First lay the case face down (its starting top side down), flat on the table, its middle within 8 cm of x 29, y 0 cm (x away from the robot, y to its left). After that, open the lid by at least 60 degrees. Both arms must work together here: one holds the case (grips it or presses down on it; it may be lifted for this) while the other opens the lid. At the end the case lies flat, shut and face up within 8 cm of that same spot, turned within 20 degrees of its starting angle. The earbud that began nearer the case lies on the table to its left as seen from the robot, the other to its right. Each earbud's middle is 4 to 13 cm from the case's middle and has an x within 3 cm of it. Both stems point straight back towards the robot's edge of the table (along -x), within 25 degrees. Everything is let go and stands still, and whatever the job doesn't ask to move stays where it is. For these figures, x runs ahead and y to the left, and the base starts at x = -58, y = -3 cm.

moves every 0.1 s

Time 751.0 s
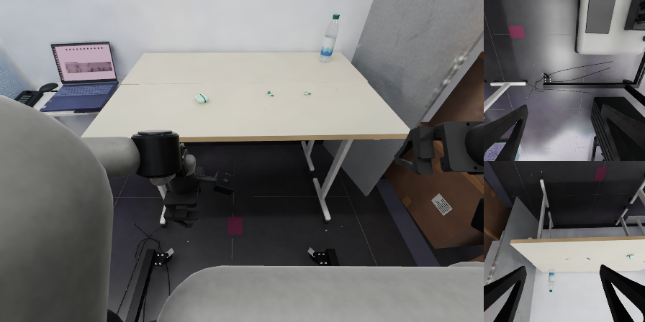C546 R579567316501582557400500500089e618563229 L470617321500600498503498400089e416528268

R497511494496501507500 L499493503500506500487
R492521489491501514500 L500489503499513500487
R489527485488502518500 L495486508500516500493
R487526485488502518500 L492488508499516500500
R484525486489502518500 L489490510499515501500e503482494
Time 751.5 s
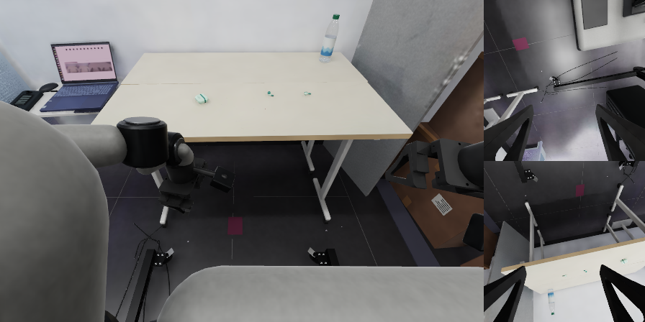C546 R575577311483588544402478504089e616567224 L469611324501600498479499402076e416523266

R482524487489502518500 L489491513500515501500e504484496
R478523489489501518500 L489492514500516501500
R477521490488501518500 L491495512499517500500
R475519493488502517500 L487497514500516500500
R473517495489502517500e497511500 L486499513499515500500
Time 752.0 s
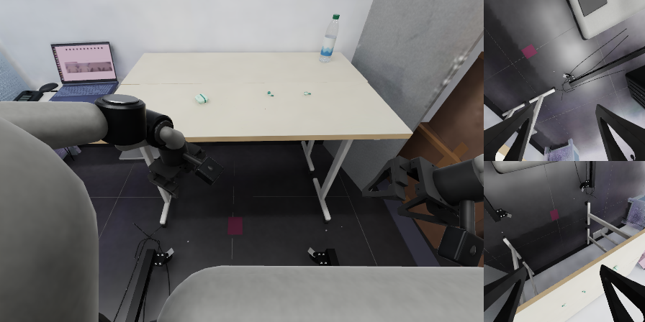C546 R564588306456585527414451514089e614570221 L465607333501600500451501413076e416519265

R471514499489501517500e499512506 L486500513499515501500
R472508505490502516500 L487501512499516501500
R472502511491502516500 L489502512499517500500
R470504510490501516500 L489502512499517500500
R472501513490501515500e510496523 L489501512499516501500
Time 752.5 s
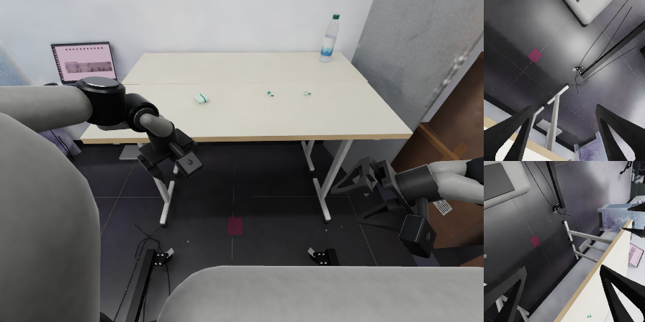C546 R550592308431571513434431529089e616572227 L458605340501600501429502430076e417520267

R474499516490501515500e511493527 L490501512499516501500
R476495520491501515500 L491500512499515500500
R478494522491501515500 L491500511499514500500
R481495524490502515500 L495502505499508501500
R480494524490502515500 L499504500498503501500
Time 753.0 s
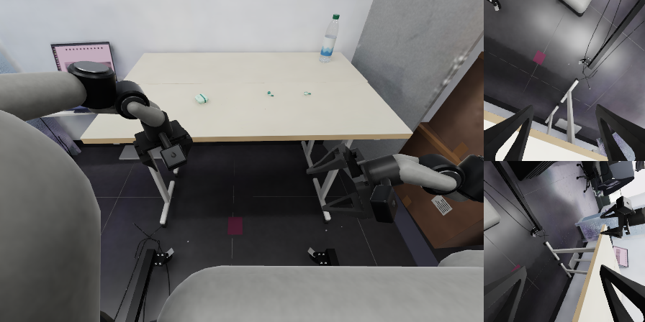C546 R537590317412548503458421544089e621562243 L455603346501600502416502446076e417522271

R482493525490502514500 L500505496
R484493526491501513500 L500505497
R486493527491500512500e478427577 L499504497
R480495528487500516500e470463569 L499504497
R484507512488499510500e478487544 L500503498
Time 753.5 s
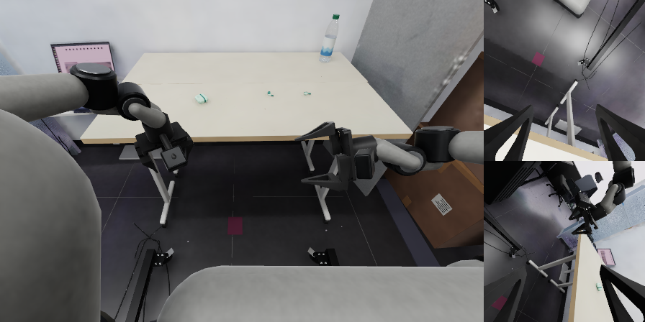C546 R530584331403525501480420556089e618534273 L455604346501600501416501447076e417523271

R487509507490499508500
R489499511492501510500
R489498516493502510500
R492499507496500506500
R494500506496500505500
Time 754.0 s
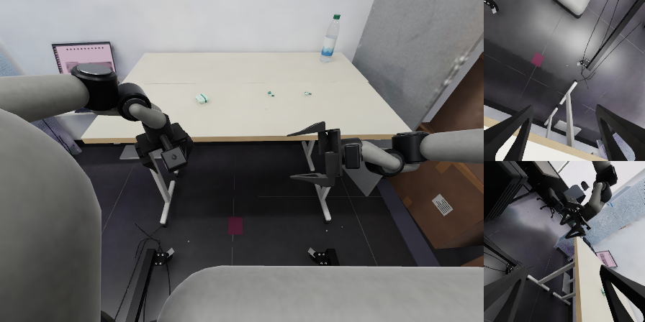C546 R526585335401513500490424565089e613535282 L455604345500600500415501447076e417523271

R494497508496500505500
R493498510497501505500
R494499507497500505500
R495499505497500504500
R495499505498501503500
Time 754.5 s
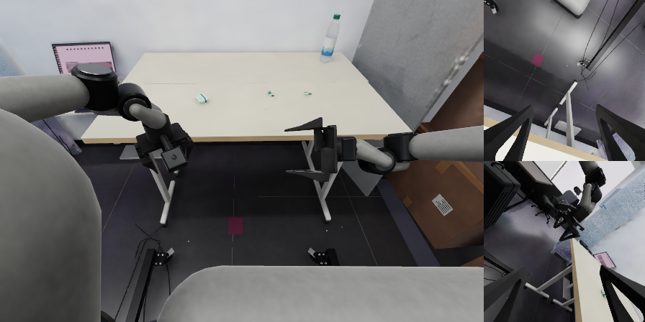C546 R525583338400505500496427569089e609537287 L455604345500600500415500447076e417523271

R495498505498501504500
R495498505498500504500
R495499505498500503500
R496499503
R497499502
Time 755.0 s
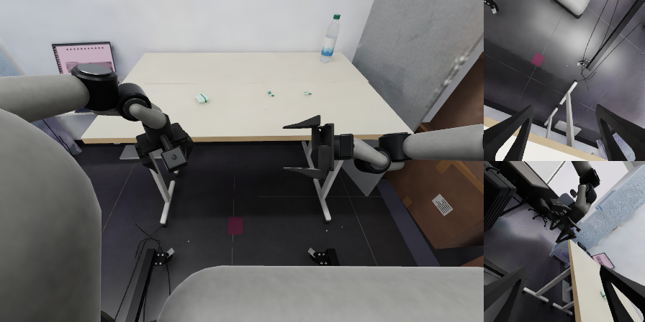C546 R524583340400501500499429570089e608537289 L455604345500600500415500447076e417523271

R498499501
R498499501
R498499501
R498499501
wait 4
R503500502e501499499
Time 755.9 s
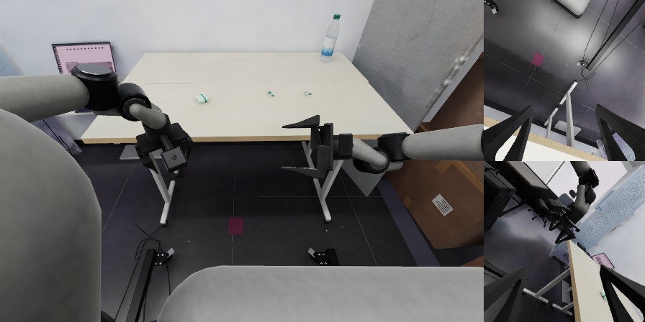C546 R523583340400501500500429570089e607538289 L455604345500600500415500447076e417523271

R511501505501502498500e504497495
R523502509502505494500e510494489
R536502512503508491500e516492482
R546498515505509490500e519490476
R552499513505510490500e520493472
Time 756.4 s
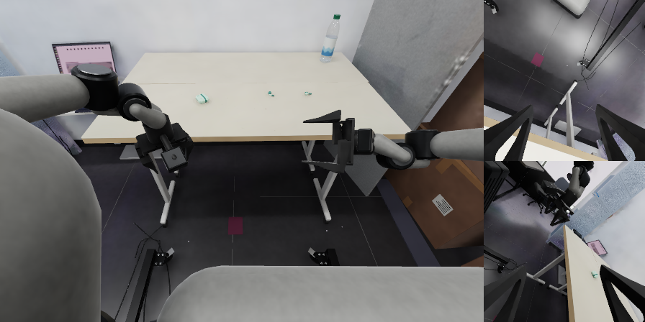C546 R538583346401510512501427568089e613535281 L455604345500600500415500447076e417523271

R557500512504512490500e522496467
R559500510503513491500e522500463
R555499505502512492500e520505462
R549502501501511495500e518511461
R539503498500510498500e515519463
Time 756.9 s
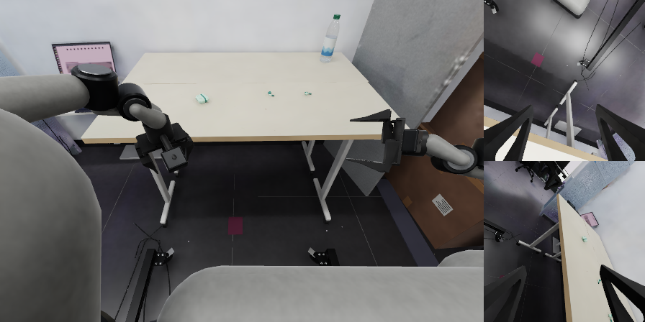C546 R566585349408521534507425566089e622538265 L455604345500600500415500447076e417523271

R528507496499508500500e511525467
R511508495498505503500e506532472
R494506495498501505500e502536480
R478505496499497507500e497541487
R464504496499493509500e492542495
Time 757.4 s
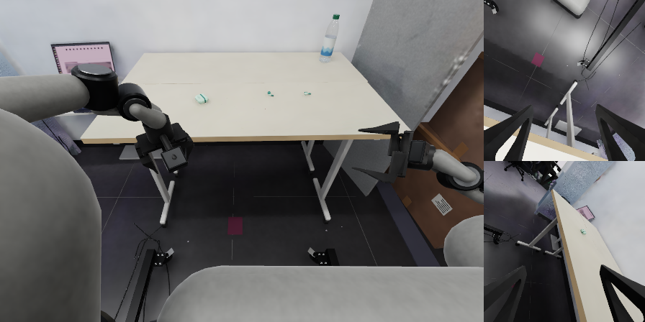C546 R567591346408516537516430570089e624553254 L455604345500600500415500447076e417523271

R451502497499490509500e488542504
R444488501502488508500e485537511
R440483499503486507500e484531516
R435483493503484506500e482528519
R438482491503484505500e482524520
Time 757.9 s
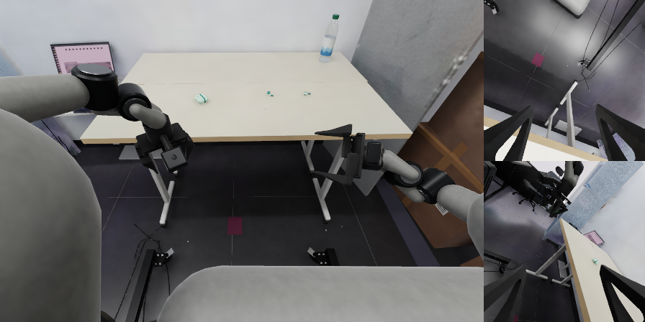C546 R543590344402504519511433573089e617569258 L455604345500600500415500447076e417523271

R445480490504485504500e483519520
R454482490504487502500e485513517
R464486491503490501500e489509514
R478491493502493500500e493505509
R489496496502496499500e497502504
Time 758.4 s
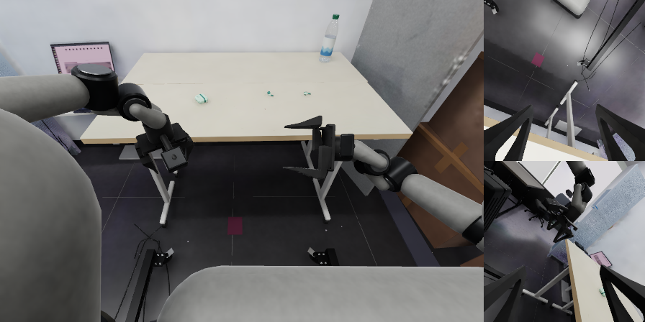C546 R524583341400498502502430571089e611575265 L455604345500600500415500447076e417523271

R494499497
R496500497
R496500497
R496500497
R496500497
R497500498
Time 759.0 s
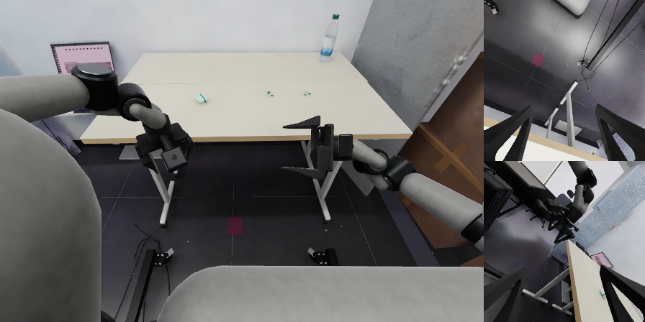C546 R523583340400499501501430571089e611575266 L455604345500600500415500447076e417523271

R498500499
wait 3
B505500501
B510500501
B515500500
B518499500
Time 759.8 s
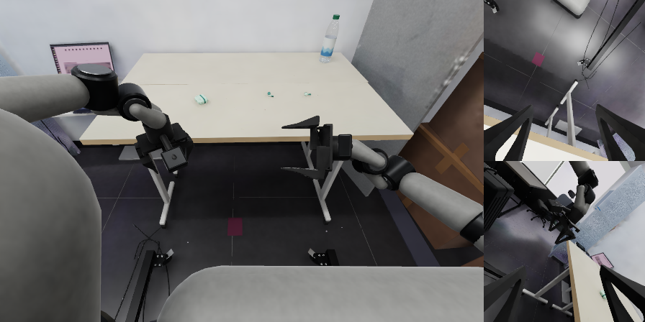C546 R523583341400500500500429571089e611575266 L455604346500600500415500447076e417523272

B519499500
B520499500
B520499500
B520499500
B520499500
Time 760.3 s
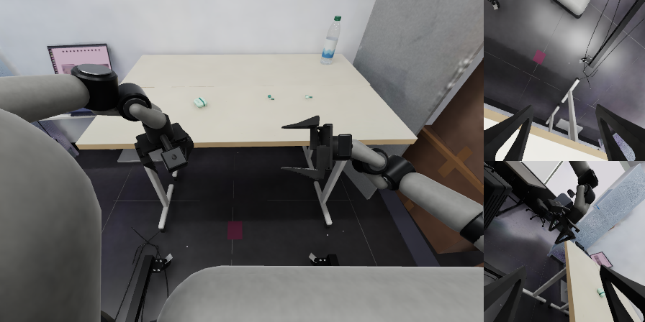C546 R517582343400500500500429571089e605574269 L449603349500600500415500447076e411522275

B519499500
B519499500
B519498500
B519498500
B519498500
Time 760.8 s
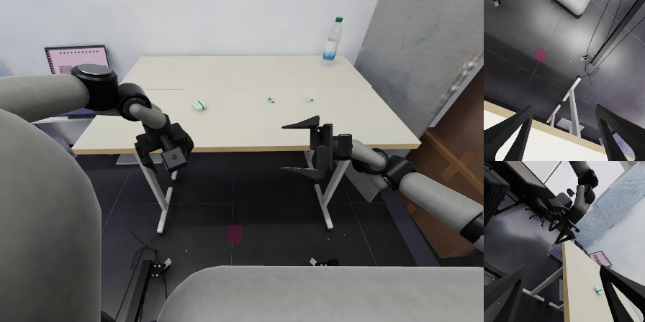C546 R525583344400500500500429571089e613576270 L457605349500600500416500446076e419523275

B519499500
B520499500
B520499500
B520499500
B520499500
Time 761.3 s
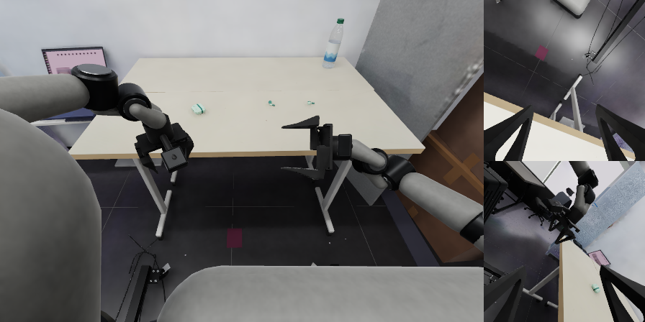C546 R523583341400500498499429571089e612575268 L455604346500600500416500445076e418523271

B519498500
B519498500
B519498500
B519499500
B519499500
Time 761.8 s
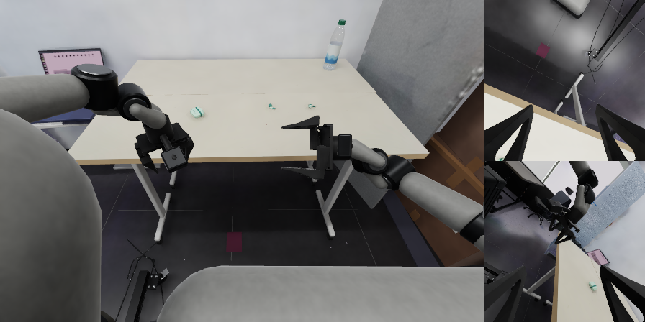C547 R521586342400500500500429571089e609578268 L453607348500600500415500447076e415526274

B519499500
B520499500
B520499500
B520498500
B520498500
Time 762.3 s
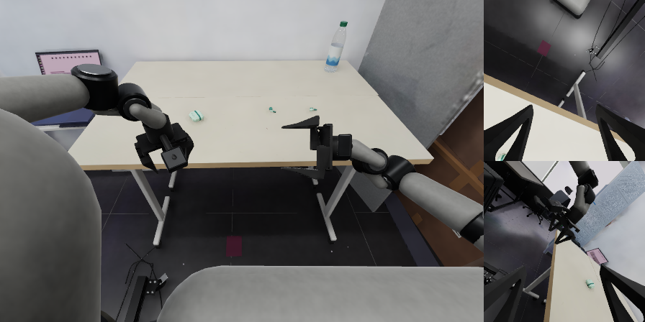C546 R524583343400500501501429571089e611576268 L456605349500600500415500448076e418523275

B519498500
B519499500
B519499500
B519499500
B520499500
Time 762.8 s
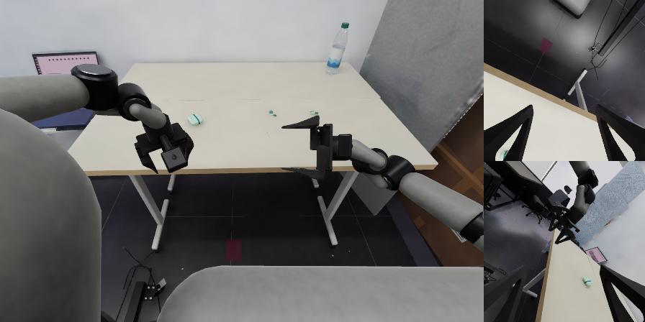C547 R520582338400500501501429571089e608575263 L452604344500600500415500447076e415522270

B520499500
B520498500
B519498500
B519498500
B519499500
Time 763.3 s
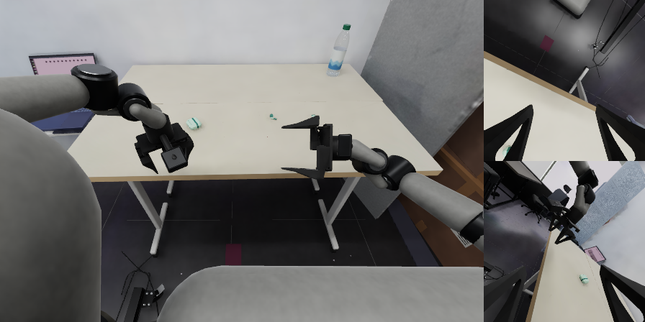C546 R523582340400500500501429571089e611575265 L455604345500600500415500447076e417522272

B519499500
B520499500
B520499500
B520498500
B520498500
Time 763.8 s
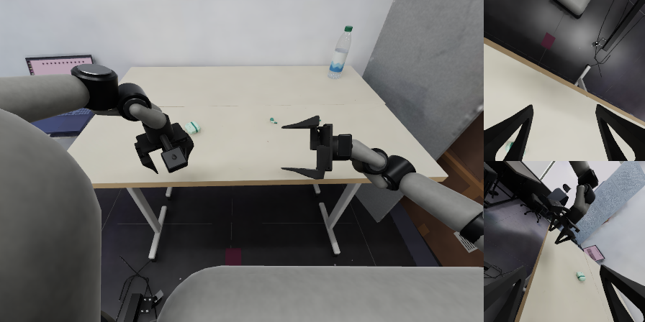C546 R520584339400500500500429571089e608576264 L452605344500600500415500447076e415524270

B519498500
B519499500
B519499500
B519499500
B519499500
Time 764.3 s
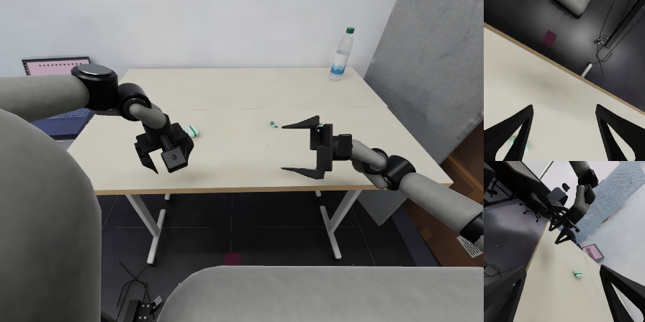C546 R522582342400500502502429571089e609574266 L454603348500600500414500448076e415522275

B519499500
B520498500
B520498500
B520498500
B520499500
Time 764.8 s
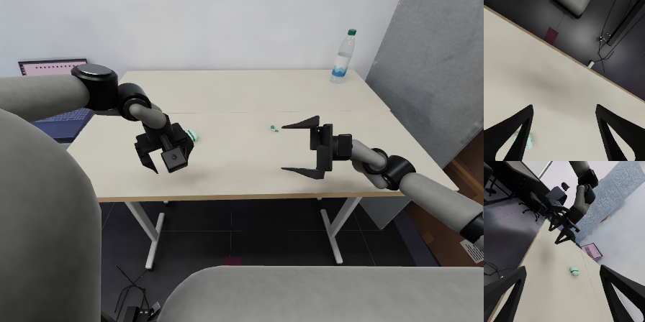C546 R521584339400500501501429571089e609576264 L453605345500600500415500448076e415524272

B519499500
B519499500
B519499500
B519498500
B519498500
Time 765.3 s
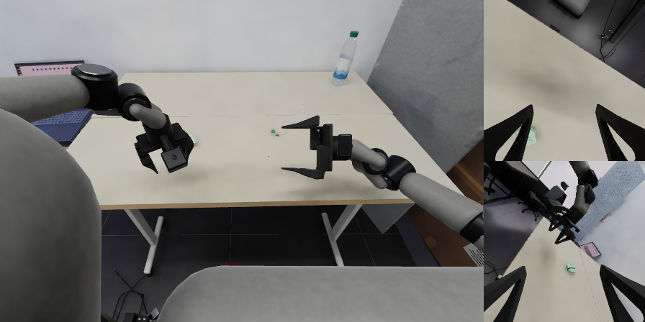C546 R523583339400500501501429571089e610575264 L455604346500600500415500448076e416523272

B519498500
B520499500
B520499500
B520499500
B520499500
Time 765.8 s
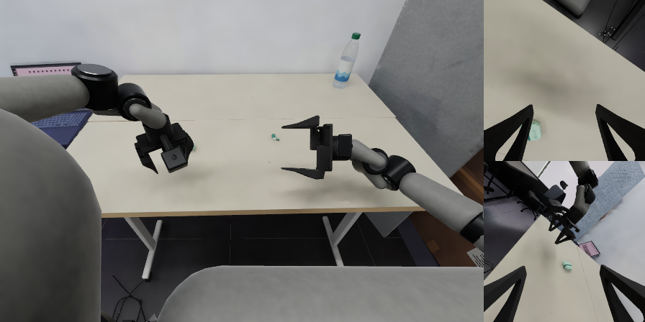C546 R522583340400500501501429571089e609576264 L454604346500600500415500448076e416523272

B519499500
B519498500
B519498500
B519498500
B520499500
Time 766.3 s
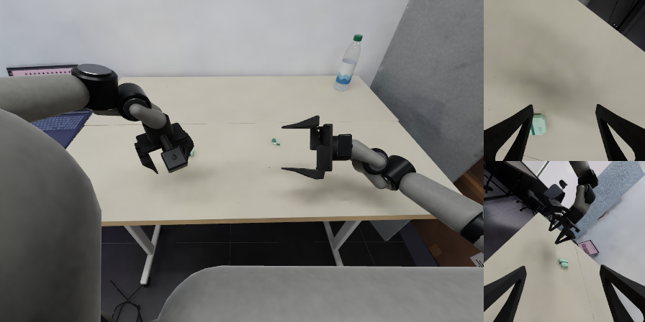C546 R522583341400500500500429571089e610576266 L454605346500600500415500447076e416523273

B520499500
B520499500
B519499500
B519499500
B519498500
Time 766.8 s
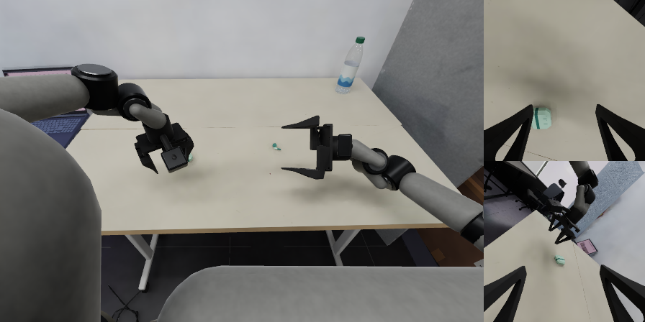C546 R521582339400500501501429571089e609574264 L453603345500600500415500447076e415522271

B519498500
B520498500
B520499500
B520499500
B519499500
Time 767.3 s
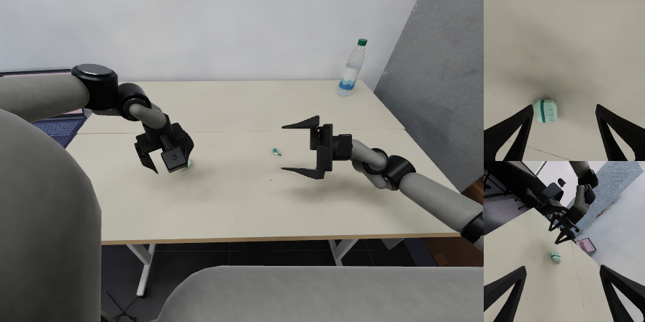C546 R522587340400500501501429571089e610580265 L454609346500600500415500448076e416527272

B519499500
B519498500
B519498500
B520498500
B520499500
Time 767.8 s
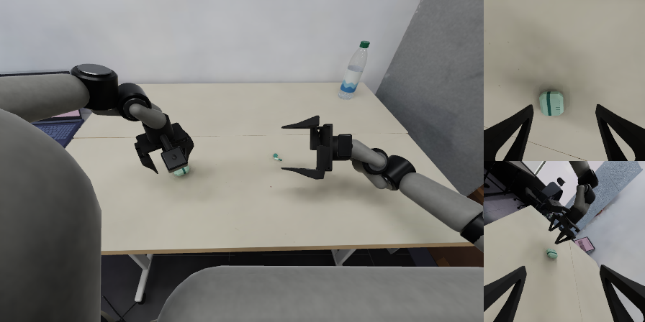C546 R525585338400500500500429571089e613578264 L457607344500600500415500447076e420526270

B520499500
B519499500
B519499500
B519499500
B519498500
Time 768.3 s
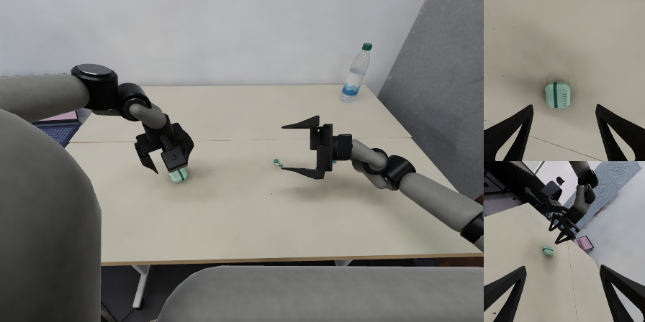C547 R522582338400500501501429571089e609575263 L454604344500600500415500448076e415522270

B520498500
B515498500
B510499500
B505499500
hold
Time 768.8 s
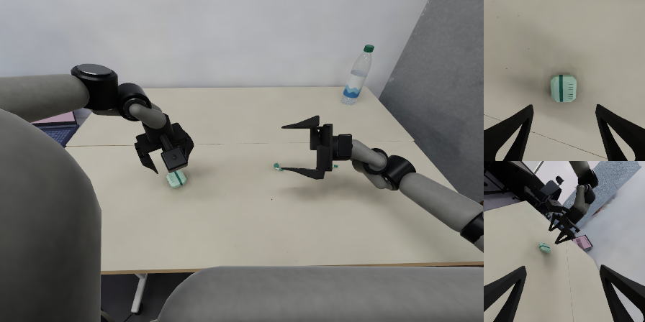C546 R523584346400500501501429571089e611577271 L455606352500600500415500447076e417525279

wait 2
L498513503
L497524505
L498529505500499499500
L501518503
L500513504
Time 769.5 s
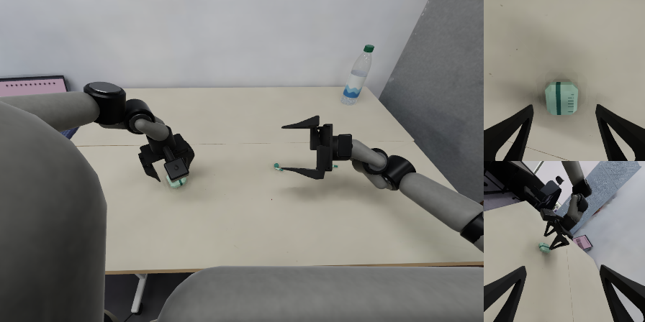C546 R523584346400500501501429571089e611577271 L454615353500600499415500447076e418530281

L499512505
L500512504
L500511503
L500506503
L499505503
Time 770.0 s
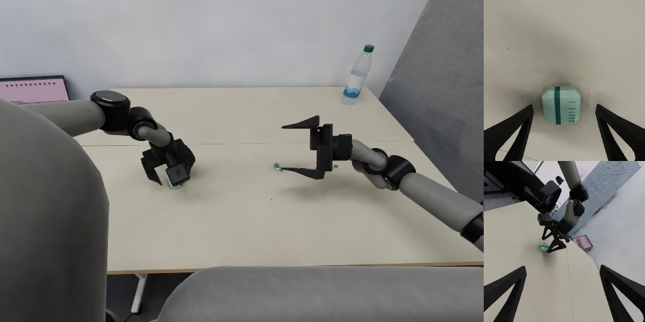C546 R523584346400500501501429571089e611577271 L454620354500600499415500447076e418532283

L500504504
L499505504
L500505503
L500503503
L500503503
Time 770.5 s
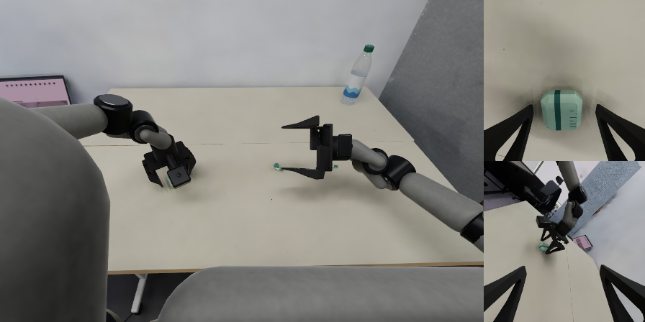C546 R523584346400500501501429571089e611577271 L454622354501600499415500447076e418533283

L499504503
L499503503501499500460
L500501503501499500460
L500499503502500500460
L500499503501500500460
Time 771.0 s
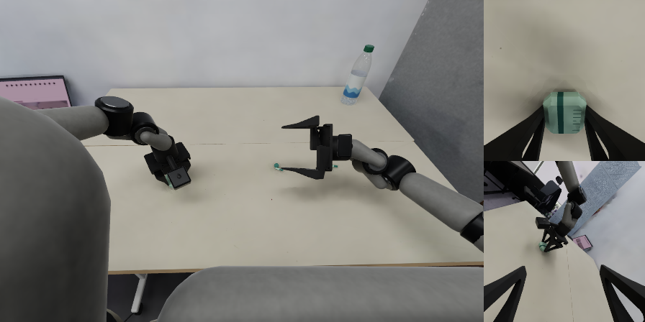C546 R523584346400500501501429571089e611577271 L454623354500600500415500447045e418534283

L500499502501499500460
L500499502501499500460
hold
hold
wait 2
R499500500500500500492 L503489500500497500490
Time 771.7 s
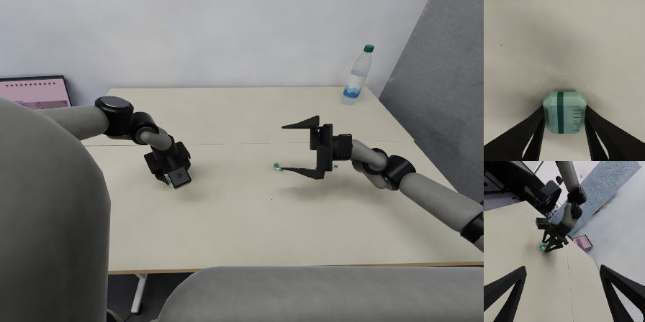C546 R523584346400500501501429571089e611577271 L453623355500600501416501447045e418534283

R499500500500500500492 L505478499500494500490
R498500500 L512469498498488499490
R498500500 L514469497496483498490
R497499500 L518474495494483496490
R497499499 L520477494493484494490
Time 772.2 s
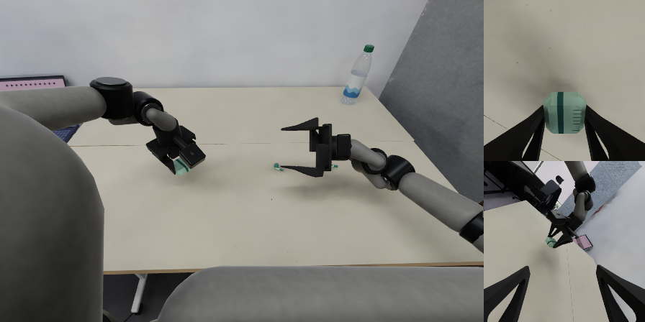C546 R523585346400500501501429571081e610577271 L461610355507600496432502427045e418528281

R497499499 L520481494491484493490
R496500499 L520482495491485492490
R496500499 L519484496491485492490
R497500499 L522482498491486491490
R497499499 L522484498490487490490
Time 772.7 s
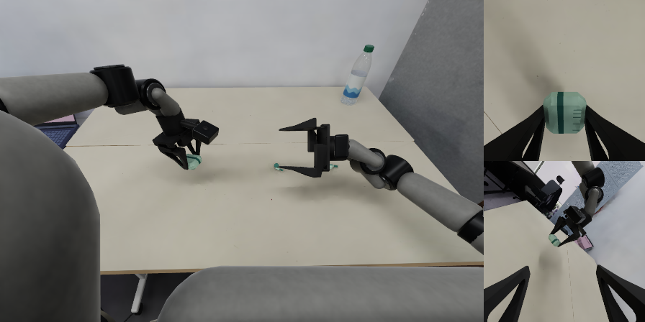C546 R522585346400500501500429571081e610578271 L469603352522597485454497411045e419526282

R496499500 L521486497490488489490
R496499500 L519488497490488489490
R496498500 L516489498490487489490
R497499499 L516490498489487489490
R496499499 L516491497489488488490
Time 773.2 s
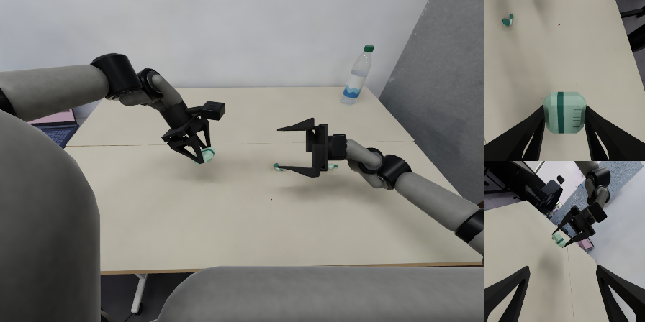C546 R521585346400501500500429571081e610578272 L480596351546585476474487404045e419527283

R496499500 L516491498489488488490
R496498500 L515492499489488488490
R497498500 L515493499489489487490
R496498500 L515493499490489487490
R496498500 L514493499489488487490
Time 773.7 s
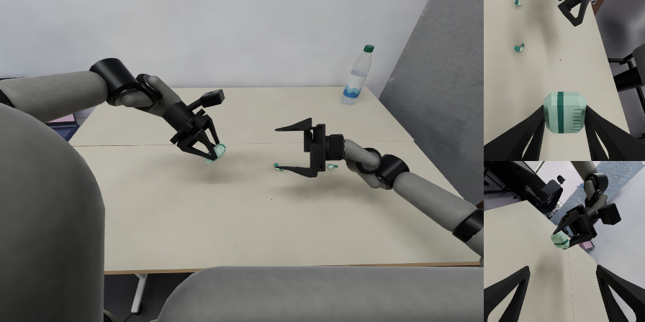C546 R520585346400501500500429571081e609579272 L487592349566570472487474404045e419530284

R496498500 L513493500489488487490
R496498500 L512494500490489487490
R496498500 L511495500490489487490
R496498500 L511494500489488487490
R496498500 L511494500489489487490
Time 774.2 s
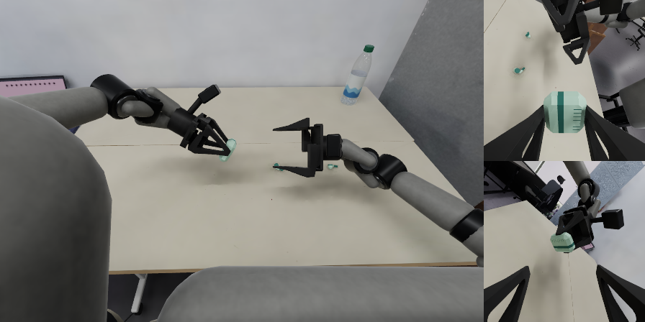C546 R518585346400501500500429571081e609579272 L495588349587544477498456410045e418534283

R495498500 L510495500489489487490
R495498500 L511495500489489486490
R496498500 L510496500490489486490
R496498500499501501500 L511495498490490486490
R495498500 L512495498490490485490
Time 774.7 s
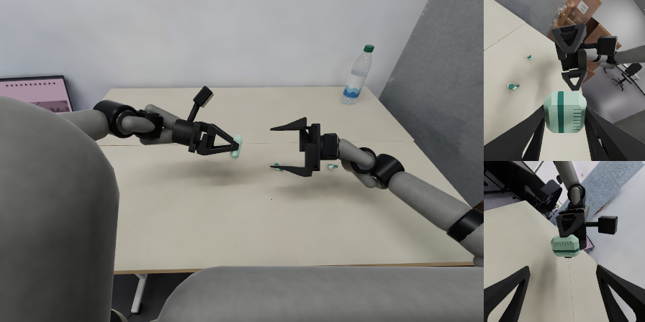C546 R517585346400501501500430571081e608580273 L500586350598519489503440420045e416538282

R495498499 L512495498490490485490
R487499499 L516498497491491487490
R480499499 L518497498493493489490
R483497499 L514497499496496492490
R487496501 L507498499498498496490
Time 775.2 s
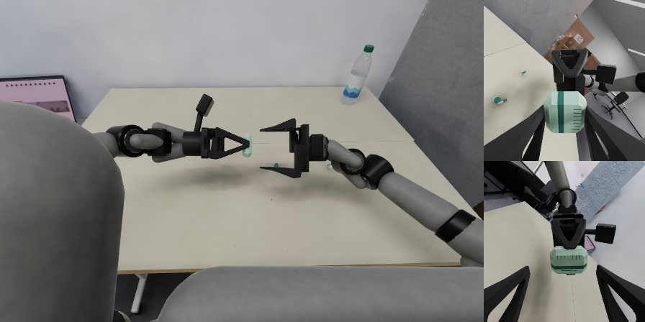C546 R511585346400501501500430572081e606582273 L505585350600502500501430428045e416542281

R488497501 L504498498
R487498499 L502497499
R489498500 L502498499
R491498501 L502499499
R493497500 L502498500
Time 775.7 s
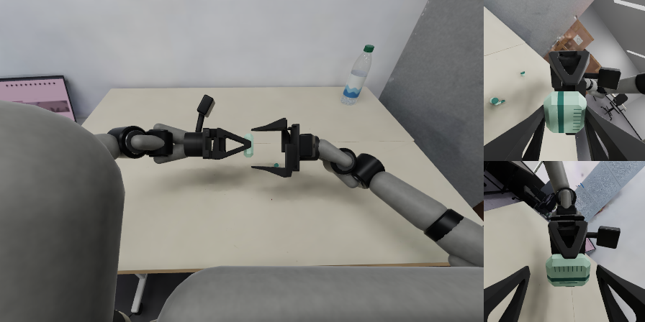C546 R506585346400501501500430572081e604584275 L506585349600501500501430429045e416542281

R494498500 L501498500
R494498500
R493498500
R494498500
R497498500
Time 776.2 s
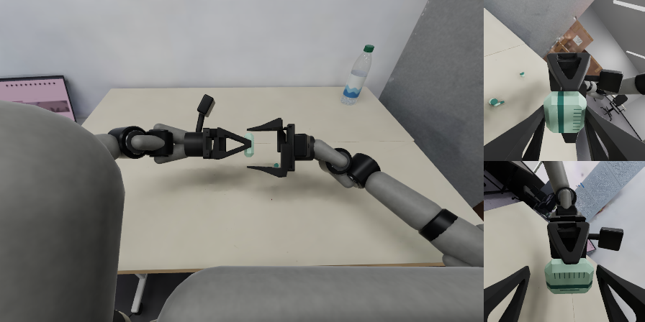C546 R504585346400501501500430572081e602585275 L506584349600500500500430429045e416542281

R499498500
R499498500
R499498500
R499498500
hold
hold
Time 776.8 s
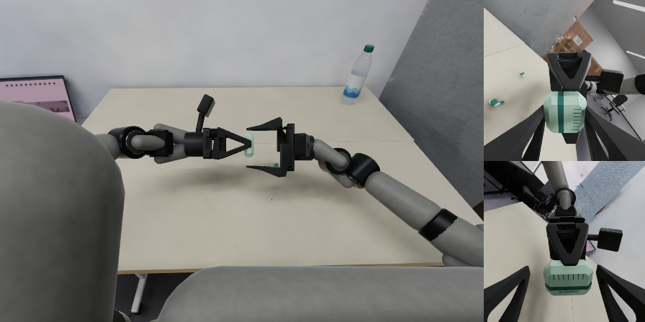C546 R503584346400500501501430572081e602585275 L506584349600500500500430429045e416542281

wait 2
R500498503
R499496505
R500497504
hold
R501503501499500500460
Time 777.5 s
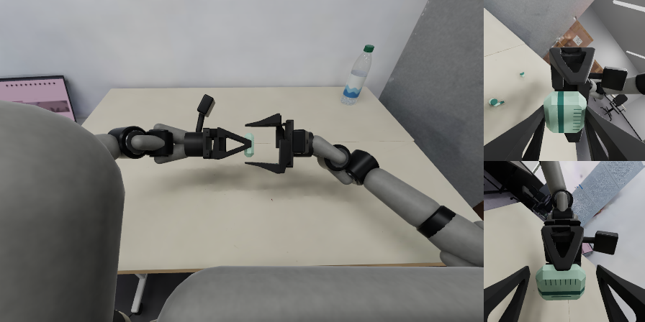C546 R503582347400500501501429570074e602585276 L506584349600500500500430429045e416542281

R502503501499500500460
R502503501499500499460
R502502501500500500460
R501502501500500500460
R501502501499500500460
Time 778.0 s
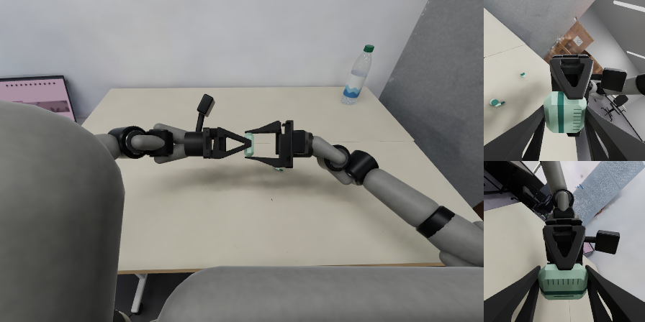C546 R503583347400500501501429571053e602585276 L506584350600500501501430429045e416542281

R501502501 L500501499500501500527
R502501501 L500501500500500500527
L499501500500500500525
R499498498 L499501500500500500507
R499498498
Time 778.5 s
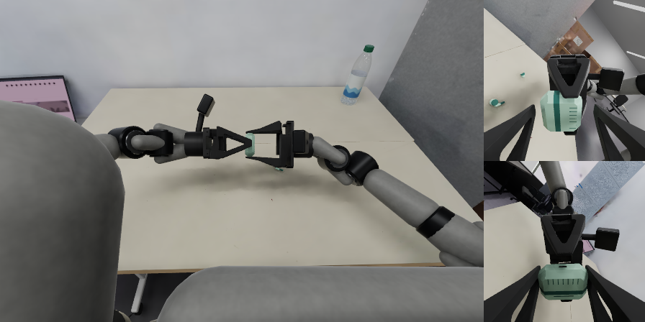C546 R503584348400500501501430572053e602585276 L506584350600500501501430429071e416542280

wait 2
R505502498501500497490 L485499500
R511505497501500494490 L470498500
R510505498500500494490 L474501501
R506508499500500491490 L472499504
R501508497500499488490 L469495501
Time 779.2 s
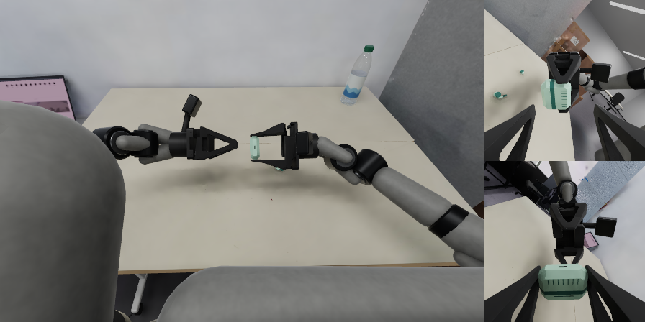C546 R506585347400508502495431572053e605581275 L497583348600498499498430429071e414539278

R501509496501499486490 L459495503
R501508497501499490490 L471498503
R499510496500499489490 L475496502
R498512496500500486490 L470493501
R498510495501499486490 L463494503
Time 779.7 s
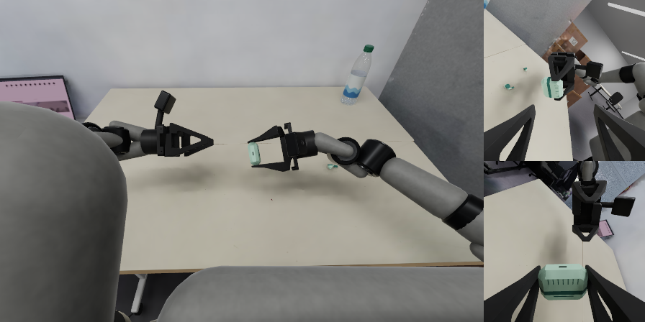C546 R505590346404528501482433572053e608575277 L482581349600498499498430429071e413535274

R497512495501499483490 L466495502
R496516495501499480490 L472495501
R496514495501499479490 L483497501
R497513497501499479490 L492499502
R497514497501499478490 L498499501
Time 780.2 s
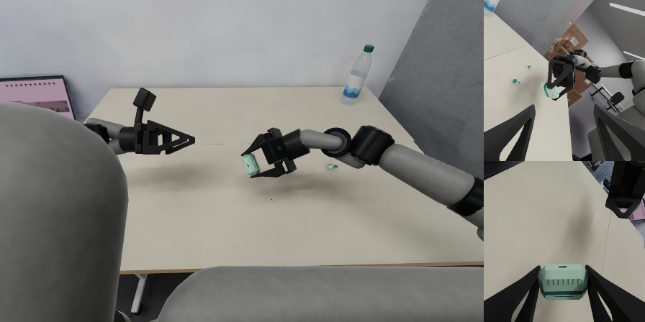C546 R504598343419559500460445573053e609569281 L473580349600499500500430429071e412532272

R496513497502499479490 L498499501
R494511497502499480490e492483519 L498499501
R494511498501499480490e489483521 L499499501
R496510501502499479490
R497511503502500479490
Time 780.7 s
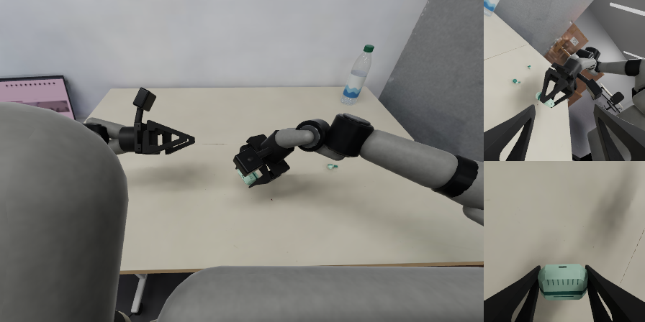C546 R502606341446584499441463572053e604562290 L473580349600499500500430429071e412532272

R496513500501500479490
R496513500501500479490
R497511502501499480490
R496511502501499480490
R497511502502500479490
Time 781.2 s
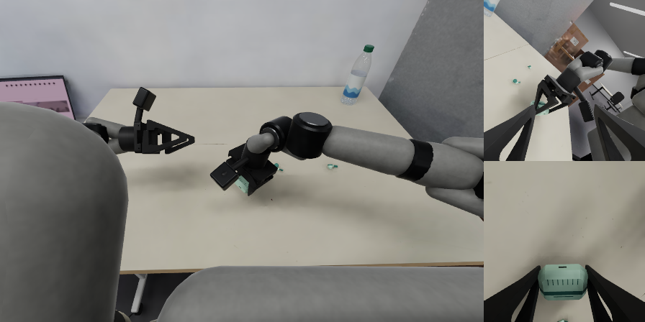C546 R501614340479598498432487572053e593558300 L473580349600500500500430429071e412532272

R496511501502499479490e467476525
R496511502501499487490e475479518
R497509505502500494490
R499509503501500497490
R500511502
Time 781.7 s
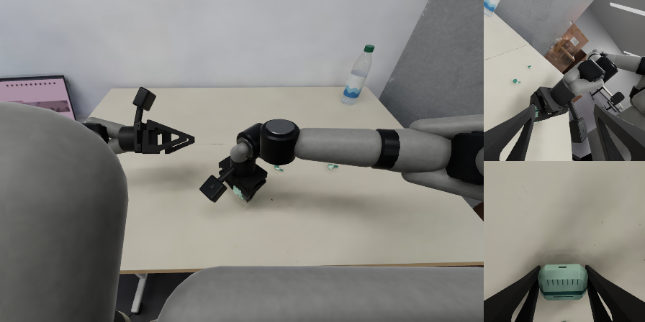C546 R501620339497600498430500571053e584553307 L473579349600500500500430429071e412532272

R498508503501500498490
R498507501e493491504
R499507501e494489504
R500503504502500499490
R499502505
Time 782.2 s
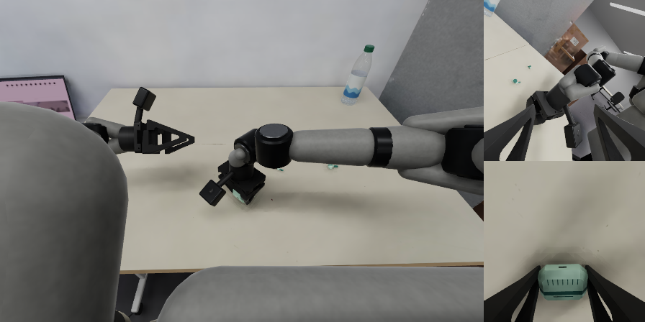C546 R501623339499600498429501571053e582551308 L473579349600500500500430429071e412532272

R499504503501500499490
R499504502
R500502502501501499518
R499501501501500500518e498496501
R500501501501500500517
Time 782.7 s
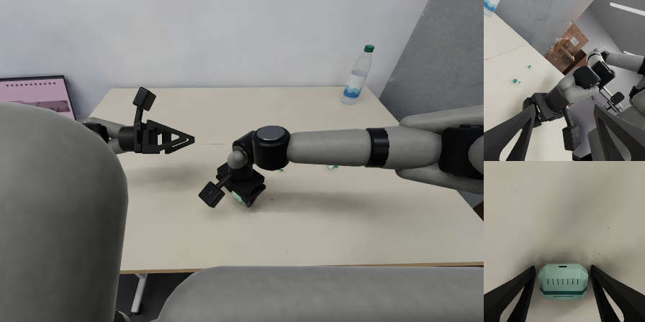C546 R500624339500600498430501571068e581551308 L473579349600500500500430429071e412532272

R500500503
R500500502
hold
hold
hold
hold
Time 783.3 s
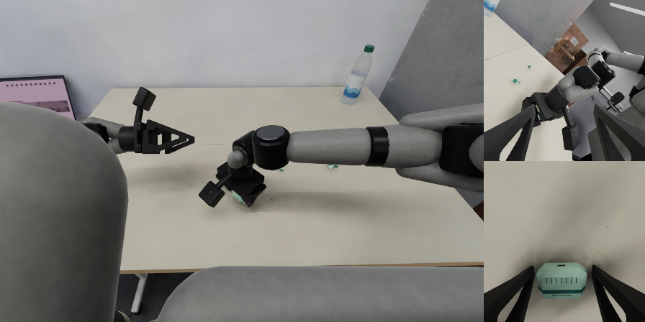C546 R500624340500600499430501571069e581550308 L473579349600500500500430429071e412532272

hold
hold
R500500501500500500460
R500500500500500500460
R500500500500500500460
R500500500500500500460
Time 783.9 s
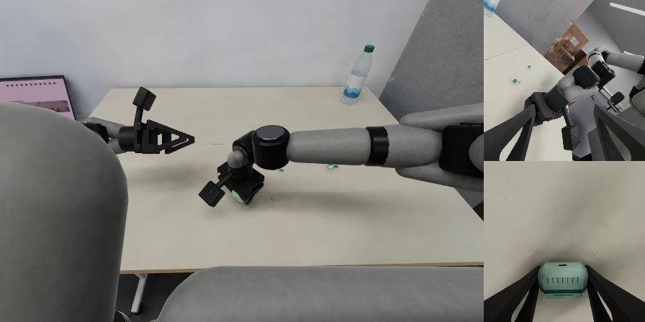C546 R500624340500600499430501571053e581550308 L473579349600500500500430429071e412532272

R500500500500500500460
R500500500500500500460
R500491500500500503490
R500483500500500506490
R501479501500500513490
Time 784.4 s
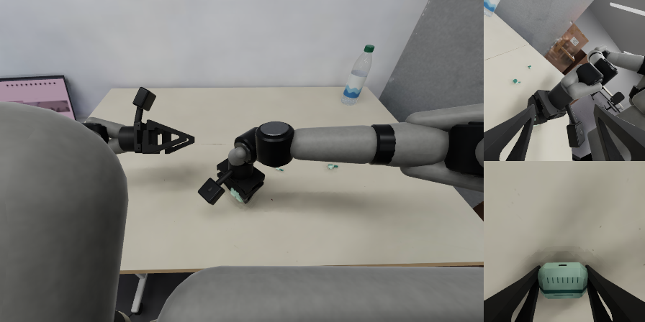C546 R499620340494600500429496571053e584550307 L473579349600500500500430429071e412532272

R503482503500500518490
R506486501499501519490
R507490498498501518490
R505487499499500519490
R505486500499500520490
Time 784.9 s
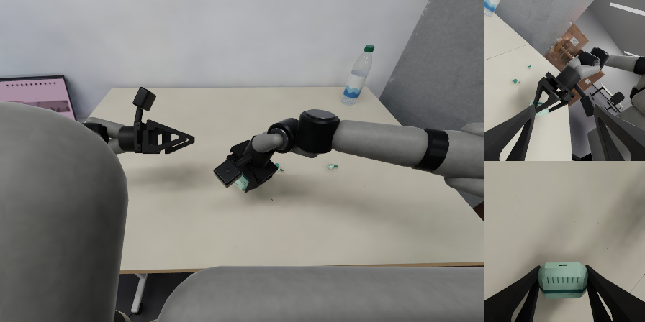C546 R500611342461592501435471570053e598552298 L473579349600500500500430429071e412532272

R506488499498501520490
R506489499498501519490
R506487500499500519490
R506486500499500519490
R506487500499501519490
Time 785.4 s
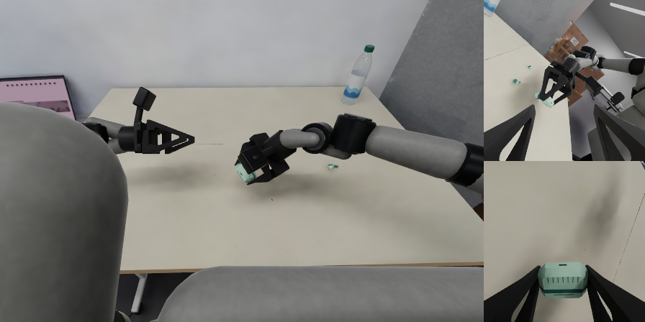C546 R501603343432573501449451571053e607555289 L473579349600500500500430429071e412532272

R505487500499500520490
R505487500499500520490
R507488503499501519490
R508489503498501519490
R507487503499500519490
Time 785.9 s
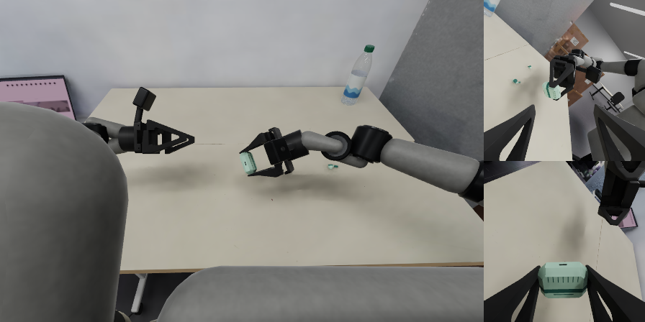C546 R503594344411545500468436570053e610559284 L473579349600500500500430429071e412532272

R506487503499500519490 L509501498
R505487503499501520490 L519502495
R504488503499501518490 L530502492
R501488502499500517490 L536502489
R500488503499500514490 L531500491
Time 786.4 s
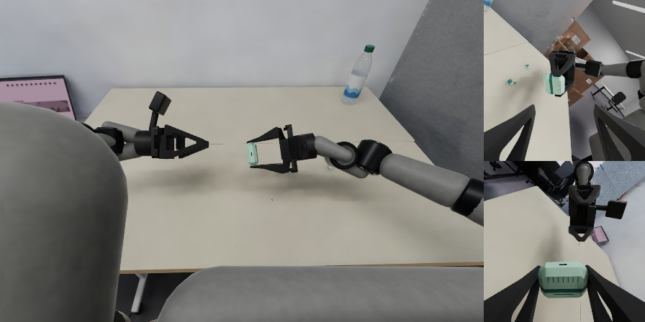C546 R505588345401517500488430571053e609567282 L483581346600501500501429429071e412533272

R497490503499500512490 L527499493
R495491502500500510490 L525499495
R494492501500500509490 L524499495
R496493501500500508490 L520499496
R498495502500501506490 L515499497
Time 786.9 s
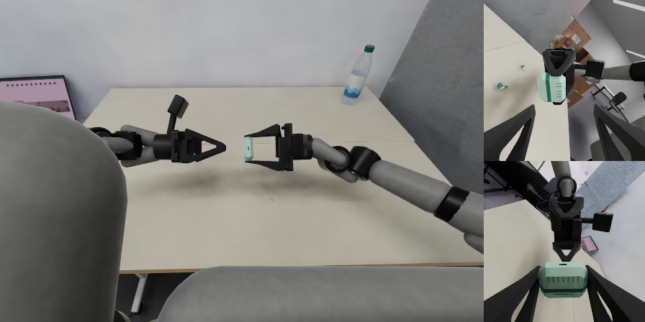C546 R502585346400503500498429571053e606572282 L492582344600501500501430429071e413534273

R499497502500501504490 L513498498
L512498498
L511498499
L510498498
L510498499
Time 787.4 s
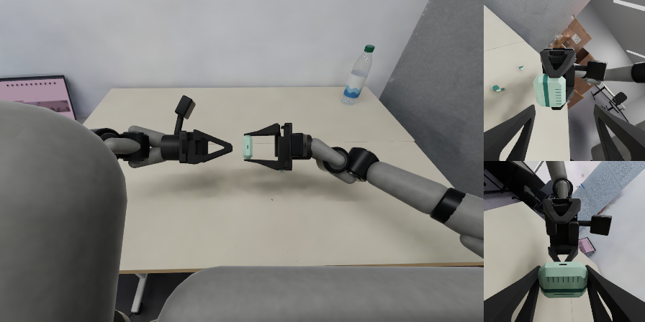C546 R502584346400501501500429571053e606573282 L496582344600501500501430429071e413535274

L509498499
L509498499
L508498498
L506498498
L504498499
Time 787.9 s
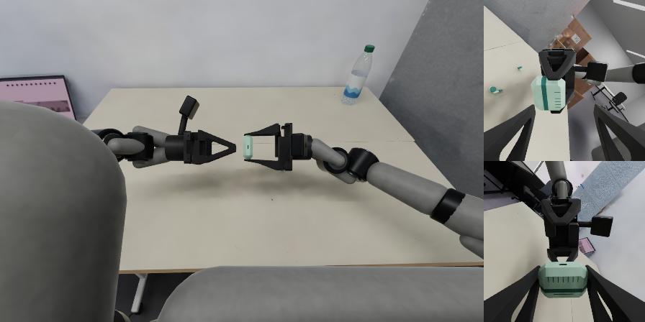C546 R502584346400500501500429571053e606573282 L498582344600501500501430429071e413535274

L504498499
L504498499
L503498499
hold
hold
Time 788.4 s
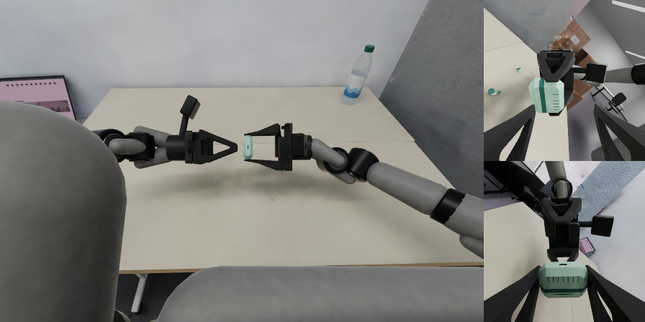C546 R502584346400500501500429571053e606573282 L499581343600500500500430429071e413535274

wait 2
L503499500
L506498501
L510498500
L511499500
L510500499
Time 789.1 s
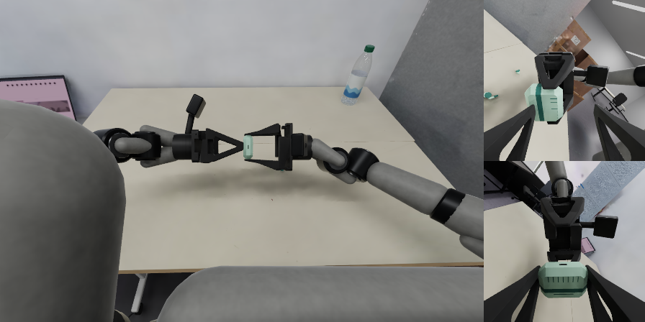C546 R502584347400500501500429571053e606573282 L502581344600500501501430429071e414536275

L509500499
L509500498
R499499498 L509499498
R498498497 L509500499
R498497497 L509501499
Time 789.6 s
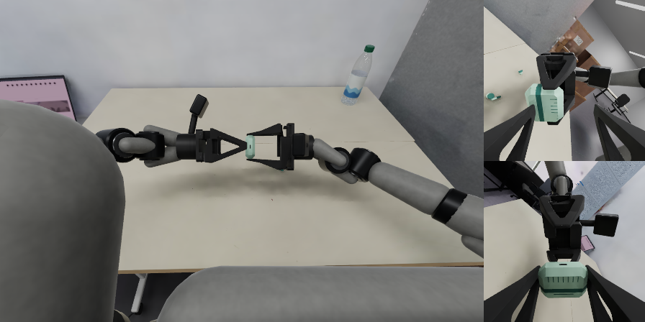C546 R504585348400501502501429571053e606573282 L504582345600502502503430429071e414537276

R497497496 L509502501
R495497496 L509503501
R495497495 L511502500
R495497494 L512500499
R495497495 L513499497500503498500
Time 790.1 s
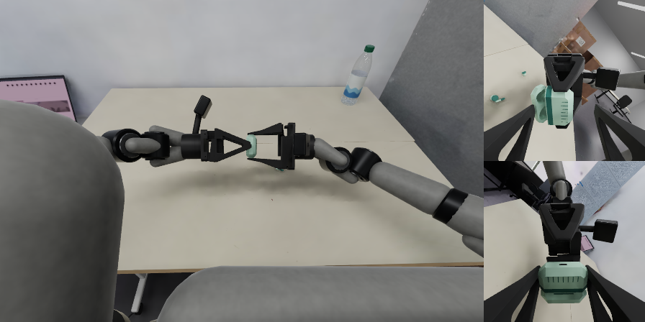C546 R504584347400500502501429570053e606573282 L506584347600502503504430429072e415539278

R495498496 L514498496500503498500
R496501498 L510497495500503499500
R498503499 L507499497
R499504499 L505501498
R500504499 L506502499
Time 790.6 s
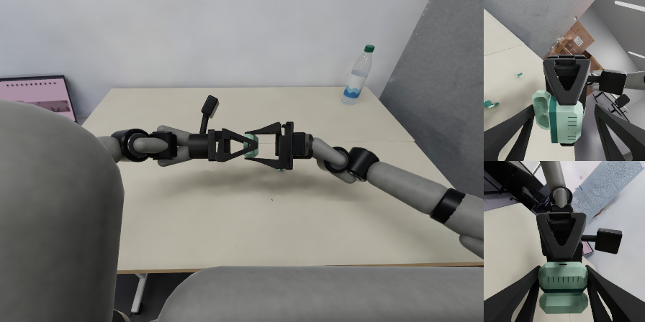C546 R502583346400499501501429570053e606574282 L510583347600501502502430428073e416541280

R500502500 L505502500
L504503501
L503503500
L501503499
L500502499
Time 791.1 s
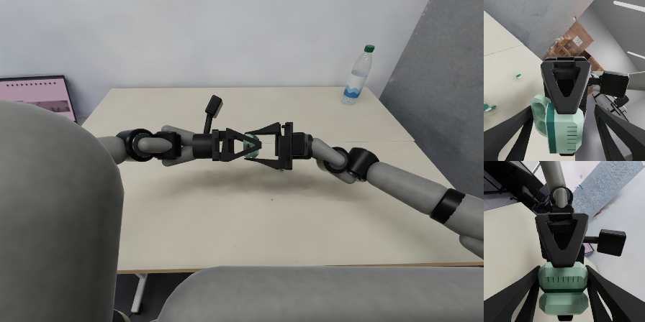C546 R502583347400499501501429571053e606574282 L511583347600500501501430428073e416542281

L499502499
hold
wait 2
L500498497
L500495494
L497494494
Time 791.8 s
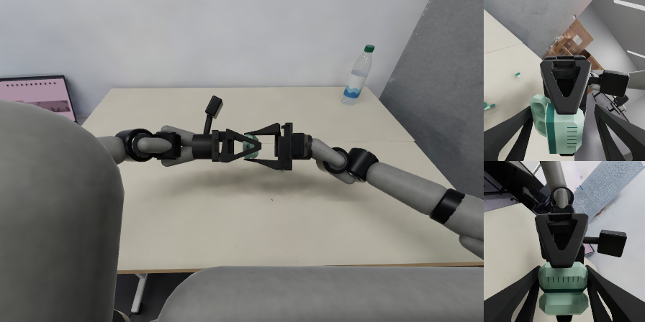C546 R502583346400499500501429571053e606574282 L511583346600501500501430428073e416542280

L496493494
R501502502 L494495495
R503503503 L492496496
R503503504 L491496497
R504504505 L491496498
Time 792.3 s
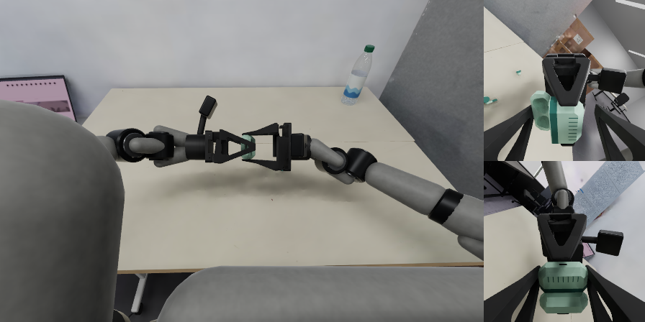C546 R501582345400498499501429570053e605574282 L508583345600502501502430429073e415539278

R504504505 L491496498
R504504505 L490496499
R504504505 L489496499
R504505506 L490497500
R503504505 L491499501
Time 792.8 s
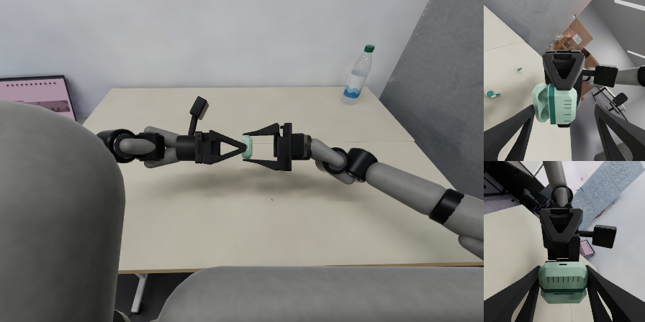C546 R501583345400498499501429570053e605574282 L503583345600502500501429429073e414538277

R502502503 L491499503
L495502507
R499498499 L498505510
R499499499 L503507508
R499499499 L507505504
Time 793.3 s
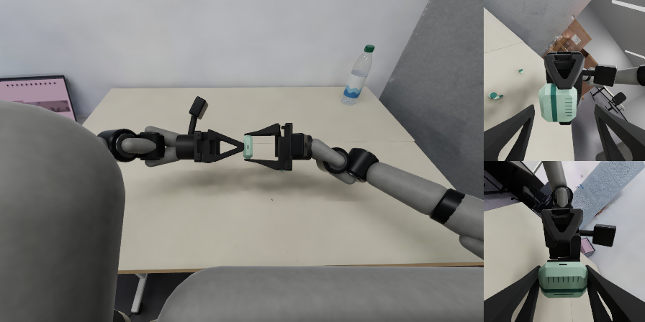C546 R502584346400500501501429571053e606574282 L503584346600500499499430429073e415540278

R499499499 L507502504
L503502504
L502502504
L502502504
L504502503
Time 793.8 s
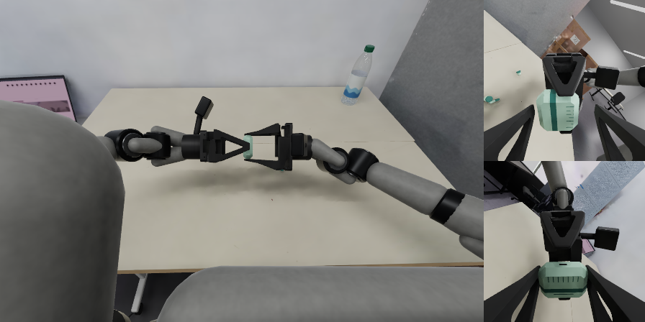C546 R502584346400500501501429571053e606574282 L506584347600499498498430429073e415541280

L504502503
L504502502
L502501502
hold
hold
hold
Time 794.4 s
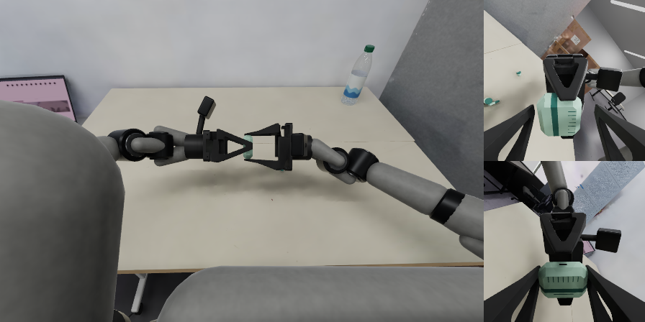C546 R502584346400500501501429571053e606574282 L507584347600499499499430429073e416542280

hold
hold
hold
L500500500500500500460
L500500500500500500460
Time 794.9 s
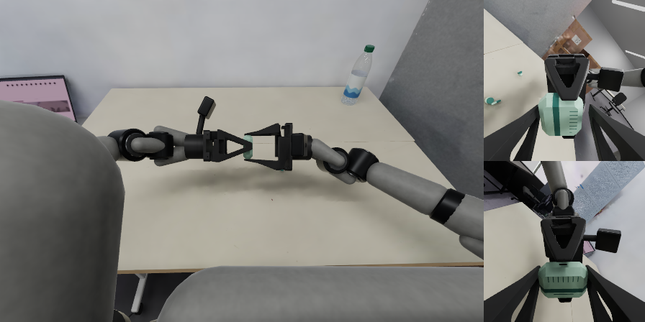C546 R502584346400499501501429571053e606574282 L507585348600500500500430429052e416542280

L500500500500500500460
L500499500500500499460
L500499500500500499460
L500499500500500500460
R500500500500500499521
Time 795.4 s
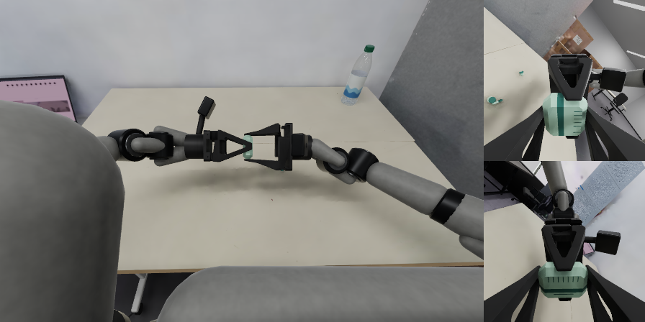C546 R502584346400499500501429571053e606574282 L507585348600501500500430429045e416542280

R500500500500500499521
R500500501499500500520
hold
hold
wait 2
R512500500500500499500 L494502499502502501490
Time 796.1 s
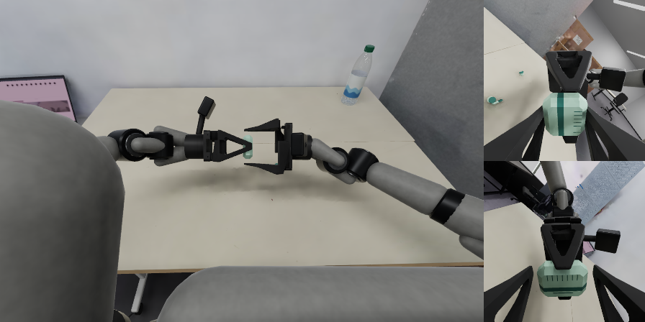C546 R502584346400499501501430571072e606573282 L507585347600500499500430428045e416541280

R523501501 L487504498504504503490
R528504502501500492500 L486507499508507507490
R526505503501499487500 L488507500511509509490
R525503503501499484500 L493506500513511510490
R524500503502499485500 L497507500513512510490
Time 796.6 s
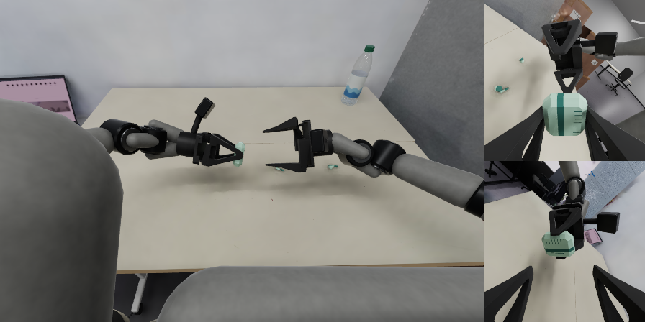C546 R515586347401515501490430571072e612563280 L502589345598515485496442419045e416540281

R524502503502499485500 L498507500513512509490
R524503504501499485500 L499507500513512509490
R523502504501499485500 L500507500513512509490
R523502504501498485500 L501507501514512509490
R523503505501498485500 L501506501514512509490
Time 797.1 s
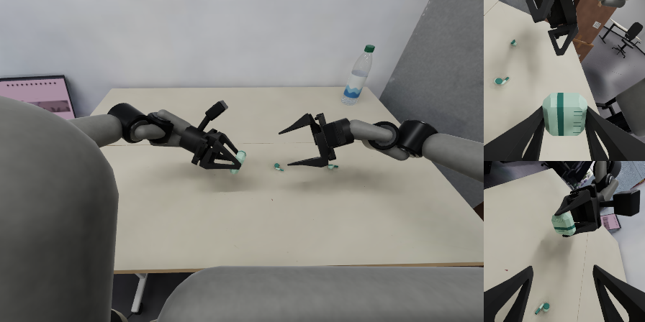C546 R526588349408539498471435570072e616552278 L501595344588536470486458410045e418540285

R524503506501499485500 L501507501514512509490
R526504508501500484500 L501507501514512509490
R526505508501500484500 L501508500513512509490
R525504508502500485500 L501508500513513509490
R526505508502499484500 L502509498513513509490
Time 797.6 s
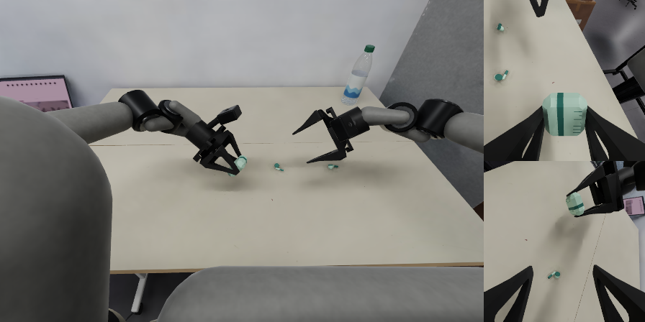C546 R537590352420560498455443569072e617544278 L500599344573557464473476407045e420539288

R527506508501499484500 L504509497512513509490
R526505509501500484500 L503509498512513510490
R525506508501500484500 L505507497513514509490
R525505508501499484500 L505506498513514509490
R526505508501499485500 L503508498513513509490
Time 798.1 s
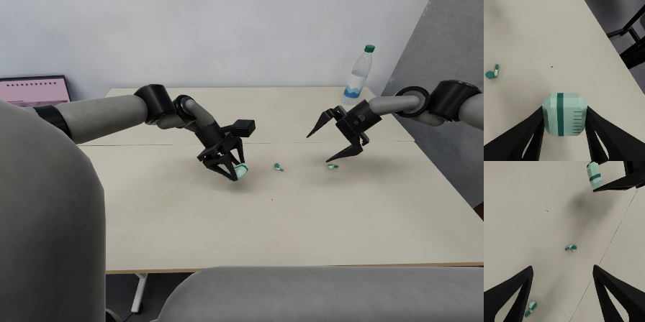C546 R549594355438578497441456568072e617539278 L500605343553577464457488411045e423538291

R525504508502500485500 L504508498513513509490
R525504508502500485500 L504508498513514508490
R524504508501499484500 L505508498513514509490
R525505509501499484500 L504508499513513509490
R524504508501499485500 L505507499513513509490
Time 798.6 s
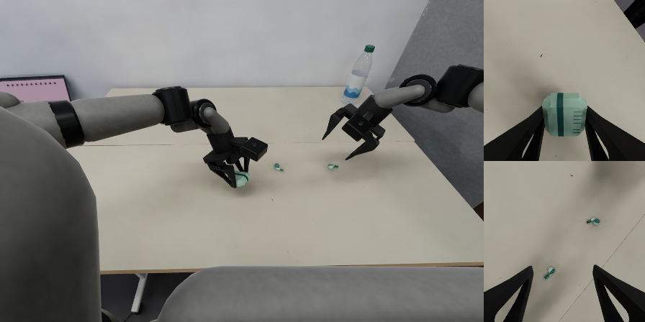C546 R561597358460592498431472567072e616537279 L500610342531591472439497421045e425536293

R523503507501499486500 L504507500513513509490
R524504508501500485500 L505507500513513508490
R524504508501500485500 L505508500513513508490
R522503508501499485500 L504508500513513509490
R523503507501499485500 L505507500513514509490
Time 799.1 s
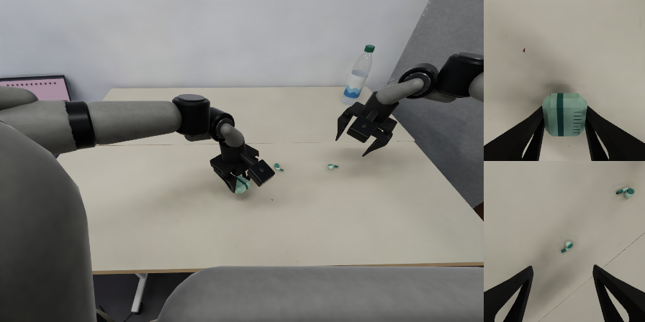C546 R573599362484599499425488566072e615536281 L500616342509599489423500436045e427534294

R521504506500499486500 L505507501512513508490
R513503503500499492500 L504503502508508505490
R506501502500500496500 L504506501504503502490
R504501501500500496500 L503509501503502501490
R505501501500500496500 L503512499
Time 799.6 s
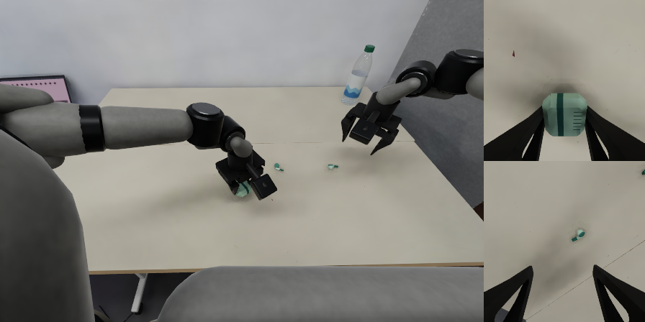C546 R578600363495600499424497565072e615535282 L501619342501600498417500445045e429534296

R504500501500500497500e497492502 L503510500501501500490
R504500501e497490502 L501509501502501500490
R503498503501499498500 L500509500
R501496505 L501508500
R500498503501499498500 L501507501501501500490
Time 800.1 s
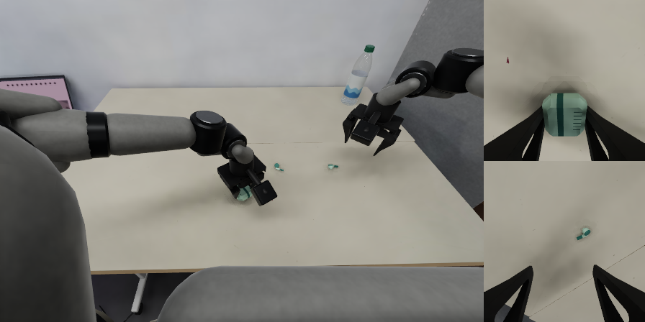C546 R580600363498600498424500565072e614533282 L501622342501600500416501446045e430536296

R501500502 L501507501
R501499502 L501507500
R501500502e498493501 L501505499500500500522
Re498493501 L501503500501500500522
R500497503 L501501501501500500521
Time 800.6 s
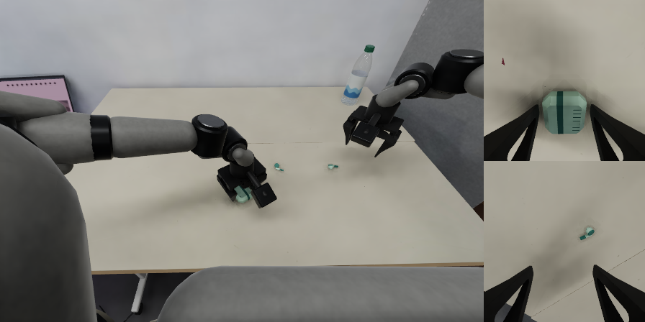C546 R581601362500600497424502565072e613532283 L501624342500600500416500446062e430537297

R498496503 L501501500500500500505
R498498502
hold
hold
hold
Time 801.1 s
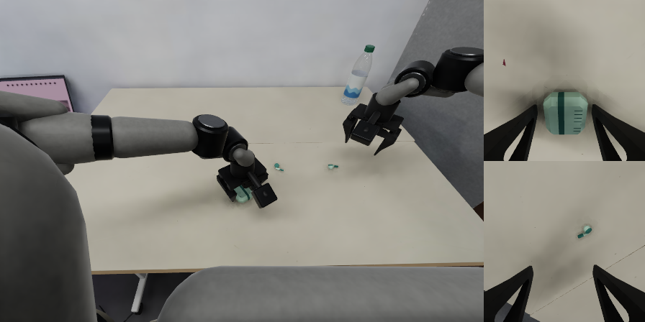C546 R581600363499600498424501565072e613532283 L501624342500600501415501447066e430537297

hold
hold
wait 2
L501489501
L502478502
L510467510
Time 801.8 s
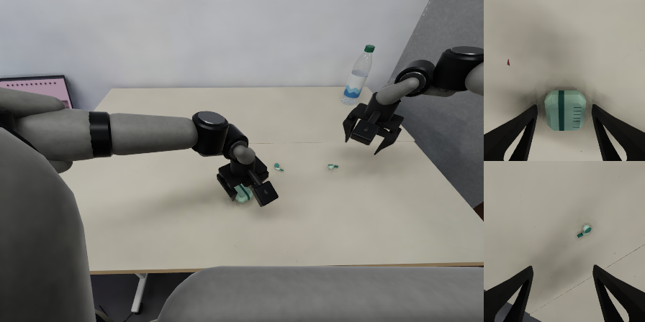C546 R581600363500600498424501565072e613532283 L502621342500600499416500446066e431536297

L518461518
L526473523501500500500
L529488524501499500500
L524496519
L526499518499500499477
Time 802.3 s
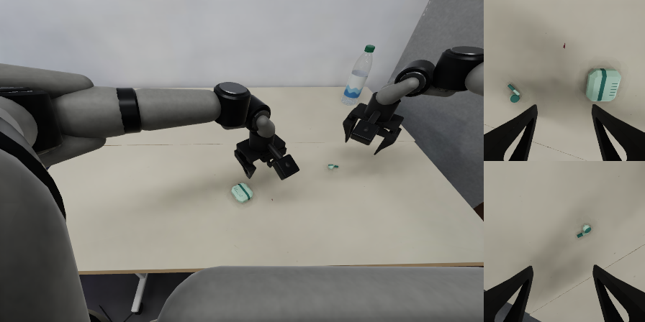C546 R581600363500600498424501565072e613532283 L513611353500600502417501445061e439536304

L525500520499499500477
L524500519500499500487
L517499509
L513498509
L511497511e514496507
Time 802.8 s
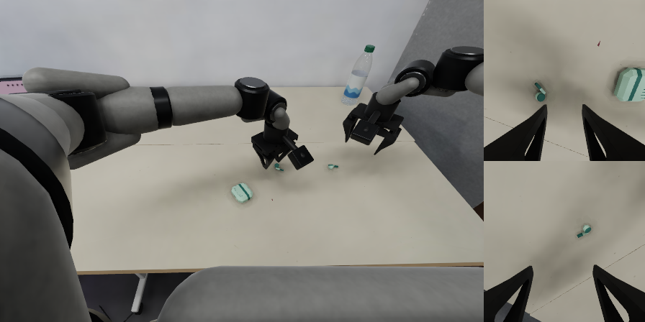C546 R581600363500600498424501565072e613532283 L522612360500600501418501443042e447539309

L512497511e515494507
L512495507
L511496505
L507497504
L506497503
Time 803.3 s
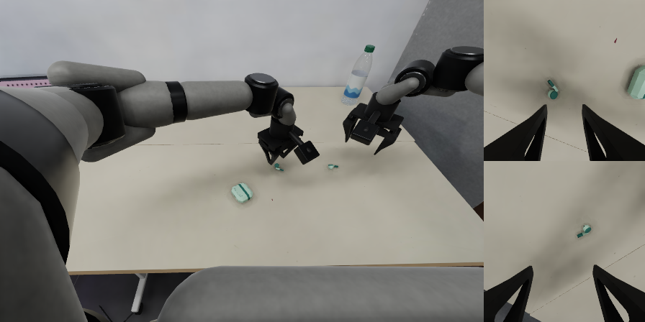C546 R581600363500600498424501565072e613532283 L526612363500600501418501443042e453539312

L506496504
L506497504500500499500
L505497504e507493502
L504497504e507492502
L503496502
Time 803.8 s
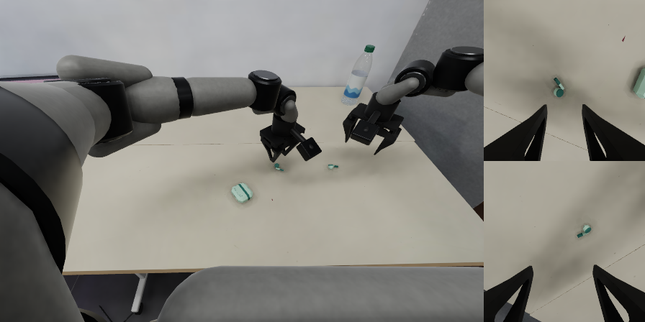C546 R581600363500600498424501565072e613532283 L527611365500600501419501442042e455537312

L504496500
L502498499
L502499499
L501499499
L502499499
hold
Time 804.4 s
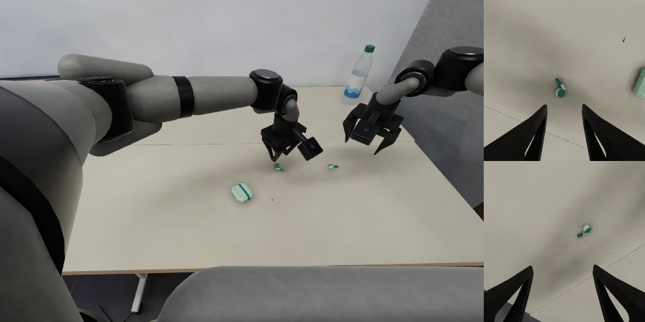C546 R581600363500600498424501565072e613532283 L528611365500600501418501443042e456537313

hold
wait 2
L500509504500497500500
L500518507500495500500
L500521507500494500500
L499515503499496501500
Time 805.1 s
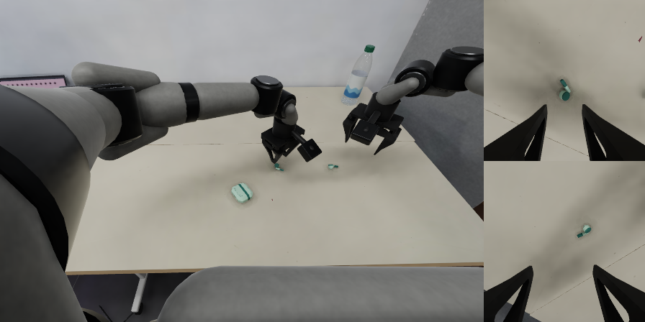C546 R581600363500600498424501565072e613532283 L528616367501600501421501439042e457540313

L499512501
L499512502500498501500
L498513501
L498512501500497500500
L498509501
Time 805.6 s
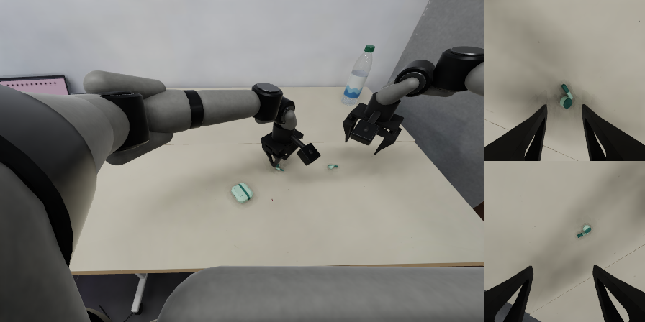C546 R581600363500600498424501565072e613532283 L529620368501600500422501437042e459542314

L498508501
L498508500
L498508500
L498508500
L498508500
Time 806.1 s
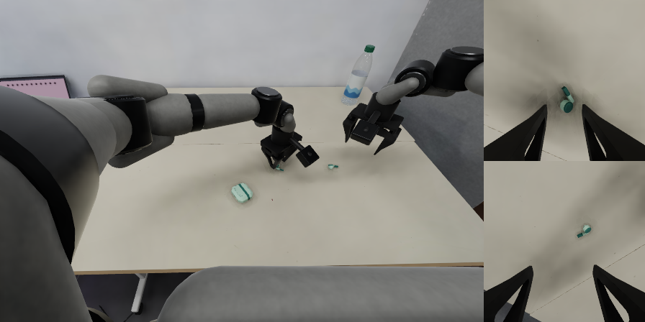C546 R581600363500600498424501565072e613532283 L528622368502600500423501436042e459544314

L499507499
L499505499
L498503500
L498503500
L498503500
L498503500
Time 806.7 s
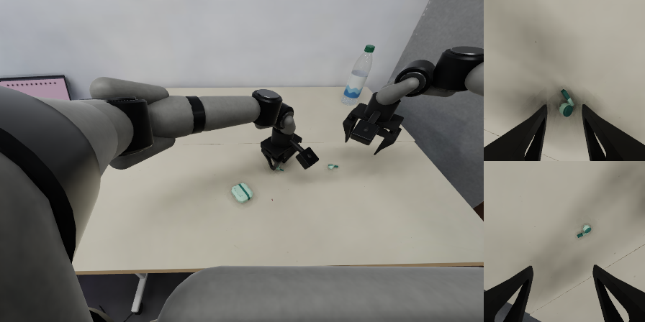C546 R581600363500600498424501565072e613532283 L528623368501600500423501436042e459544314

hold
hold
hold
hold
L500500500500500500466
L500500500500500500465
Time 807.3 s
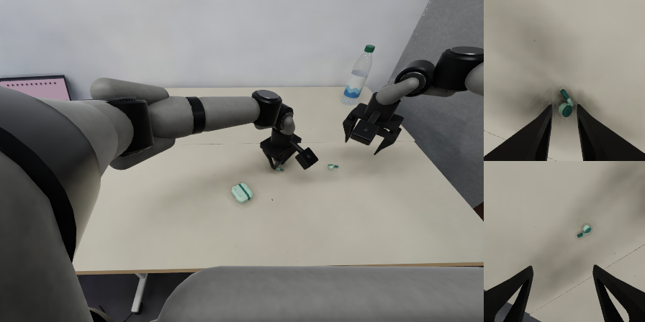C546 R581600363500600498424501565072e613532283 L528624368501600500423501436030e459544314

L500500500500500500478
L500500500500500500492
L500500500500500500492
L500500500500500500492
R496504501501492500487 L497490499500503500490
R492509502501484500487 L494479497500505500490
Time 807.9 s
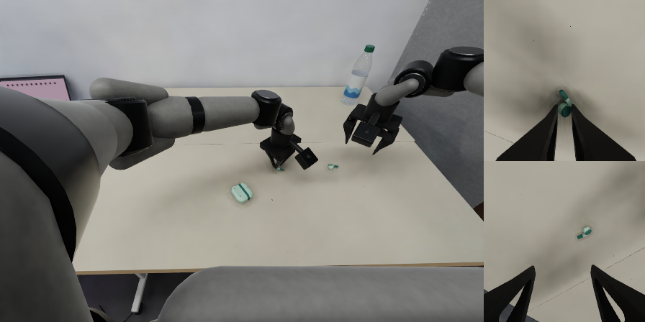C546 R580601363500600499419501559063e613532284 L528623368501600501422501437016e458544313

R489512503500483500492 L484473493500511500490
R490512503499485501500 L477472489500516501490
R492510501499488501500 L476479490500513501490
R494509502500489500500 L472484490500512501490
R493509502500487500500e491504511 L470487485500515500490
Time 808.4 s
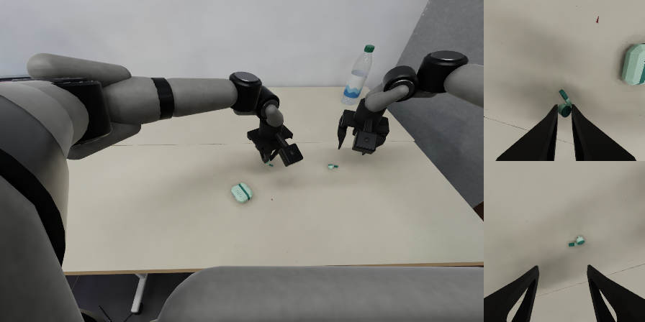C546 R576605364500600499407501536058e610537289 L518613363500600501410501457016e448536309

R493509502500489501500e491502511 L471489486500513500490
R493509502500488500500 L470492487500513500490
R491506504501486500500 L469494485500516500490
R491505504500488501500 L471496486500514500490
R491507503500488501500 L469499487500513501490
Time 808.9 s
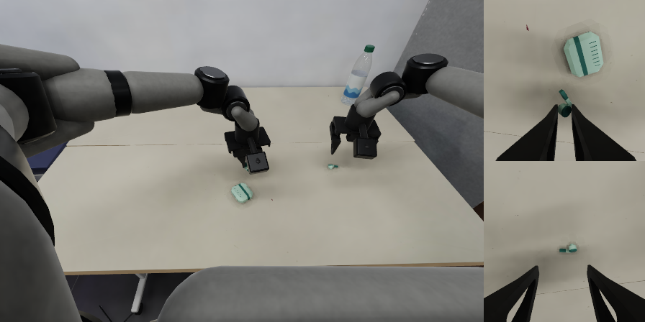C546 R572608365501600500401501514058e606540294 L503611356501600500402501479016e438530303

R492510503500487501500 L469500484500515500490
R492510501499489501500 L472501485500513500490
R494507500499495501500 L471504487500513500490
R497503501 L471507485500516500490
L473508485500514501490
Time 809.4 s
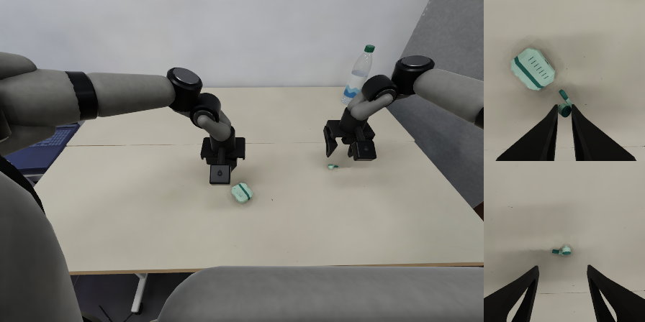C546 R570611366501600499400501501058e603543297 L489613351500600502400500504016e432528297

L475515485499513501490
L477520485499515500490
L483520488499512499490
L490516492499508499490
L498508498500505499490
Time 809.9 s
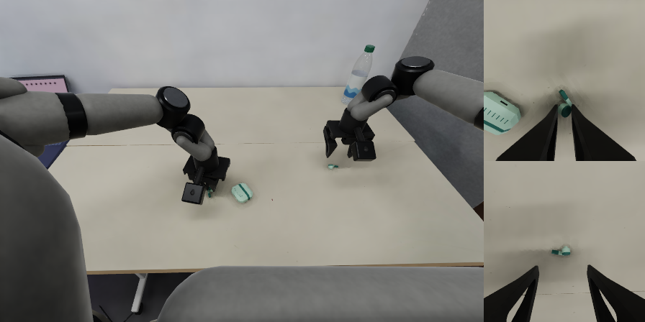C546 R570611366500600499400500501058e603543297 L480623345500600501402500522016e428532295

L500505499
L500503499
L501502499
L500502499500500500519
Re499495500 L500502498500500500519
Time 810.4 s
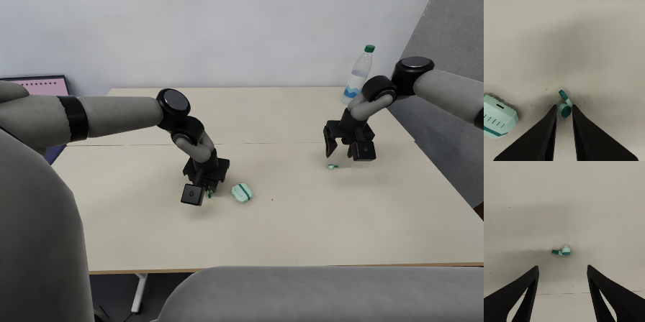C546 R570611366500600499400500502058e603543297 L480624346500600501403500523025e428533295

Re499495500 L500501499500500500515
hold
R500497501 L501498500
R500498500
L501498500
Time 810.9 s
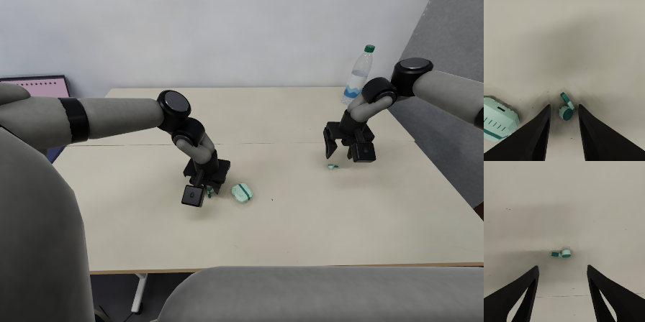C546 R570612366500600499400500502058e603543297 L480624345500600501403500523033e428533295

L500488501
L499477501
L491468500
L483466500
L480470500
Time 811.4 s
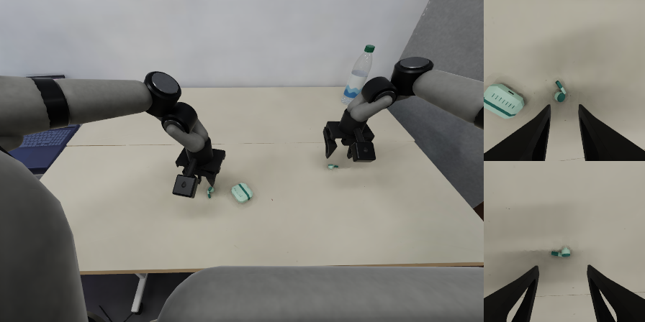C546 R570612366500600499400500502058e603542297 L476614345501600501403501523033e427527292

L489480500
L489487499
L487490498
L484491499
L486492500
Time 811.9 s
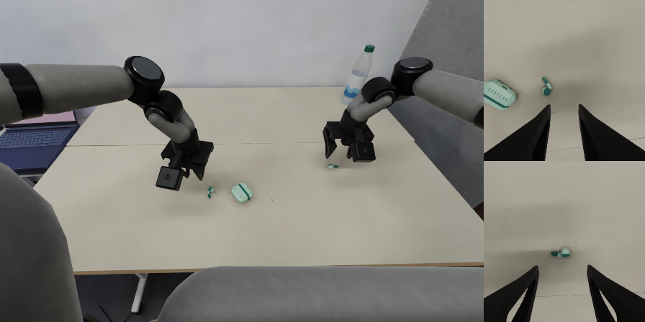C546 R570612366500600499400500502058e603542297 L470608345501600500403500523033e425523288

L489493501
L490493501
L493494501
L493495501
L494495500
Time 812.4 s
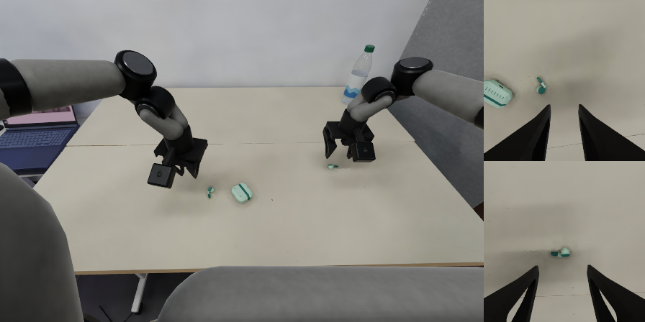C546 R570612366500600499400500502058e603542297 L468606345501600501403501523033e424522287

L493495500
L493495500
L494496501
L496497501
L498498501
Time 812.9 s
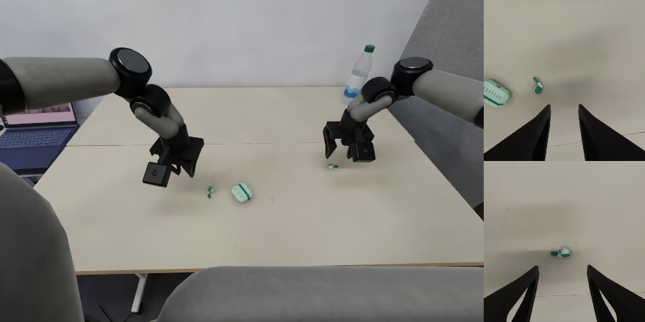C546 R570612366500600499400500502058e603542297 L466606345501600501403500523033e423522286

L498498500
L498498500
L498498500
L498498501
hold
hold
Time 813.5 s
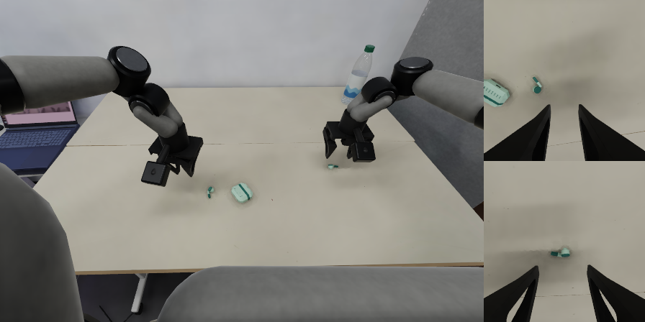C546 R570612366500600499400500502058e603543297 L465605345501600501403501523033e423521286

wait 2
R502510503
R503518505
R502522504499502501500
R500517498
R500513499
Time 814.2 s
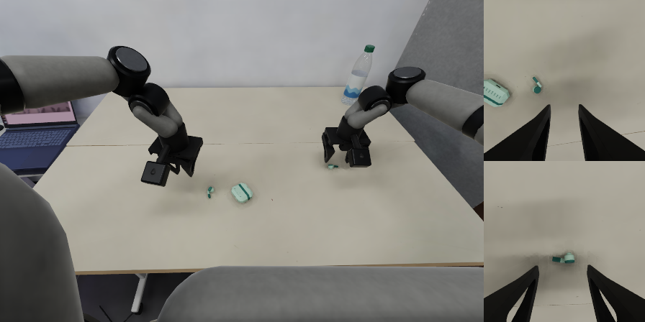C546 R571618367501600499400501503058e602547298 L465605345501600501403500523033e423521286

R501511501
R500511501
R500512498
R500511498
R500508499
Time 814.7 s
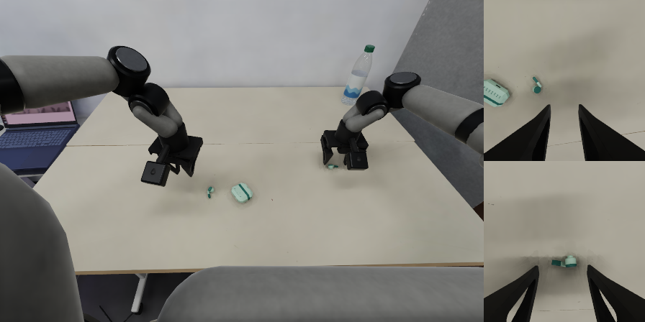C546 R571621368501600500400501503058e601550298 L465605345501600501403500523033e423521286

R500508499
R500507499
R500507498
R500507498
R500506499
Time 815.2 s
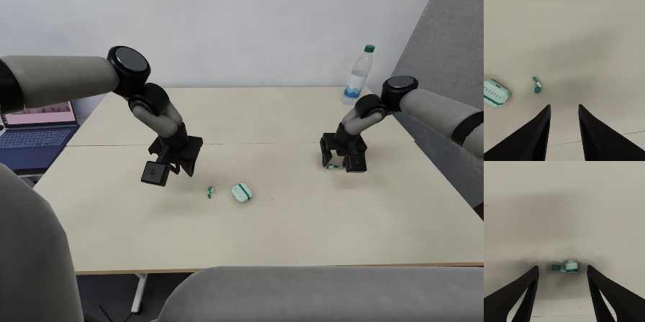C546 R571624368501600500400501503058e601551298 L465605345501600501403500523033e423521286

R500504499
R499502499e500497500
R501502499e500496500
R503503498
R503500500
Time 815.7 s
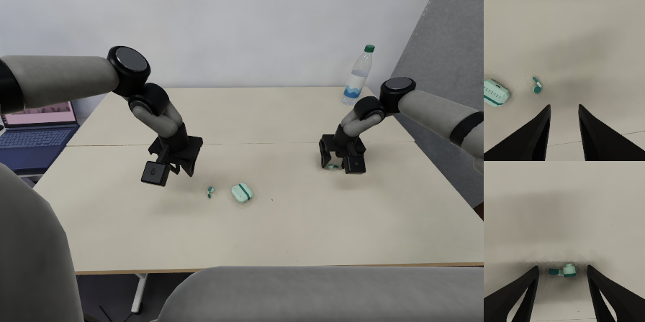C546 R571624368500600499400500502058e600551299 L465605345501600501403500523033e423521286

R502501499
hold
R501501500500501500460
R501501500500501500460
R500500500500500500464
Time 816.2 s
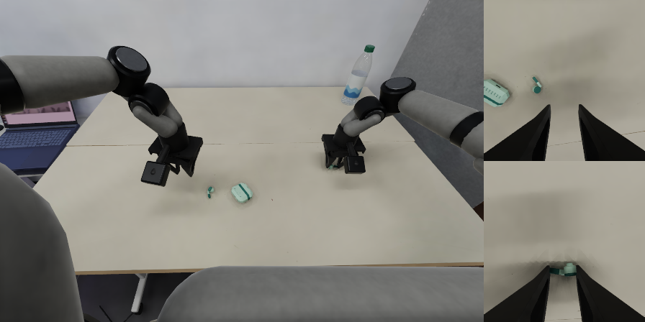C546 R571624368500600499400500503031e600551299 L465605345501600501403500523033e423521286

R500500500500500500478
R500500499500500500478
R500501499500500500478
R498491499500503500490
R496481497500507500490
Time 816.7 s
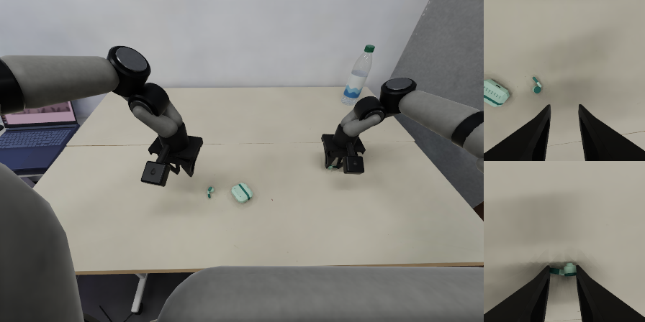C546 R570624367498600498400498507031e601549298 L465605345501600501403500523033e423521286

R491475495500513499490
R488472496501518498490
R484478491501519498490
R483483488501519499490
R481487486500519499490
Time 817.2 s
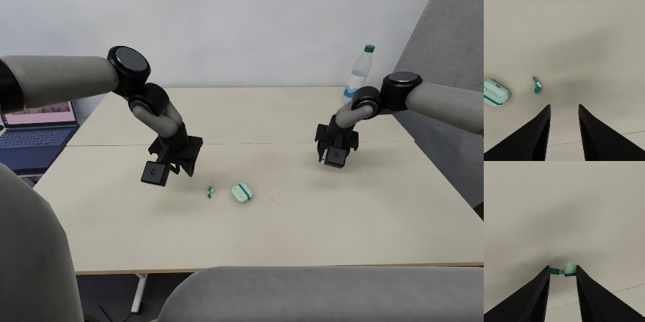C546 R561614363499600499408499538031e606540292 L465605345501600501403500523033e423521286

R480489486500519499490
R478490486500519499490
R477492485499519499490
R477494485499519499490
R476495485500519500490
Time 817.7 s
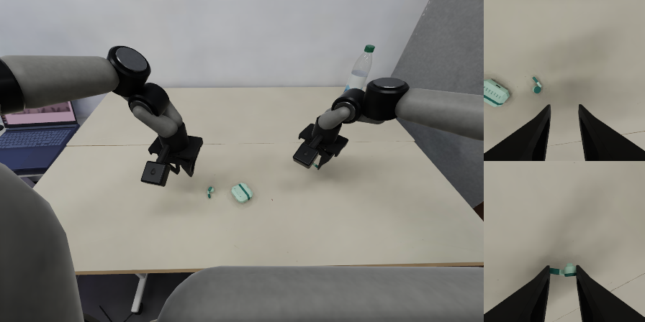C546 R549611357499600500427500569031e608537290 L465605345501600501403500523033e423521286

R475497484500519500490
R474498484500518500490
R472500484499518500490
R469500484499518500490e486501514
R471503485499518500490e484502515
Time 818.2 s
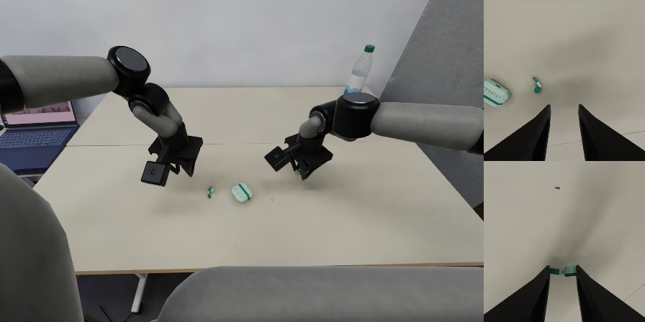C546 R539613349501600498457502590031e604539293 L465605345501600501403500523033e423521286

R470503486501517501490
R470505488502518501490
R470508486500517501490
R479505492500509502490
R483508492500508502490
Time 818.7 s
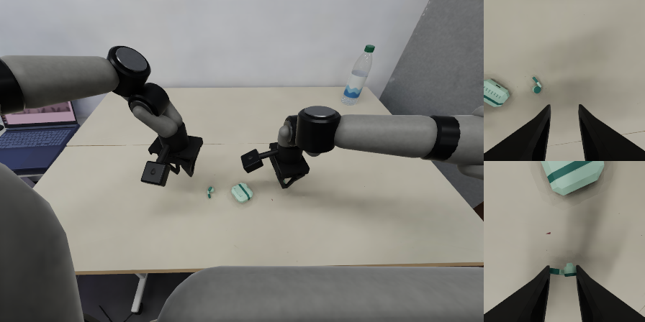C546 R528615345500600500483500599031e596544300 L465605345501600501403500523033e423521286

R488511493500511500490
R485513491499511501490
R487508495500506501490
R493507497500504501490
R495507499500504500490
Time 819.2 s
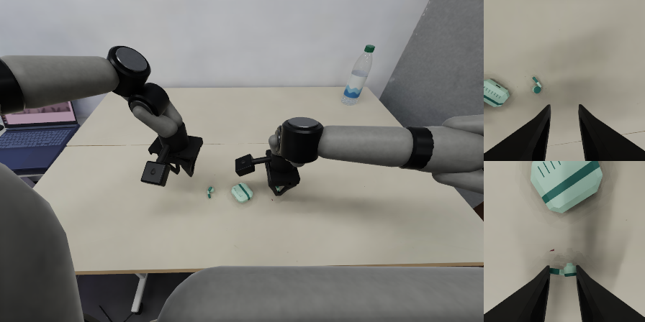C546 R524620342500600499497501600031e592549303 L465605345501600501403500523033e423521286

R495508498500504500490
R495507498500504500490
R496504499
R497504500
R498505500
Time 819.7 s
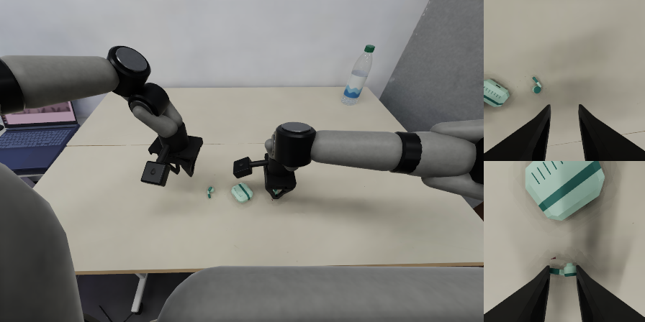C546 R523622341500600498502502600031e590552304 L465605345501600501403500523033e423521286

R498506500
R498505500
R498504500
R498502500501499501519
R498502500501499501519
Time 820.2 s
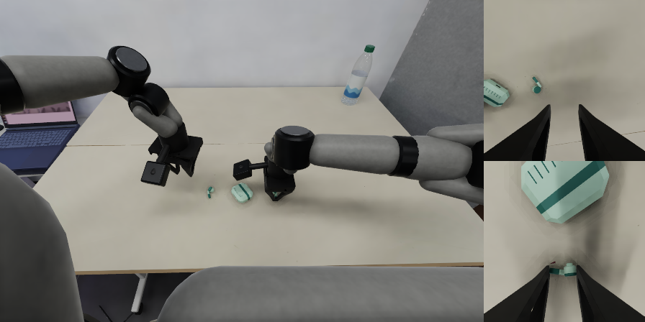C546 R523624341500600498502502600039e590553303 L465605345501600501403500523033e423521286

R498501500501499501517
R498500501e499496501
R498499501e499496502
R498499500
R499499501
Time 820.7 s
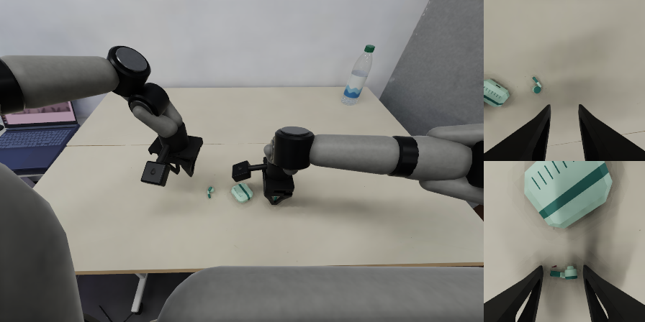C546 R522625341499600499501501600048e590553303 L465605345501600501403500523033e423521286

hold
hold
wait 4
R501491500
R502481500
R507468500
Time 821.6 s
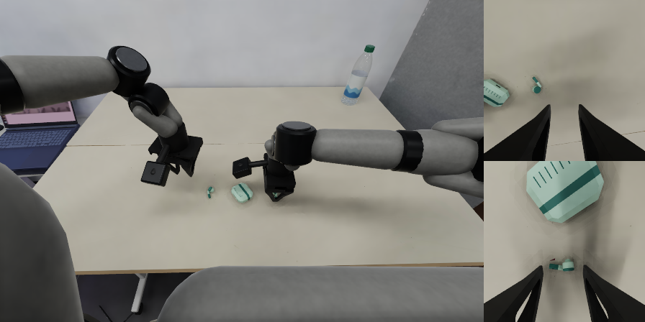C546 R523620341499600499500501600048e591550303 L465605345501600501403500523033e423521286

R511462499
R519459502
R524460501
R516476500
R506491500e503488497
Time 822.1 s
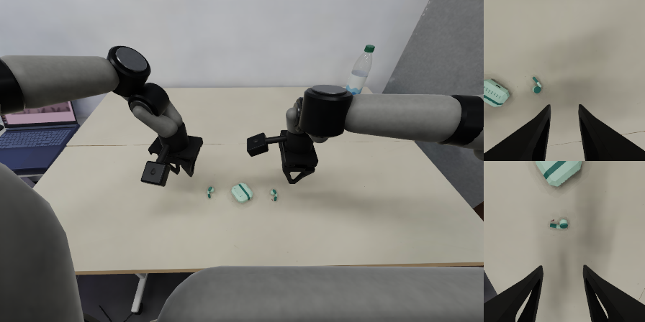C546 R531604342500600500502500600048e597537300 L465605345501600501403500523033e423521286

R499500497e498496501
hold
R500499503
R500499503
hold
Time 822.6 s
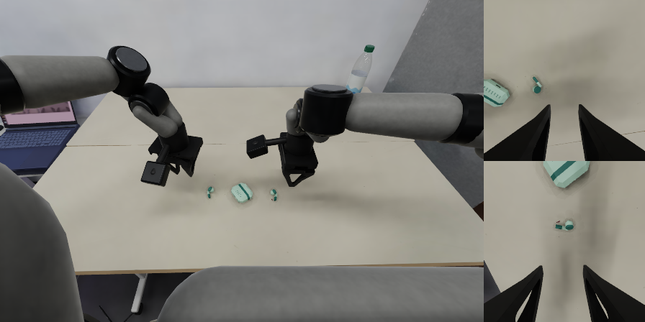C546 R531605341499600498501502600048e597537299 L465605345501600501403500523033e423521286

hold
hold
hold
hold
hold
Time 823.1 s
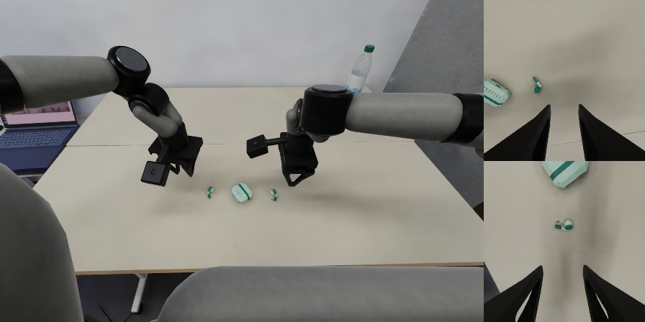C546 R531605341499600498501502600048e597537300 L465605345501600501403500523033e423521286

hold
hold
hold
hold
hold
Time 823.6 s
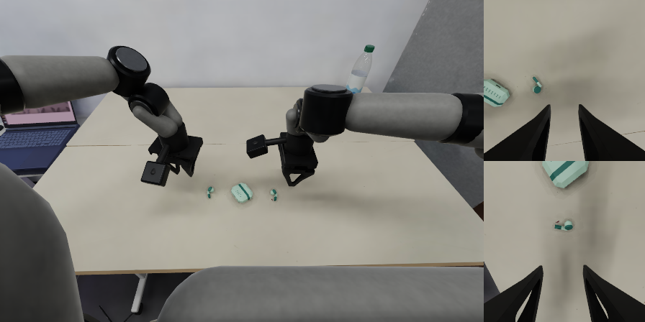C546 R531605341499600499501501600048e597537300 L465605345501600501403500523033e423521286

done
